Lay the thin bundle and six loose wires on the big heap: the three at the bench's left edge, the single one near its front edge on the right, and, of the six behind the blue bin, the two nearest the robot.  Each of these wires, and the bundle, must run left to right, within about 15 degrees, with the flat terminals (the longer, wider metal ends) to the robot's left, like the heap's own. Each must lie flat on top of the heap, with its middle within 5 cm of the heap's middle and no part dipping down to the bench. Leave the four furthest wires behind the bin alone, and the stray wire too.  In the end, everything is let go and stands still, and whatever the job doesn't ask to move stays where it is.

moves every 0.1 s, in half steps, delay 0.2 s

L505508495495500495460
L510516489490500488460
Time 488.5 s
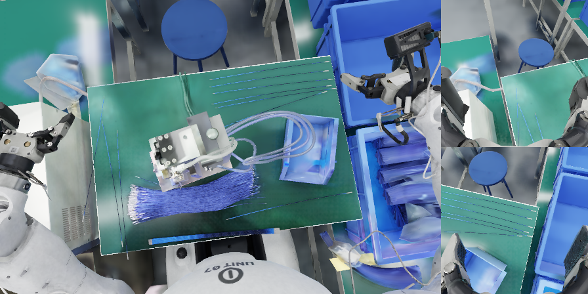C583 R576642313468555577593502537121e624644202 L406638289510529595599499490120e437666174

L520532475477504475460
L527546463467508463460
L531558452458512458460e438484469
L536564447454516453464e424478463
L539576437445518458480
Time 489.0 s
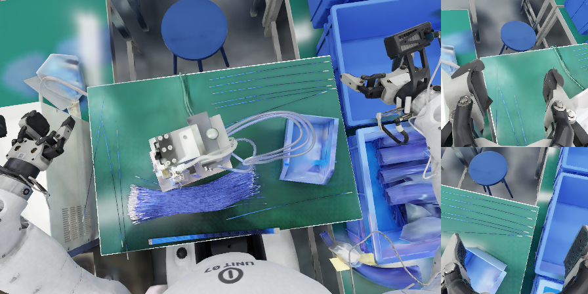C583 R576642313468555577593502537120e624644202 L412646284523543587596475488055e433665173

L544578433441518459492
L546574432438520465500e376430448
L544580430434522470500e374416460
L546574432434516479500
L550564434438510483500
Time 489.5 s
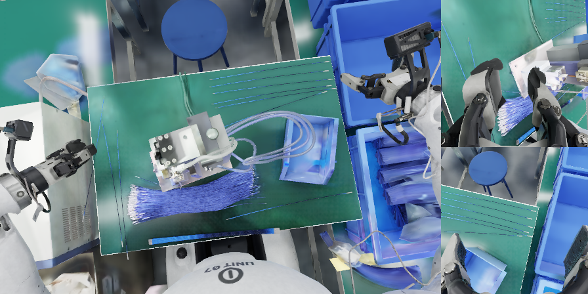C583 R576642313468555577593502537120e624644202 L423663269556563554577436495027e410655163

L559548440439498487500e445448502
L561542442438488493500e457456504
L569532441437476499500
L573526442437468501500
L567520441439466503500
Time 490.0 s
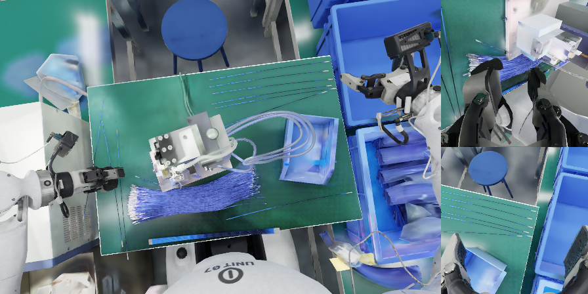C583 R576642313468555577593502537120e624644202 L437678254565575516566434536027e394640162

L552522435438462507500e392322537
L536510463467480505500e393320541
L515526439451470519500e392274565
L511540409429456528500e417274583
L503552391423442542500e444302581
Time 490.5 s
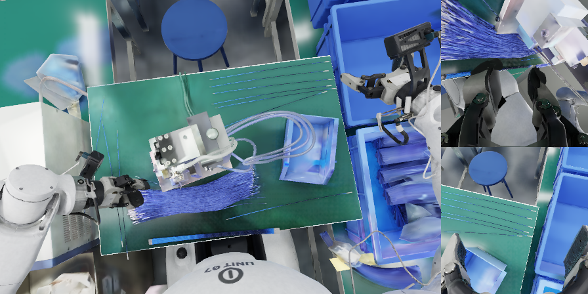C583 R576642313468555577593502537120e624644202 L451681244564577501556452568027e386629166

L485562379417430555500e464342568
L485570375421418570500e479384566
L495574366426414582500e494428582
L520574355433412589500e512472615
L541574338434410598500e540514661
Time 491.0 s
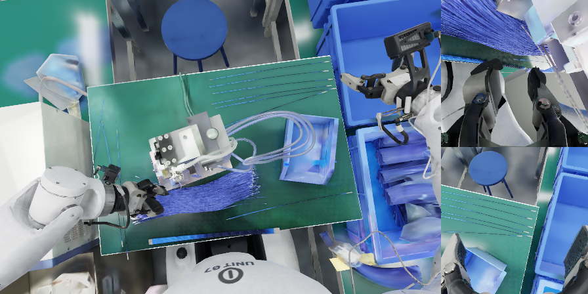C583 R576642313468555577593502537120e624644202 L462685239559581497544471585027e378611180

L546570321434416596500e559536680
L536566303436424596500e580552691
L509564291439444586500e582550665
L494556301452464570500e577544630
L488538355470488542500e554526578
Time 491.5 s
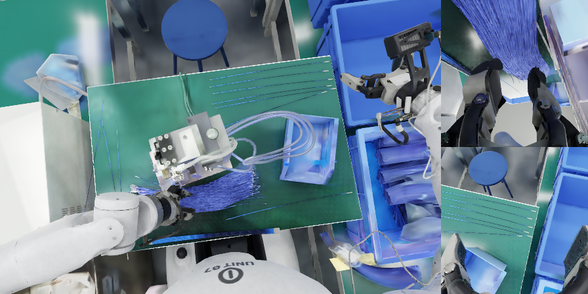C583 R576642313468555577593502537120e624644202 L476693232536593506502493600027e383615196

L501522436490504511500
L499512490
L501506494
hold
hold
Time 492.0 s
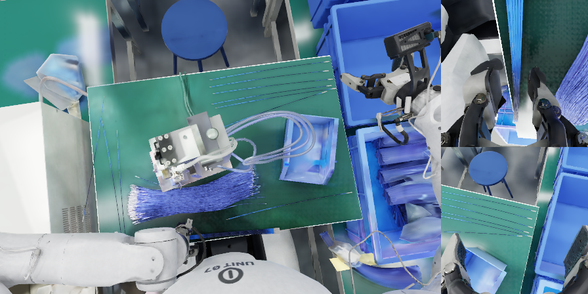C583 R576642313468555577593502537120e624644202 L474699208512599492492509599027e392621211

L500508500
L500514502
L500512500
L500512500e504490513
L500512502e504486515
L495510503
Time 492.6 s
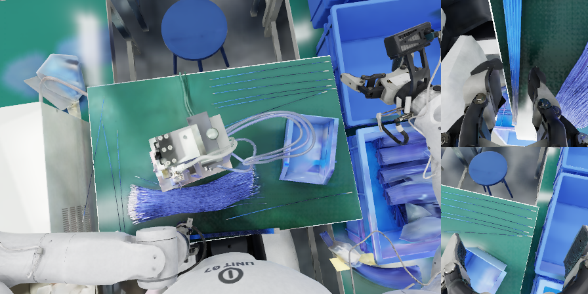C583 R576642313468555577593502537120e624644202 L474701209512599492491509599027e392621211

L498508502
L500506500
L500506500
L500508500e504488513
L500508500e504486515
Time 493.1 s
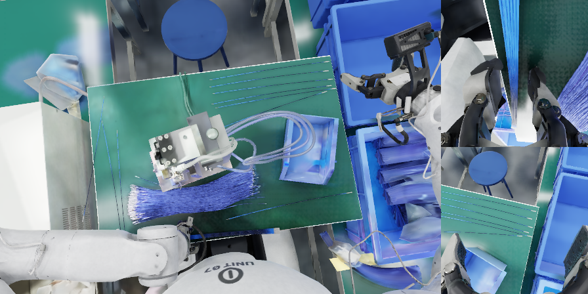C583 R576642313468555577593502537120e624644202 L474703209512599492492509599027e393620213

L500500500
L500500500
hold
hold
L500502502500500500487
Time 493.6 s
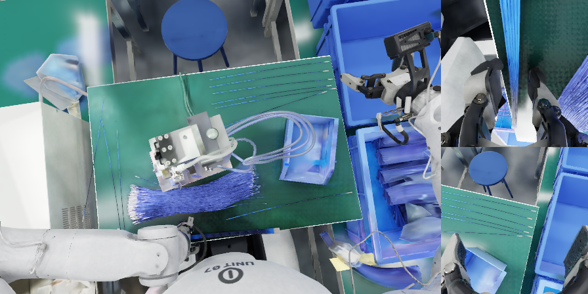C583 R576642313468555577593502537120e624644202 L475703209513599492492509599027e393619214

L500506502500500500487
L500506502500500500477
L500504500500500500484
L500502498500500500491
L500502498500500500491e501492506
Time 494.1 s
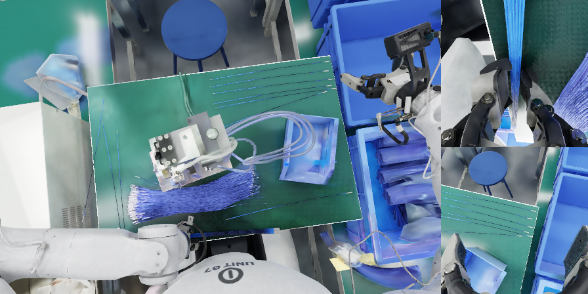C583 R576642313468555577593502537120e624644202 L474703209512599492491509599009e393619214

L500492500500500500491e501484510
L500480502
L500468514
L498462526
L499456536
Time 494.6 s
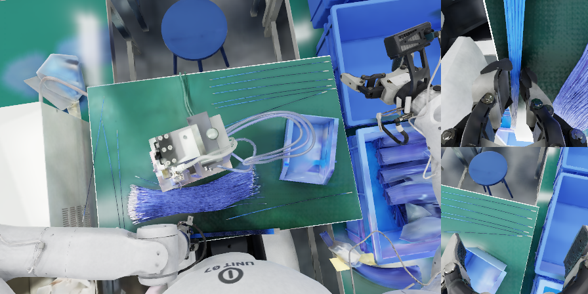C583 R576642313468555577593502537120e624644202 L474701210512599492491510599008e393617216

L499452538
L498470526e497470508
L500490512e499480506
hold
hold
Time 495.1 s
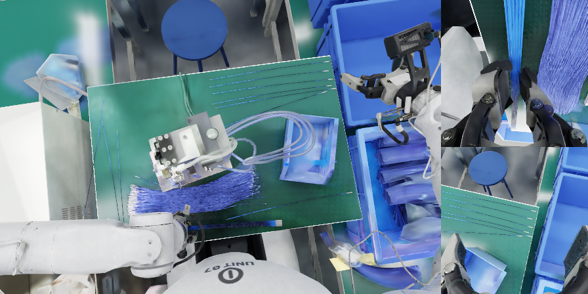C583 R576642313468555577593502537120e624644202 L474693217512599492491509599008e392611216

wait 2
L487498504500506498492
L474498512500510498492
L439496532502520498492
L411494546505530497492
L384490562508532499492
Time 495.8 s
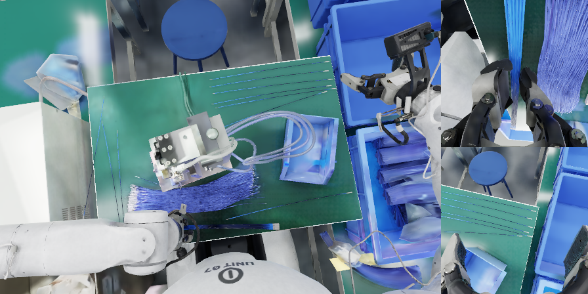C583 R576642313468555577593502537120e624644202 L470692218513599491499509600008e389608213

L377486569508532499492
L379486584504536503492
L384486595501540508492
L399484589497544508492
L411482572493546509492e559330593
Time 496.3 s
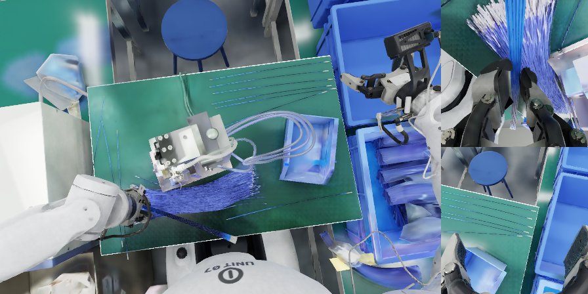C583 R576642313468555577593502537120e624644202 L444689234512599489534506594008e380596197

L405476543486558512492e584314595
L388468533486564516492e576352565
L400464490482576512492e561382537
L420462454480582509492e556400520
L450464412475586503492e551410507
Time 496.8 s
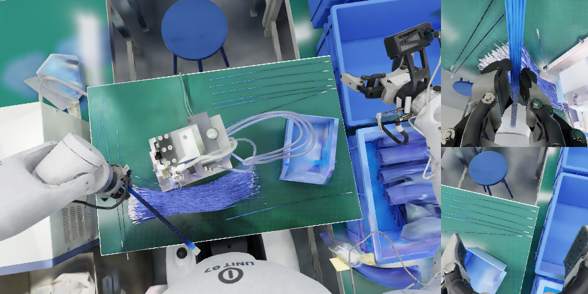C583 R576642313468555577593502537120e624644202 L433687246505598482566510574008e388574209

L477466390475582494492e543426498
L508480386478572485492
L523488392481566479492
L537500394482564471492
L544508401484562467492
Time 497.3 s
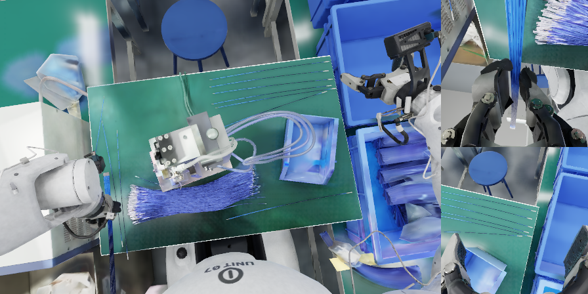C583 R576642313468555577593502537120e624644202 L428682228493594468597513518008e398558210

L553516413487562466492
L560524422487562466492e501536536
L568532447492562469492e514548557
L576534462496562469492
L581532485506560475492
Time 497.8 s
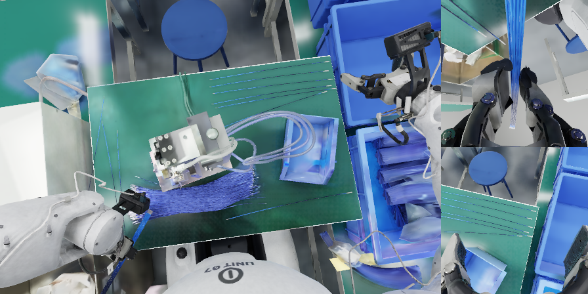C583 R576642313468555577593502537120e624644202 L444685204498591459588482457008e401560215

L583530498511558479492
L590522523519556482492
L593516540526554488492e580526560
L601512569529548492492e589524553
L610508580527544494492
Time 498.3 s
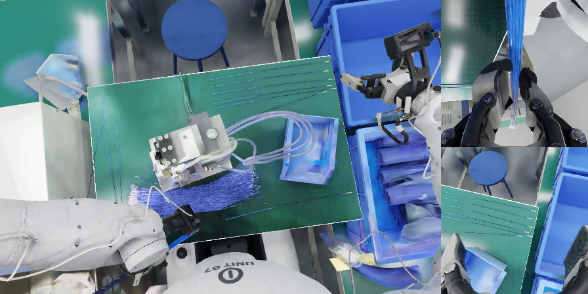C583 R576642313468555577593502537120e624644202 L464692203495595469551476417008e416568233

L612502595527536498493
L610498596524528501493
L594496590522520503493e579512515
L580494580520516503493e561514511
L559502557516508502493
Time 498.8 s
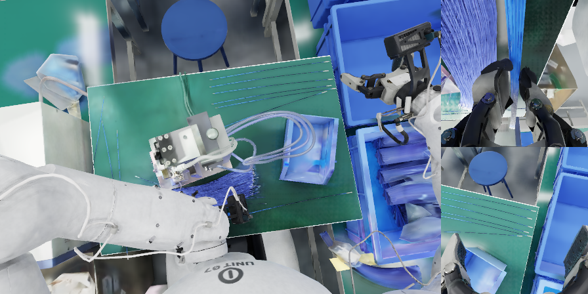C583 R576642313468555577593502537120e624644202 L489692223490599493521496402008e439571242

L545510541512506502493
L523518521506504501493
L513522510
L504516503500500500519
L502508502500498500519
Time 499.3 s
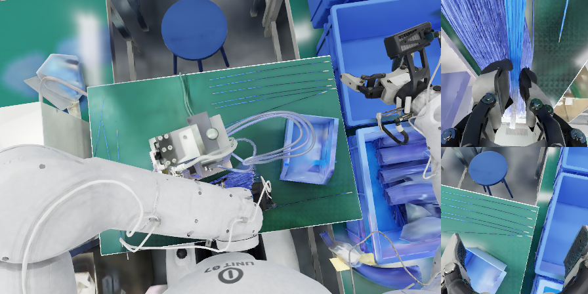C583 R576642313468555577593502537120e624644202 L500694234487599504514506401008e450574243

L501502504502498498515e493508503
hold
hold
hold
hold
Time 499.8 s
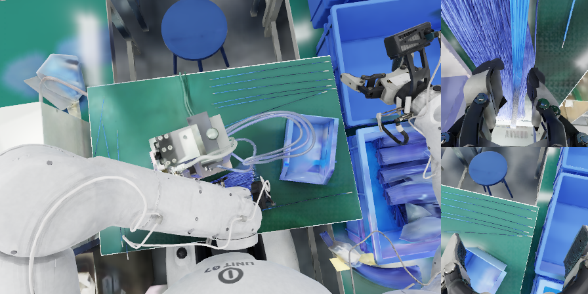C583 R576642313468555577593502537120e624644202 L500696234487599505514507401025e450576244

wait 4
L500486500
L498472498498502500500
L495476493497510495500
L492484487495518491500
L476496472496534483500
L459504462497544475500
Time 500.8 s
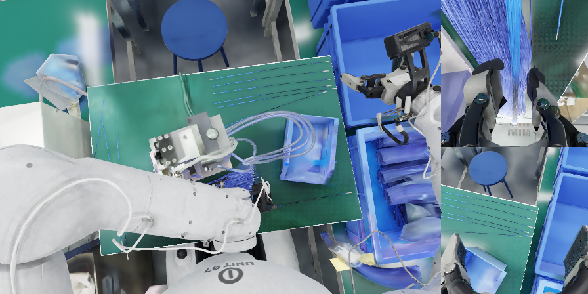C583 R576642313468555577593502537120e624644202 L500692233490599504510505401025e446573243

L431504444494546471511e396480477
L416502440494546469511e378480463
L402502448488542474507
L396502461483540479500
L384496490492544489500
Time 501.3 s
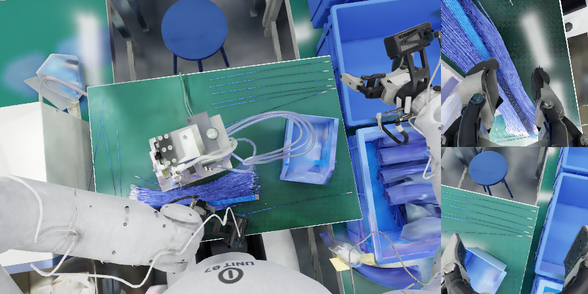C583 R576642313468555577593502537120e624644202 L491691223515599502474506404035e428568238

L377492501501550496500e418466424
L373494526504554501500e433472430
L374498547502556502500
L375502571503556505500
L380504578503554505500
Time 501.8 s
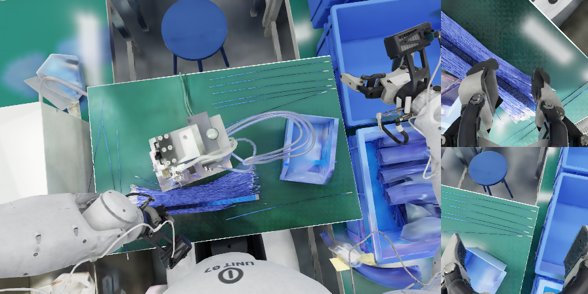C583 R576642313468555577593502537120e624644202 L460690218522596484428505431036e406560222

L393508572503548507500
L404508565503542507500
L424510550501534504500e508508513
L435512543501528504500e504514515
L460524527499518504500
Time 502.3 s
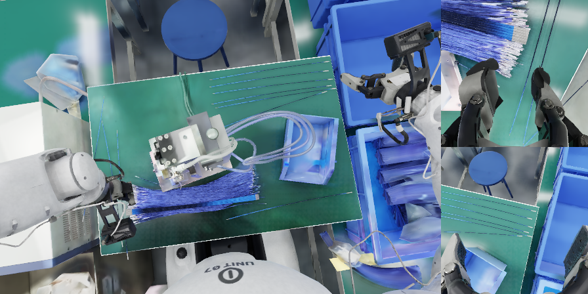C583 R576642313468555577593502537120e624644202 L435691233512597479405505468036e407557221

L473534516499510504500
L487534506
L495528505
L497514504
L500504502
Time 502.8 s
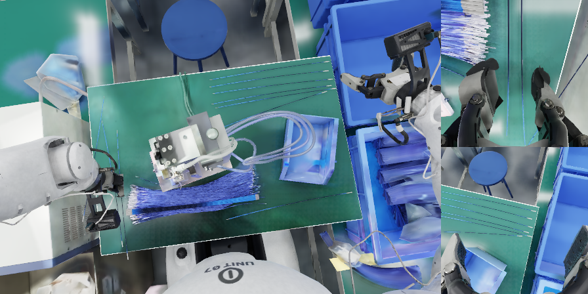C583 R576642313468555577593502537120e624644202 L425697239506597478402502483036e408563225

hold
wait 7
L498506500
L498512500
L498510498
L500510498
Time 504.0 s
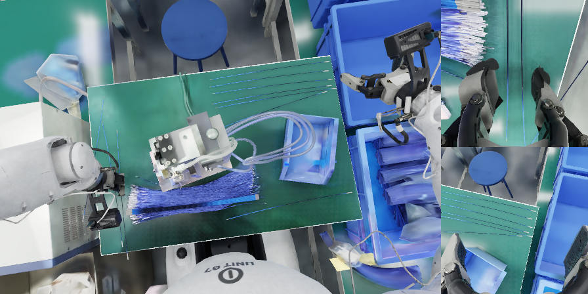C583 R576642313468555577593502537120e624644202 L425699239506597478402502483036e408564226

L500510500
L500510500
L500508500
L500506498
L500506498
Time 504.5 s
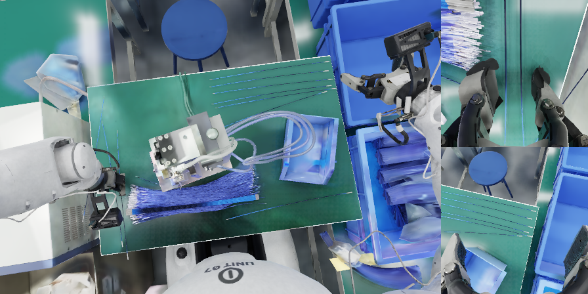C583 R576642313468555577593502537120e624644202 L424702239506597478402502483036e408566227

L502506498
L502506500
L500500500
hold
L500498500
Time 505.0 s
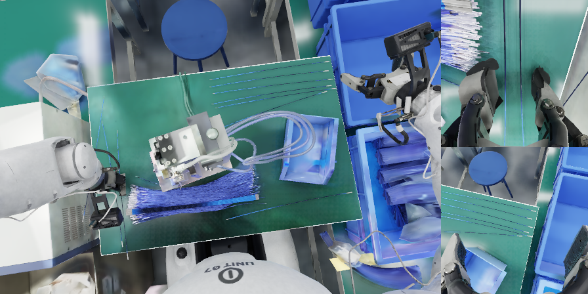C583 R576642313468555577593502537120e624644202 L424702239506597478402502483036e408567228

hold
L500502498500500500487
L501506496500500500487
L501506496498500500478
L501506496498500500485
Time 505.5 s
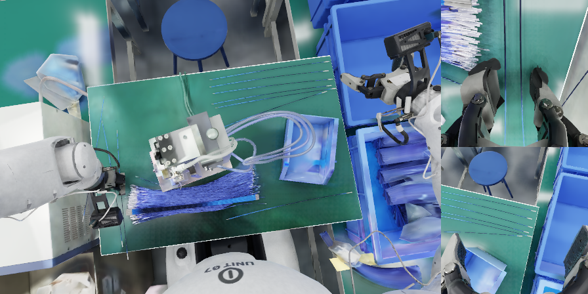C583 R576642313468555577593502537120e624644202 L424702240506598479402502483028e408567228

L499502496498500500481
L501500496498500500488
L501500496
L501502496
L501490496
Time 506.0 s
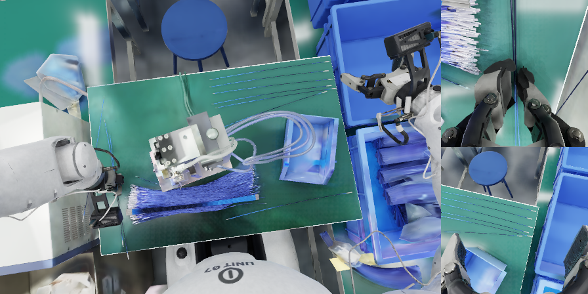C583 R576642313468555577593502537120e624644202 L424702240505597478402502483002e408567228

L501478496
L507466497
L509460495
L514456498
L516456498
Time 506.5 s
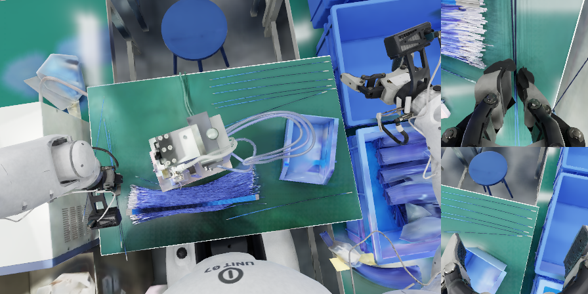C583 R576642313468555577593502537120e624644202 L425699240505597478401502483002e409564227

L510472497
L506490499
L501498496
L501500496
L501500496
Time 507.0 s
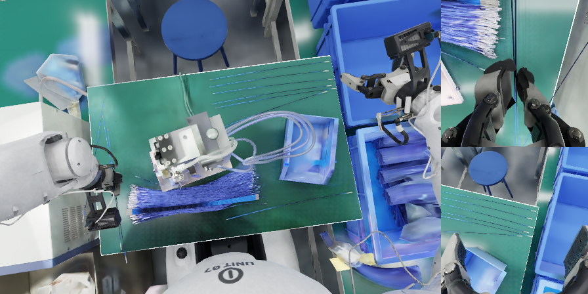C583 R576642313468555577593502537120e624644202 L427691240505598479402502483002e409558223

L501500496
L501500496
hold
L500492488500506498498
L499484480501514496498
L496466459499530490498
L492450442500544486498
L491430424501556482498
L492416416501564480498
L494420414499566480498
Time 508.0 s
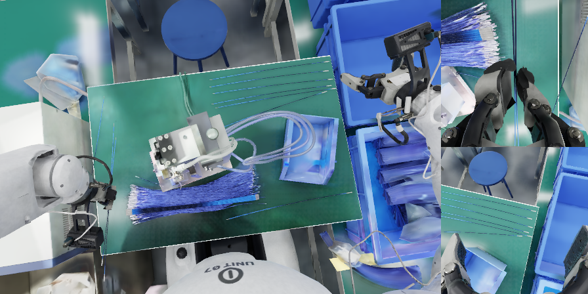C583 R576642313468555577593502537120e624644202 L425683230507597476401510510002e408551215

L497430419497564479498
L503454424490560484498
L506474430485556490498
L523494451485550494498
L536508473488544496498
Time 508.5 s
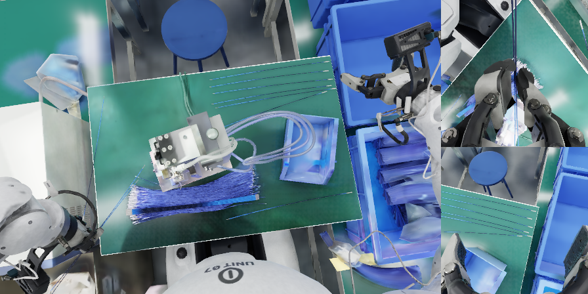C583 R576642313468555577593502537120e624644202 L423668210507594466426527561002e408539197

L567538497496542499498
L593562513502540502498
L604584519514540502498e581554639
L600598522524536501498e600564633
L592580521530536504498
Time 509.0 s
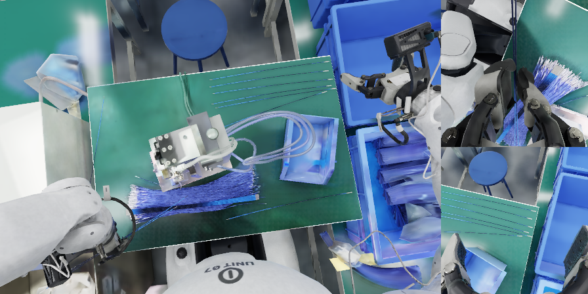C583 R576642313468555577593502537120e624644202 L436676210493593465452528583002e416544213

L591560525531534506498
L601532543529530506498
L611514558527526508498e623522528
L605502569523520507498e606510511
L594496566515516506498
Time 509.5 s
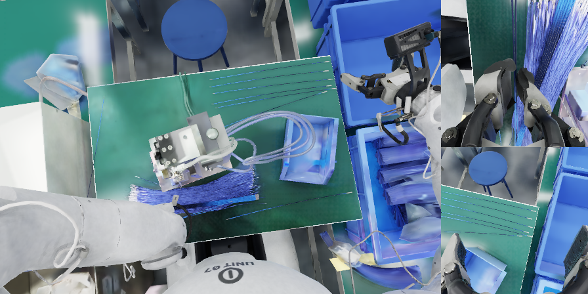C583 R576642313468555577593502537120e624644202 L456691219481598491474503596002e439556235

L572500551510508503498
L555508536506504501498
L528518518e508530515
L515524508e497534518
L506518501500500498514
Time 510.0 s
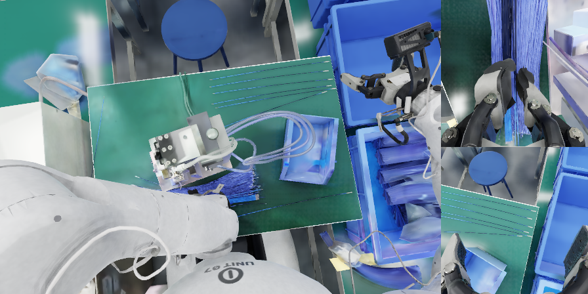C583 R576642313468555577593502537120e624644202 L476691234475597507485489598002e457560237

L502508500500500500510
L500502502500500500507
hold
hold
hold
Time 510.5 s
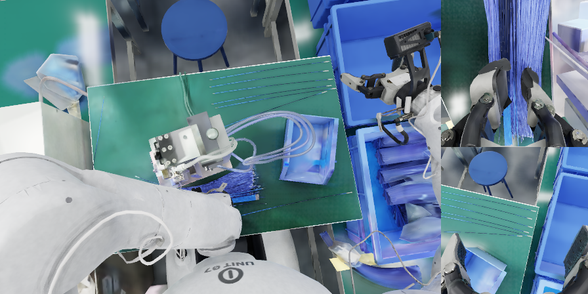C583 R576642313468555577593502537120e624644202 L477694234476597507485489598012e457563239

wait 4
L498486500
L494474497
L471478480497494504500
L447490462495490505500
L407500446495482505505
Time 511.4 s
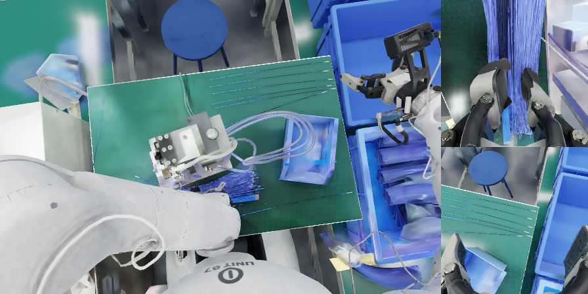C583 R576642313468555577593502537120e624644202 L476692234476597507485489598012e456562238

L380502436495474505505
L368500445497464508500
L372498464499460506500
L382496507502450500500
L389492541507440497500
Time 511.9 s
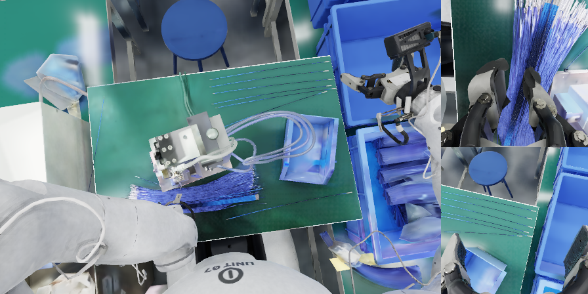C583 R576642313468555577593502537120e624644202 L451691222472596498464491593016e440559236

L397494586513434492500
L402498607518432486500
L404502622523432483500
L408506620523436481500
L417508614521444481500
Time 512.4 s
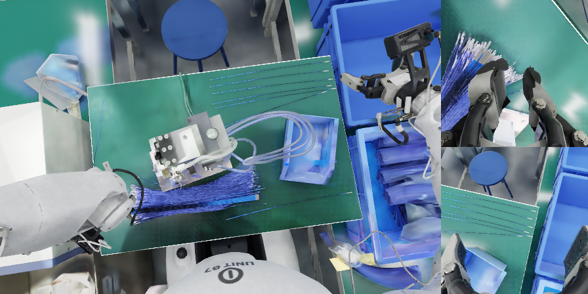C583 R576642313468555577593502537120e624644202 L429691233480598492425490566016e417555226

L425508602519448480500
L438508582516458484500
L448506569516466488500
L467516546509478491500
L479526531507486493500
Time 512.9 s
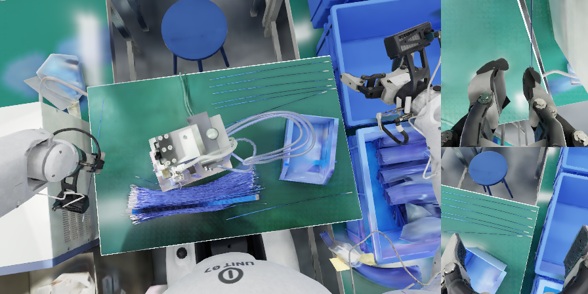C583 R576642313468555577593502537120e624644202 L410694260499600505402498519016e400563218

L494532513503494496500
L499530504
L504518501
L504506503
L504500503
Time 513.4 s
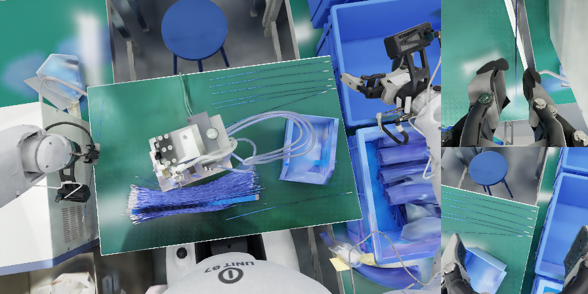C583 R576642313468555577593502537120e624644202 L406700264502600509401501511016e397569219

L503498505
L504498503
L504498503
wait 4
L500508500
L500518500
L498522500
L498518500
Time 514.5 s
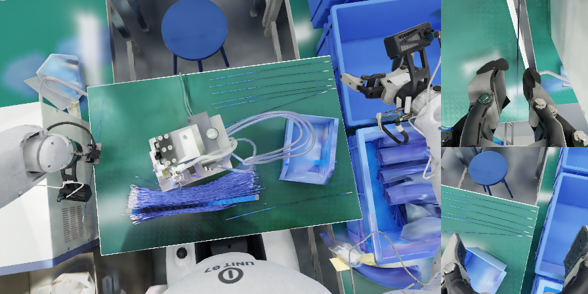C583 R576642313468555577593502537120e624644202 L407701265502600509401501511016e398570220

L500510500500500500493
L500506500500500500493
L498506498500500500485
L496506497500500500489
L495506495
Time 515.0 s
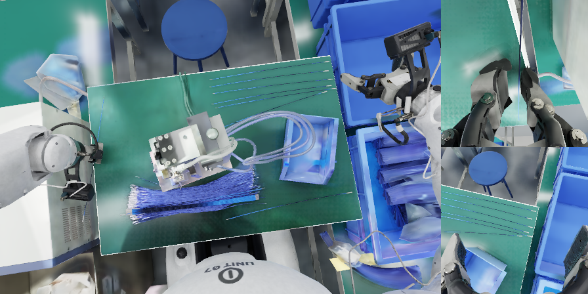C583 R576642313468555577593502537120e624644202 L407704265503600509401502511007e398572221

L495506495
L495494495
L495484495
L501470496
L507462497
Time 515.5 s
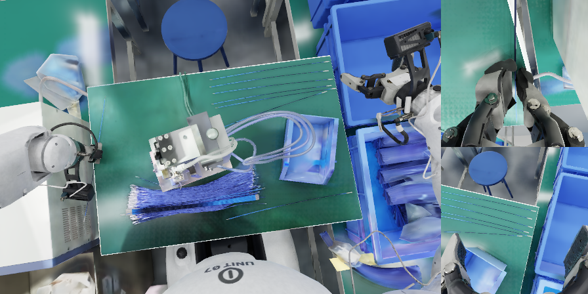C583 R576642313468555577593502537120e624644202 L407703265503600509401502511001e398572221

L510458497
L515456496
L509474495
L501492496
L497502495
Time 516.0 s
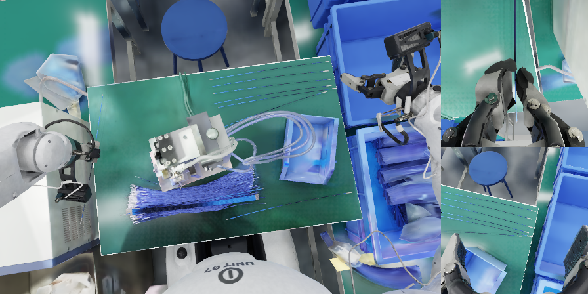C583 R576642313468555577593502537120e624644202 L410694265503599510401502511001e398565217

L497502495
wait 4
L504494486498502502500
L508488475493506505500
L519476448486518512500
L527466427481526518500
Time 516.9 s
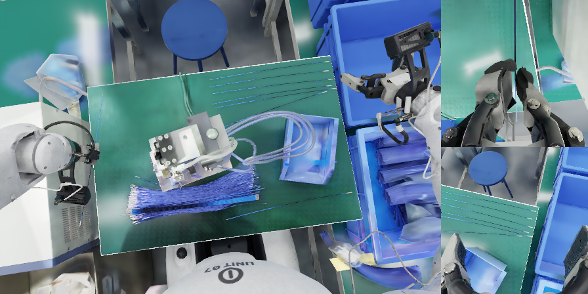C583 R576642313468555577593502537120e624644202 L410693263502600508401501512001e398563216

L527466409482536516500
L520472402482542514500
L506476388479552505500
L495478380477562495500
L490476385470556486500
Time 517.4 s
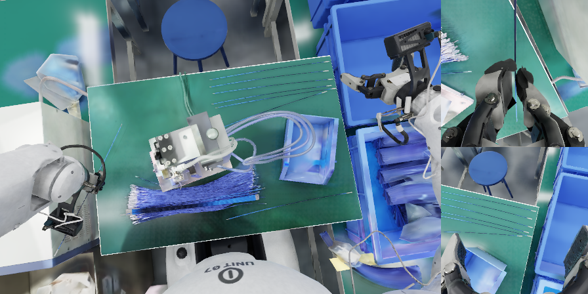C583 R576642313468555577593502537120e624644202 L414686245490599495407492536001e404554214

L494472398462550481500e525466481
L513474423465542479500e532476504
L531480440469534479500
L573494454473526478500
L602506462475522476500
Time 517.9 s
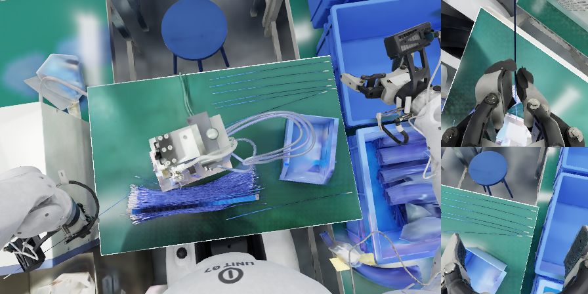C583 R576642313468555577593502537120e624644202 L414679218497595469438523575001e409546210

L626518465483518475500
L633524470489514476500e537532564
L639532475501512478500e542534562
L634540481511510481500
L631536488523510483500
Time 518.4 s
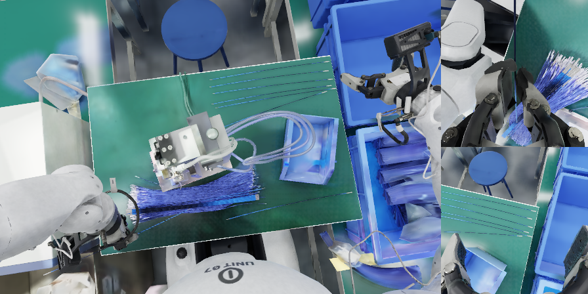C583 R576642313468555577593502537120e624644202 L441683210509589456457544579001e415551221

L626532498532512486500
L603518515535514493500
L583508526536516499500e583500530
L563502555542520504500e594486519
L550498572545528508500
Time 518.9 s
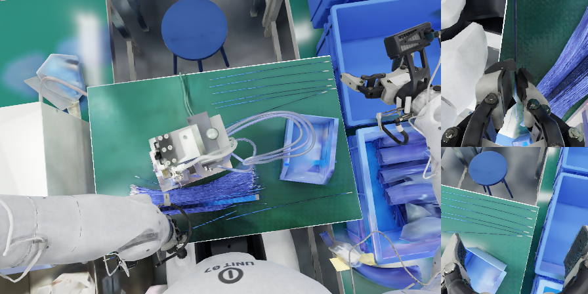C583 R576642313468555577593502537120e624644202 L467691211515596476466528590001e425558232

L541496579542524506500
L538498574536518505500
L526506556526510504500e567494499
L522512542518508503500e561500501
L510518526510506501500
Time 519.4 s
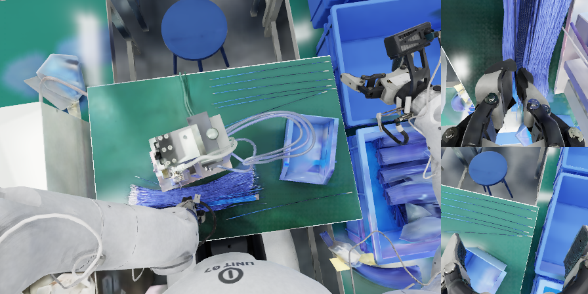C583 R576642313468555577593502537120e624644202 L478691229508599510482492598001e444556235

L504522513
L502516502500500500514
L502506500500500500511
L504502503500500500508
hold
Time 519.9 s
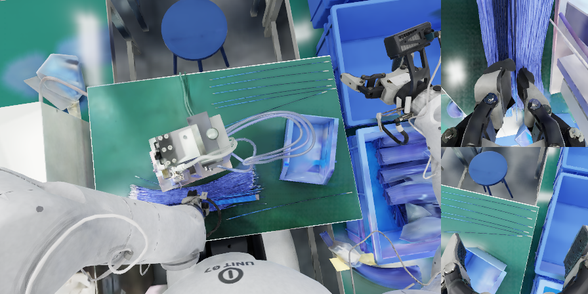C583 R576642313468555577593502537120e624644202 L481695235507598517486484598007e453558236

hold
hold
hold
hold
hold
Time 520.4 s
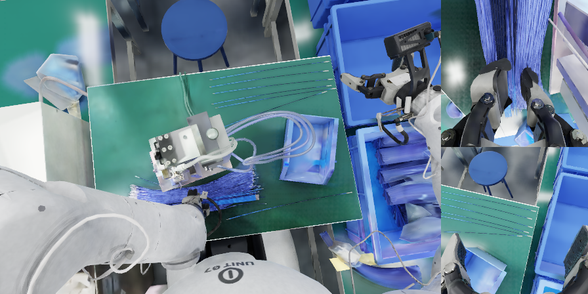C583 R576642313468555577593502537120e624644202 L481695235507598517486484598011e453558236

hold
R492506497498494498460 L497488493498500500500
R484512496497488493460 L494476487494498499500
R464522495488472484460 L484476457482492495500
R446530494479460479466 L475484434471486494500
R438532495474450472478 L463492418461480492500e449488491
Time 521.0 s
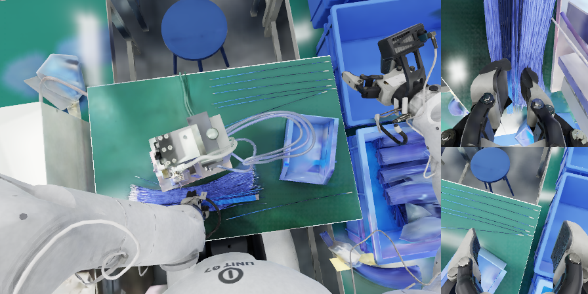C583 R573644312464558573590500544084e624642205 L480693232507599513485488598011e450556235

R432532496472446468490e501432605 L457498417457478492500e445496492
R429530502473444466500e467458621 L445496432456480494500
R429530504473444466500 L439494447458482496500
R413536502476442470500 L423488471465486501500
R409544497478440471500 L413482486469488506500
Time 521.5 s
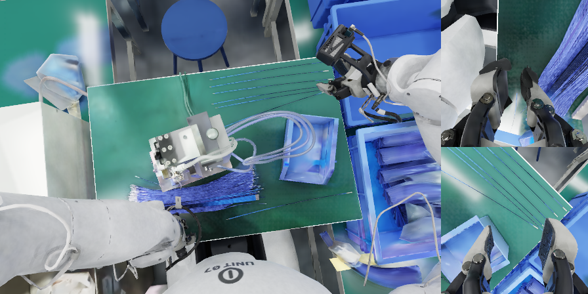C583 R557655310458584535559496580057e623630227 L471691212515597478471525592011e437554232

R415568490485442476500e444446583 L399476500474490510500
R415584486493442481500 L391472511480492513500e480472471
R421600475499446492500 L384470520490490517500e485468466
R425604471502452500500 L378470523495490520500
R449596473498456502500e466514515 L379474525503488521500
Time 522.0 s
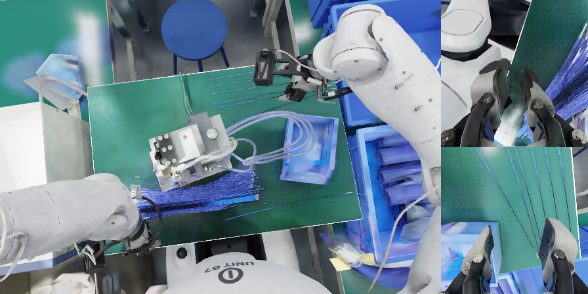C583 R534672307466594503510500599057e607623248 L448684208511589455461545580011e427550227

R463582477494458501500e465502519 L383480530511488520500
R489564494497472495500 L405486527514488518500
R494558497497482495500 L426492524514486516500
R497548495496492497500 L451496517511492510500
R510532503 L468496510507494505500
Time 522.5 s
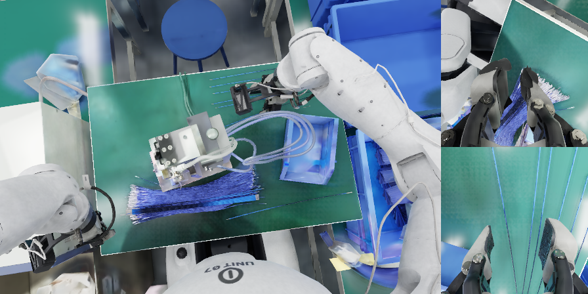C583 R524691302466594491477501597057e599627252 L423679213501591459449535578011e423544219

R504514503 L485498506e508496499
R500508498 L493500503e512498504
hold
hold
hold
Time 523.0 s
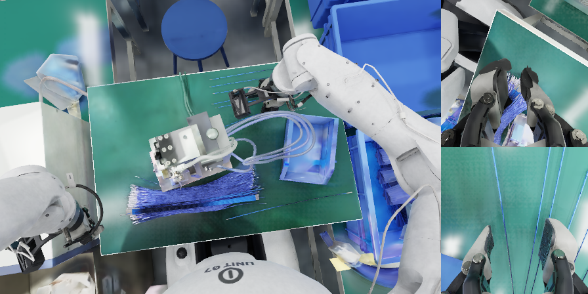C583 R524698302468594489474503597057e597624254 L416678215498593465443528577011e423542217

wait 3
R498504500
R498510500
R500512500
R502514498e499488504
R502510498
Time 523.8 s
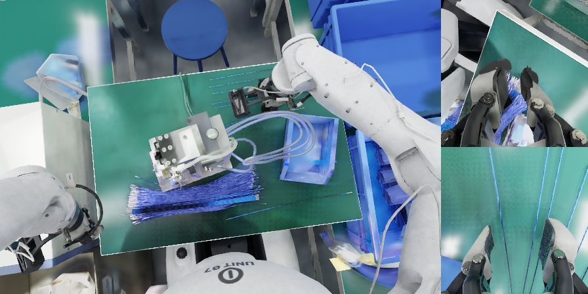C583 R524698302468594489474502597057e596624254 L416678215498594465443528577011e423542217

R502504502
R500506500
R500506500
R500508500e499482506
R500510498e499478508
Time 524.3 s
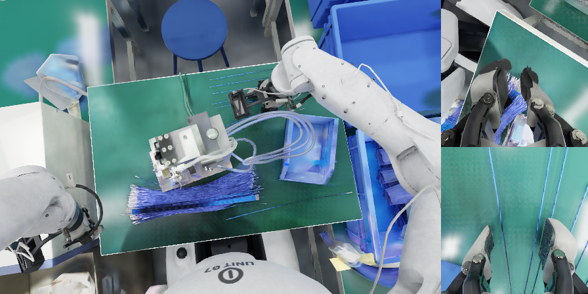C583 R524700302468594489474502596057e596623255 L416678215498594465443528577011e423542217

R506512499
R500500500500500500500
hold
hold
hold
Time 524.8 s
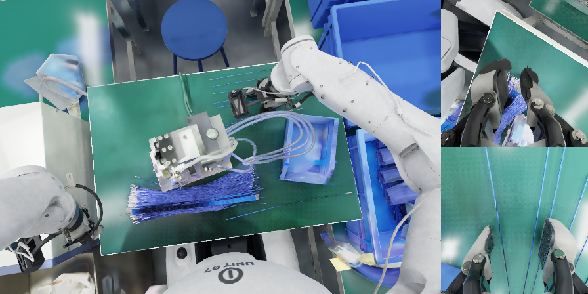C583 R523700302467594489474502596056e596620256 L416678215498594465443528577011e423542217

hold
hold
hold
hold
hold
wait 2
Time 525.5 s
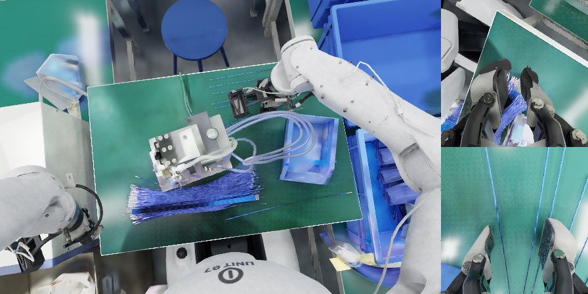C583 R523700302467594489474502596056e596620256 L416678215498594465443528577011e423542217

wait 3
R500502500500500500484
R500504500500500500484
R500504500500500500474
R500504498500500500482
R502506498500500500473e497482508
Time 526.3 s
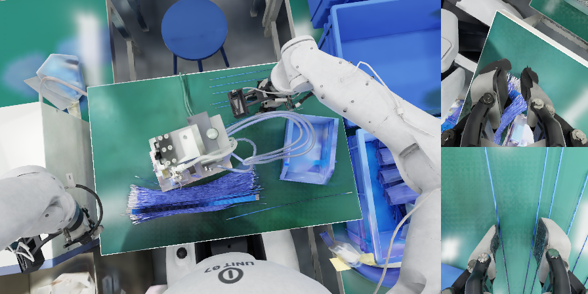C583 R523700302466594489474502597040e596620256 L416678215498594465443528577011e423542217

R502506498500500500482e495476509
R506506499501498496479
R504506499500498498488
R500506498
R500504498
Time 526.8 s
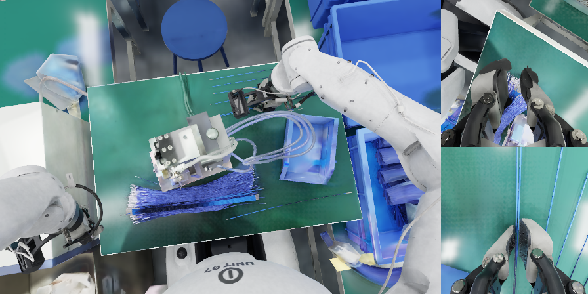C583 R523701303466594490474501597003e596617257 L416678215498594465443528577011e423542217

R500494498
R500482498
R501468496e507466505
R499456496e512458504
R503450492
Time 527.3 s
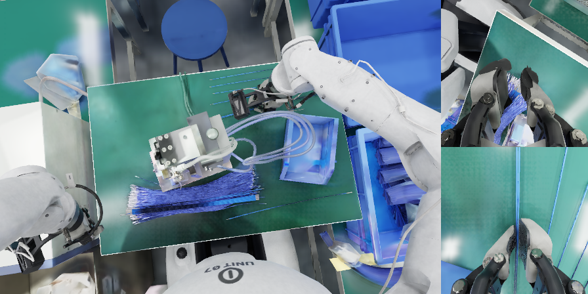C583 R523700302467594489474502596003e596616257 L416678215498594465443528577011e423542217

R503450490
R501468496
R498484502
R500494502
R497496504
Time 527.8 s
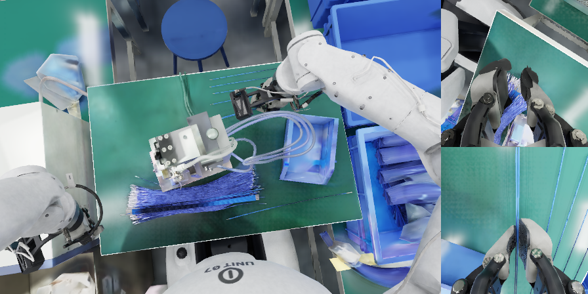C583 R524691299467594489473502596002e600609257 L416678215498594465443528577011e423542217

R497496504
R497496504
R498496502
R498496502
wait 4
R509496507500496502498
R520490515501490506498
R550480531508480515498
R571474538511472524498
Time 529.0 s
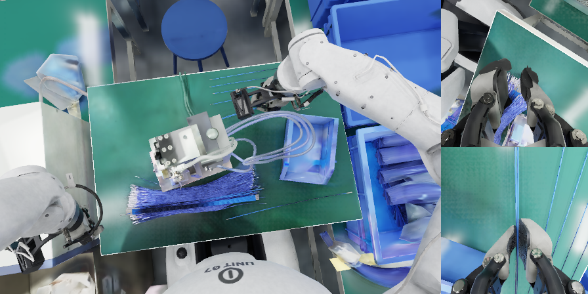C583 R525689300466593488471501596002e600607257 L416678215498594465443528577011e423542217

R604460535515460524498e518384488
R627448528516452527498e538416475
R640434498510438526498e545428466
R650424467507428521498e544432464
R651420420500414514498e542426458
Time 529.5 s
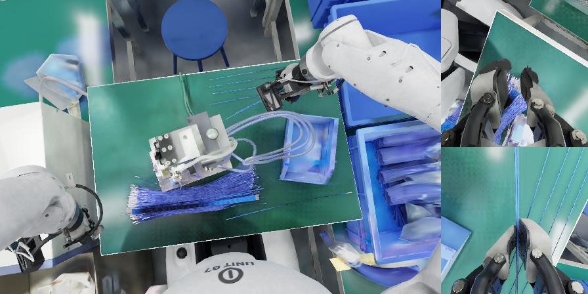C583 R532685306454588489456487589002e603596256 L416678215498594465443528577011e423542217

R651420386497406508498e543422454
R634432351494402497498e544424446
R608448336495406489498e545430442
R558470349501424490498
R526484358503432492498
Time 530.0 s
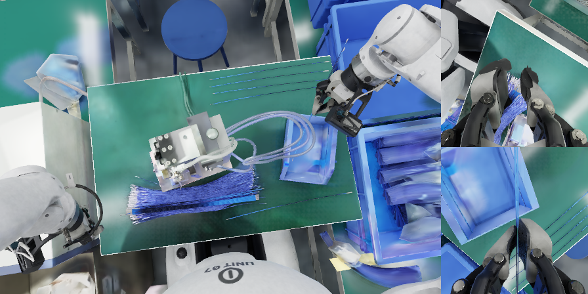C583 R560670287462584463412479543002e612581247 L416678215498594465443528577011e423542217

R519488355501432492498
R516488357501432492498
R512486356499430492498
R510484358497428493498e481440477
R502488371495428495498e458438496
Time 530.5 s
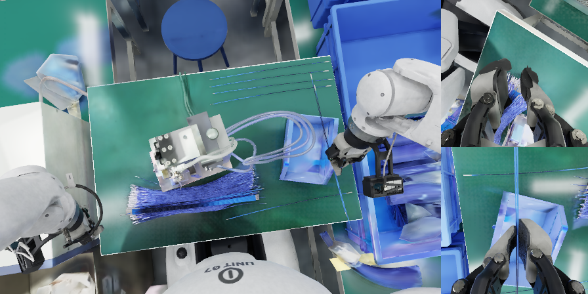C583 R568666252497587451403487482002e618570236 L416678215498594465443528577011e423542217

R498492387493432495498
R480506410492436499498
R468516427490440501498
R449534448492444503498e389502581
R433546462491444507498e369520586
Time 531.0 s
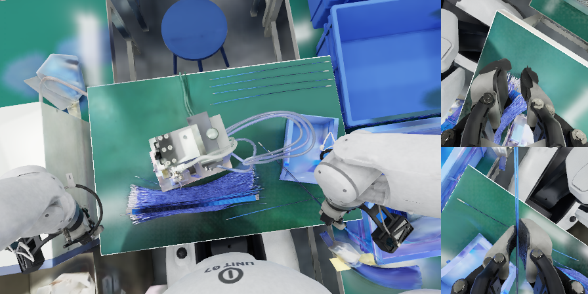C583 R566665225528585455429487431002e606561239 L416678215498594465443528577011e423542217

R410558477495446509498
R393566489500448512498
R380566505508454513498
R375564515512458514498
R369552528518464513498
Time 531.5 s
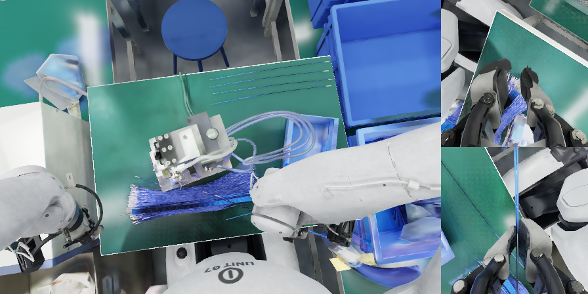C583 R545678220540587470469482407002e574567256 L416678215498594465443528577011e423542217

R368544534525466512498
R369530540531470510498
R373518539533472509498
R394506537529478506498
R410498536528482504498e437518471
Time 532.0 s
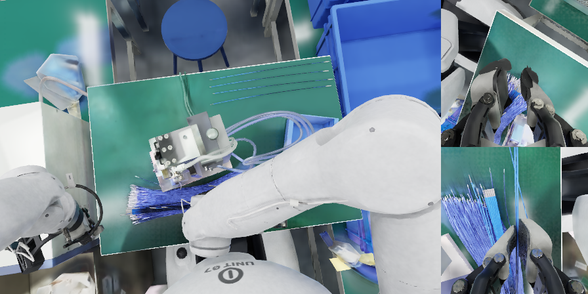C583 R513689229536593501500502400002e543574255 L416678215498594465443528577011e423542217

R437502531522488503498e460524484
R451512515512492504498
R477520507506496501498
R492526503
R500520500500500500514
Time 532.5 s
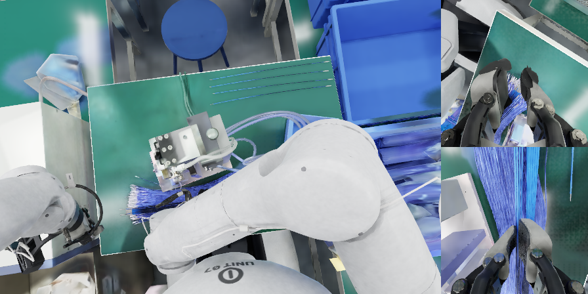C583 R496690236531592523512520403002e528578249 L416678215498594465443528577011e423542217

R502508500500500500509e501514506
R502502500500500500507
hold
hold
hold
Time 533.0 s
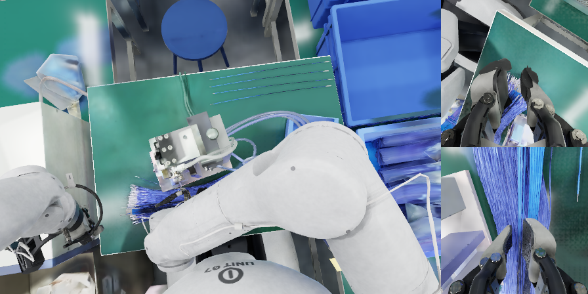C583 R495692237531592524513521403011e527580249 L416678215498594465443528577011e423542217

hold
hold
hold
hold
hold
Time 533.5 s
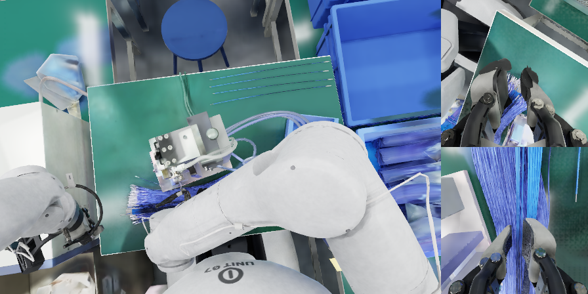C583 R495693237531592524513521403011e527580249 L416678215498594465443528577011e423542217

hold
R500488498
R501474496
R512480484493504493500
R525492469486508488500
R550502446474510482506
R572506431465512477506
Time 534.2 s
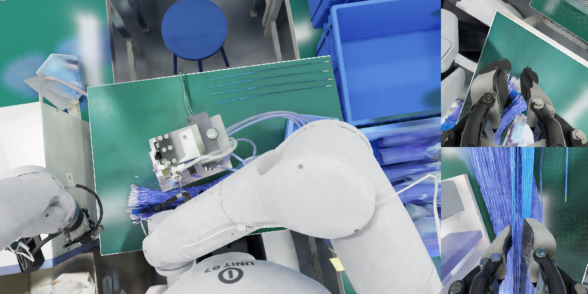C583 R497689234534592520512517402011e529579250 L416678215498594465443528577011e423542217

R599510445464508481505
R612514467469506488500
R621510487478504499500
R620506497482500510500
R599500514490492511500
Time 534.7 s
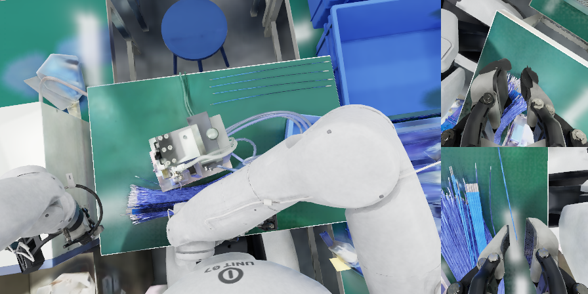C583 R518691223546588494506490401018e540583257 L416678215498594465443528577011e423542217

R579498525497488508500
R552496534508486513500
R539494540516486518500e523432477
R524508528514490514500e487444476
R521520523513492506500
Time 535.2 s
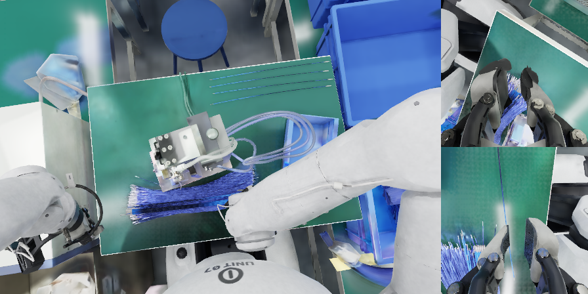C583 R537692227536593495516488402018e559576260 L416678215498594465443528577011e423542217

R511526510506496501500
R506526501e455498490
R502518500e461492488
R505504507
R503500507
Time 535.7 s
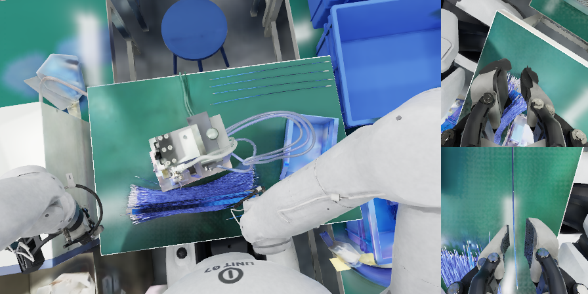C583 R540697229531595501521495402018e554571257 L416678215498594465443528577011e423542217

R501500504
R501500504
hold
hold
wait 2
R500504500
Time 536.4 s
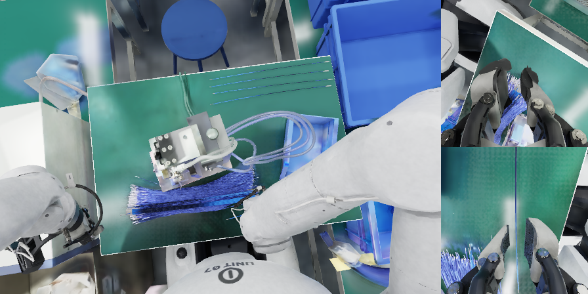C583 R540698230531595502521495402018e552570257 L416678215498594465443528577011e423542217

R500510502
R500510500e471492488
R500510500e468490485
R501508504
R501508504
R500506498
R500506498e485500494
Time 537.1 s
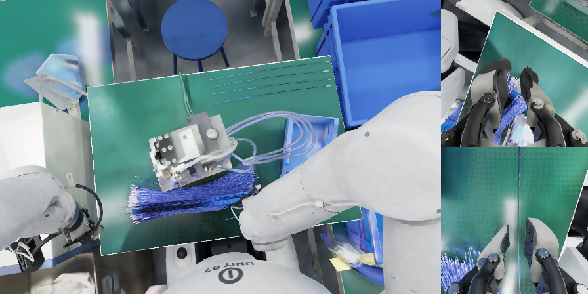C583 R540700231532595502521495402018e547569255 L416678215498594465443528577011e423542217

R500508498e485500494
R502506502
R500500500
hold
R500498500
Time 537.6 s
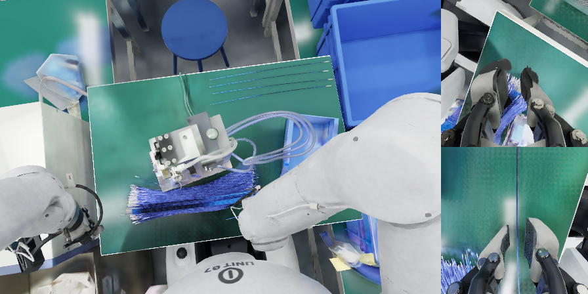C583 R540701230532595502521495402017e545570254 L416678215498594465443528577011e423542217

R500496500
hold
R500502498500500500492
R498506498500500500492
R498506498500500500484
R500504498498500500488
R500504498
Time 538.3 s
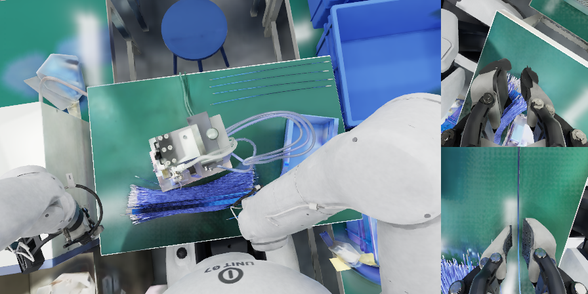C583 R540701231532595502521495402007e545570254 L416678215498594465443528577011e423542217

R500502498
R500490498
R500480498
R497468504
R497462508
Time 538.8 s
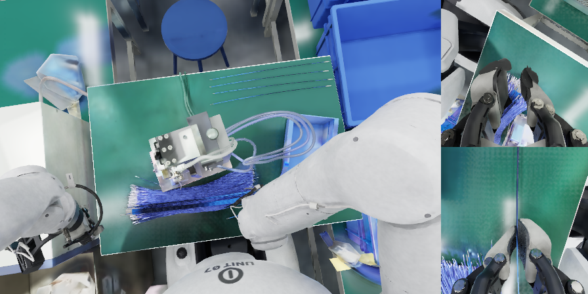C583 R540700231532595502521495402001e545569254 L416678215498594465443528577011e423542217

R496456516
R495454518e520450475
R494472511e509468481
R497490506
R498498498
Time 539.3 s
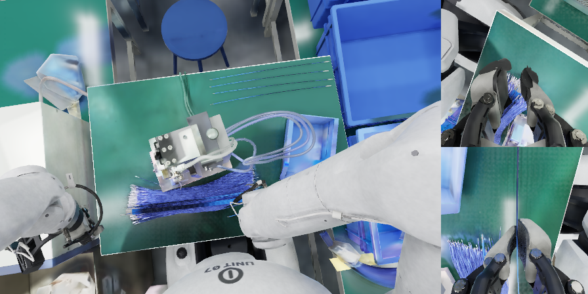C583 R539691233532595501521494402001e550560250 L416678215498594465443528577011e423542217

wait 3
R507488497498506500500
R511476493496512499500
R522444489492528501500
R531420484488542500500
R534402489486556500500
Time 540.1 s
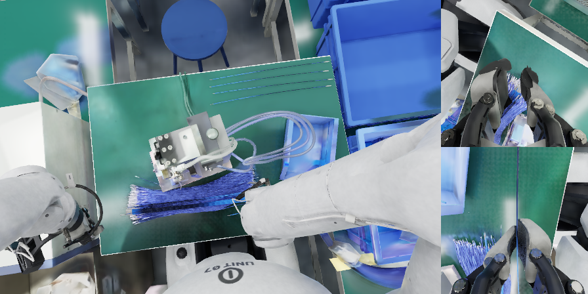C583 R541686232532595497514492401001e556556248 L416678215498594465443528577011e423542217

R535394493486566498500
R529410506494572497500
R524430514498572498500
R525456520503574496500
R525474526507576495500
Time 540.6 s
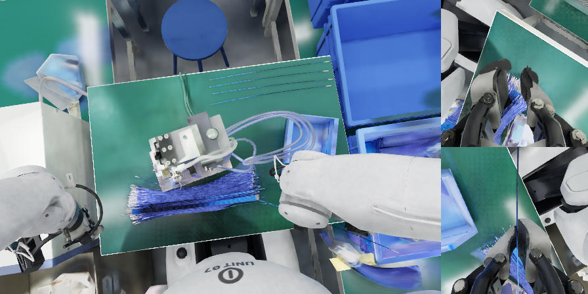C583 R549665228527592472466482408001e581544237 L416678215498594465443528577011e423542217

R526492528509574495500
R524504532511574495500
R525516538513576496500
R526522542513574494500
R526524548511574493500
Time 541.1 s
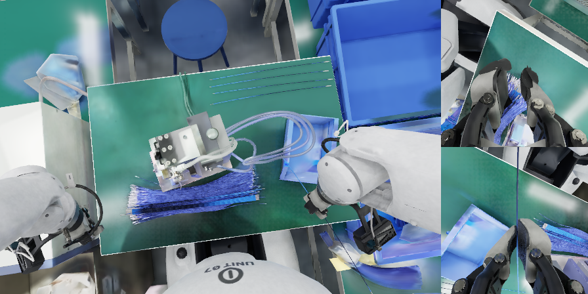C583 R555660234507594465412489453001e597543227 L416678215498594465443528577011e423542217

R525526552511574493500e545526498
R523528550509576495500e544530502
R518530543507574497500
R514532532503574494500
R505532519499574494500
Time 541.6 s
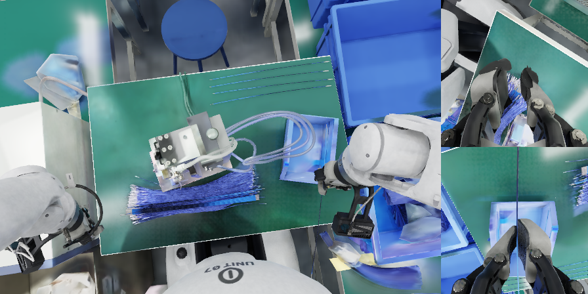C583 R560666246492597476402496518001e605548226 L416678215498594465443528577011e423542217

R489534492497566492500e477496523
R476534472495560491500e451484529
R451532447492552487500
R424530435492550487500
R394526433493542489500
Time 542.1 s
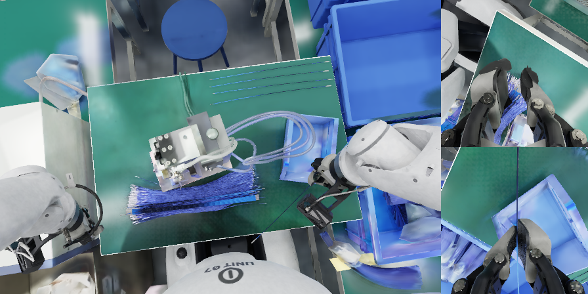C583 R556674247485597484431501573001e602550231 L416678215498594465443528577011e423542217

R377522440495536491500
R366526451500530500500e409538570
R362532458505528507500e423560572
R361534468506528513500
R362536478510524516500
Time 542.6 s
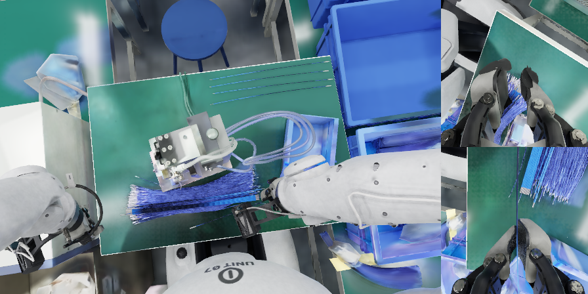C583 R530679237485598488462505592001e581551244 L416678215498594465443528577011e423542217

R375530496512518516500
R388526504510514514500e440570536
R416524510508510511500e460562529
R437526503503506508500
R468530499
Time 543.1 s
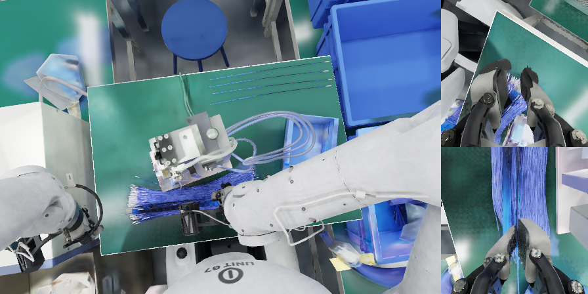C583 R498686236471596504483491598001e562566256 L416678215498594465443528577011e423542217

R486530500
R498520498500502500514
R500508500500502500511
R500502500500500500508
hold
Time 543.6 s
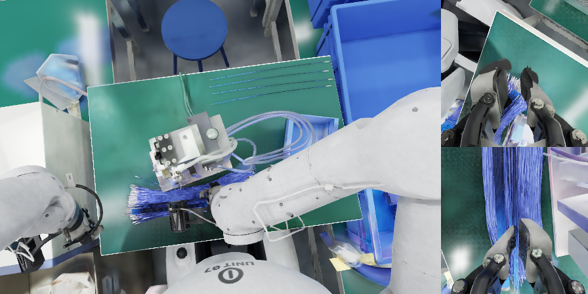C583 R490692236468594506487489599006e556574259 L416678215498594465443528577011e423542217

hold
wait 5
R504488499
R507474497
R535474493496496501500
R562484489492494501500
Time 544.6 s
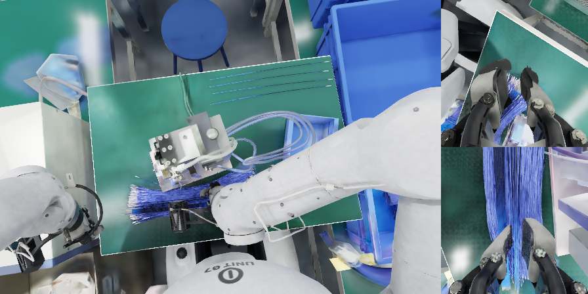C583 R491691236468595506487489599011e558573259 L416678215498594465443528577011e423542217

R608492493486492500500
R632494494482490499500e640480483
R648488507480494497500e663482464
R648484511478496499500
R638474524482500499500
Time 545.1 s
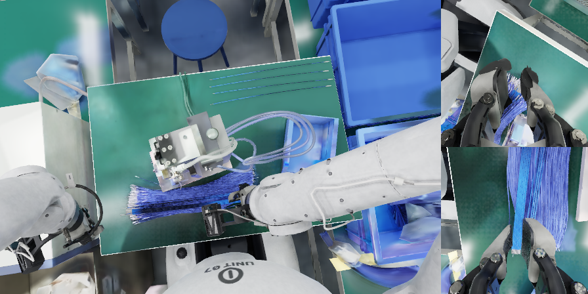C583 R513688233468594492477501597011e578567256 L416678215498594465443528577011e423542217

R631470529486502498500
R607470531492504499500e607488414
R586472532496506499500e586498423
R553480522
R532486519500504500500
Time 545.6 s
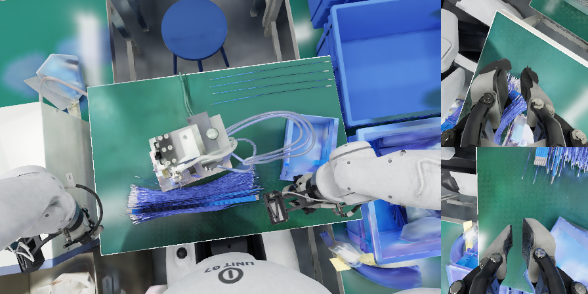C583 R545682237470592476474516595011e608562239 L416678215498594465443528577011e423542217

R513492508
R503496508
hold
hold
hold
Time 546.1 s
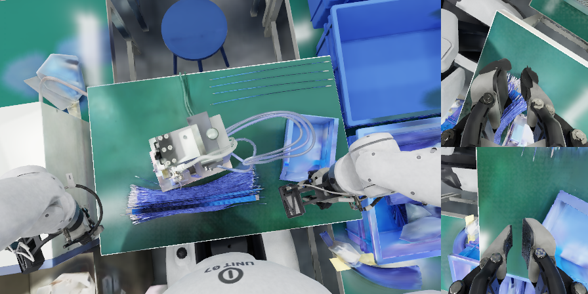C583 R551680239470592476476517596011e614561233 L416678215498594465443528577011e423542217

hold
hold
hold
hold
hold
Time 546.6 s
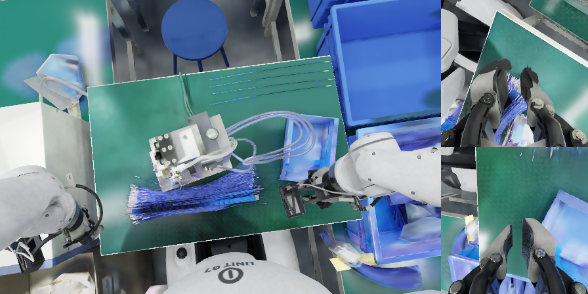C583 R551680239470592476476517596011e614561233 L416678215498594465443528577011e423542217

hold
hold
hold
hold
hold
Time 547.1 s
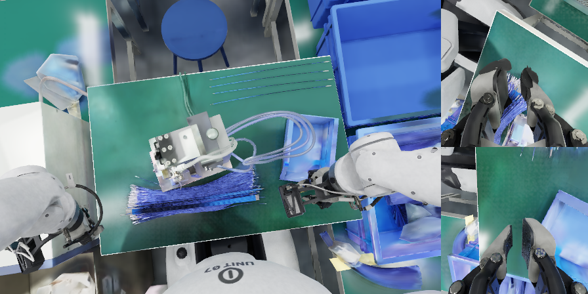C583 R551680239470592476476517596011e614561233 L416678215498594465443528577011e423542217

done
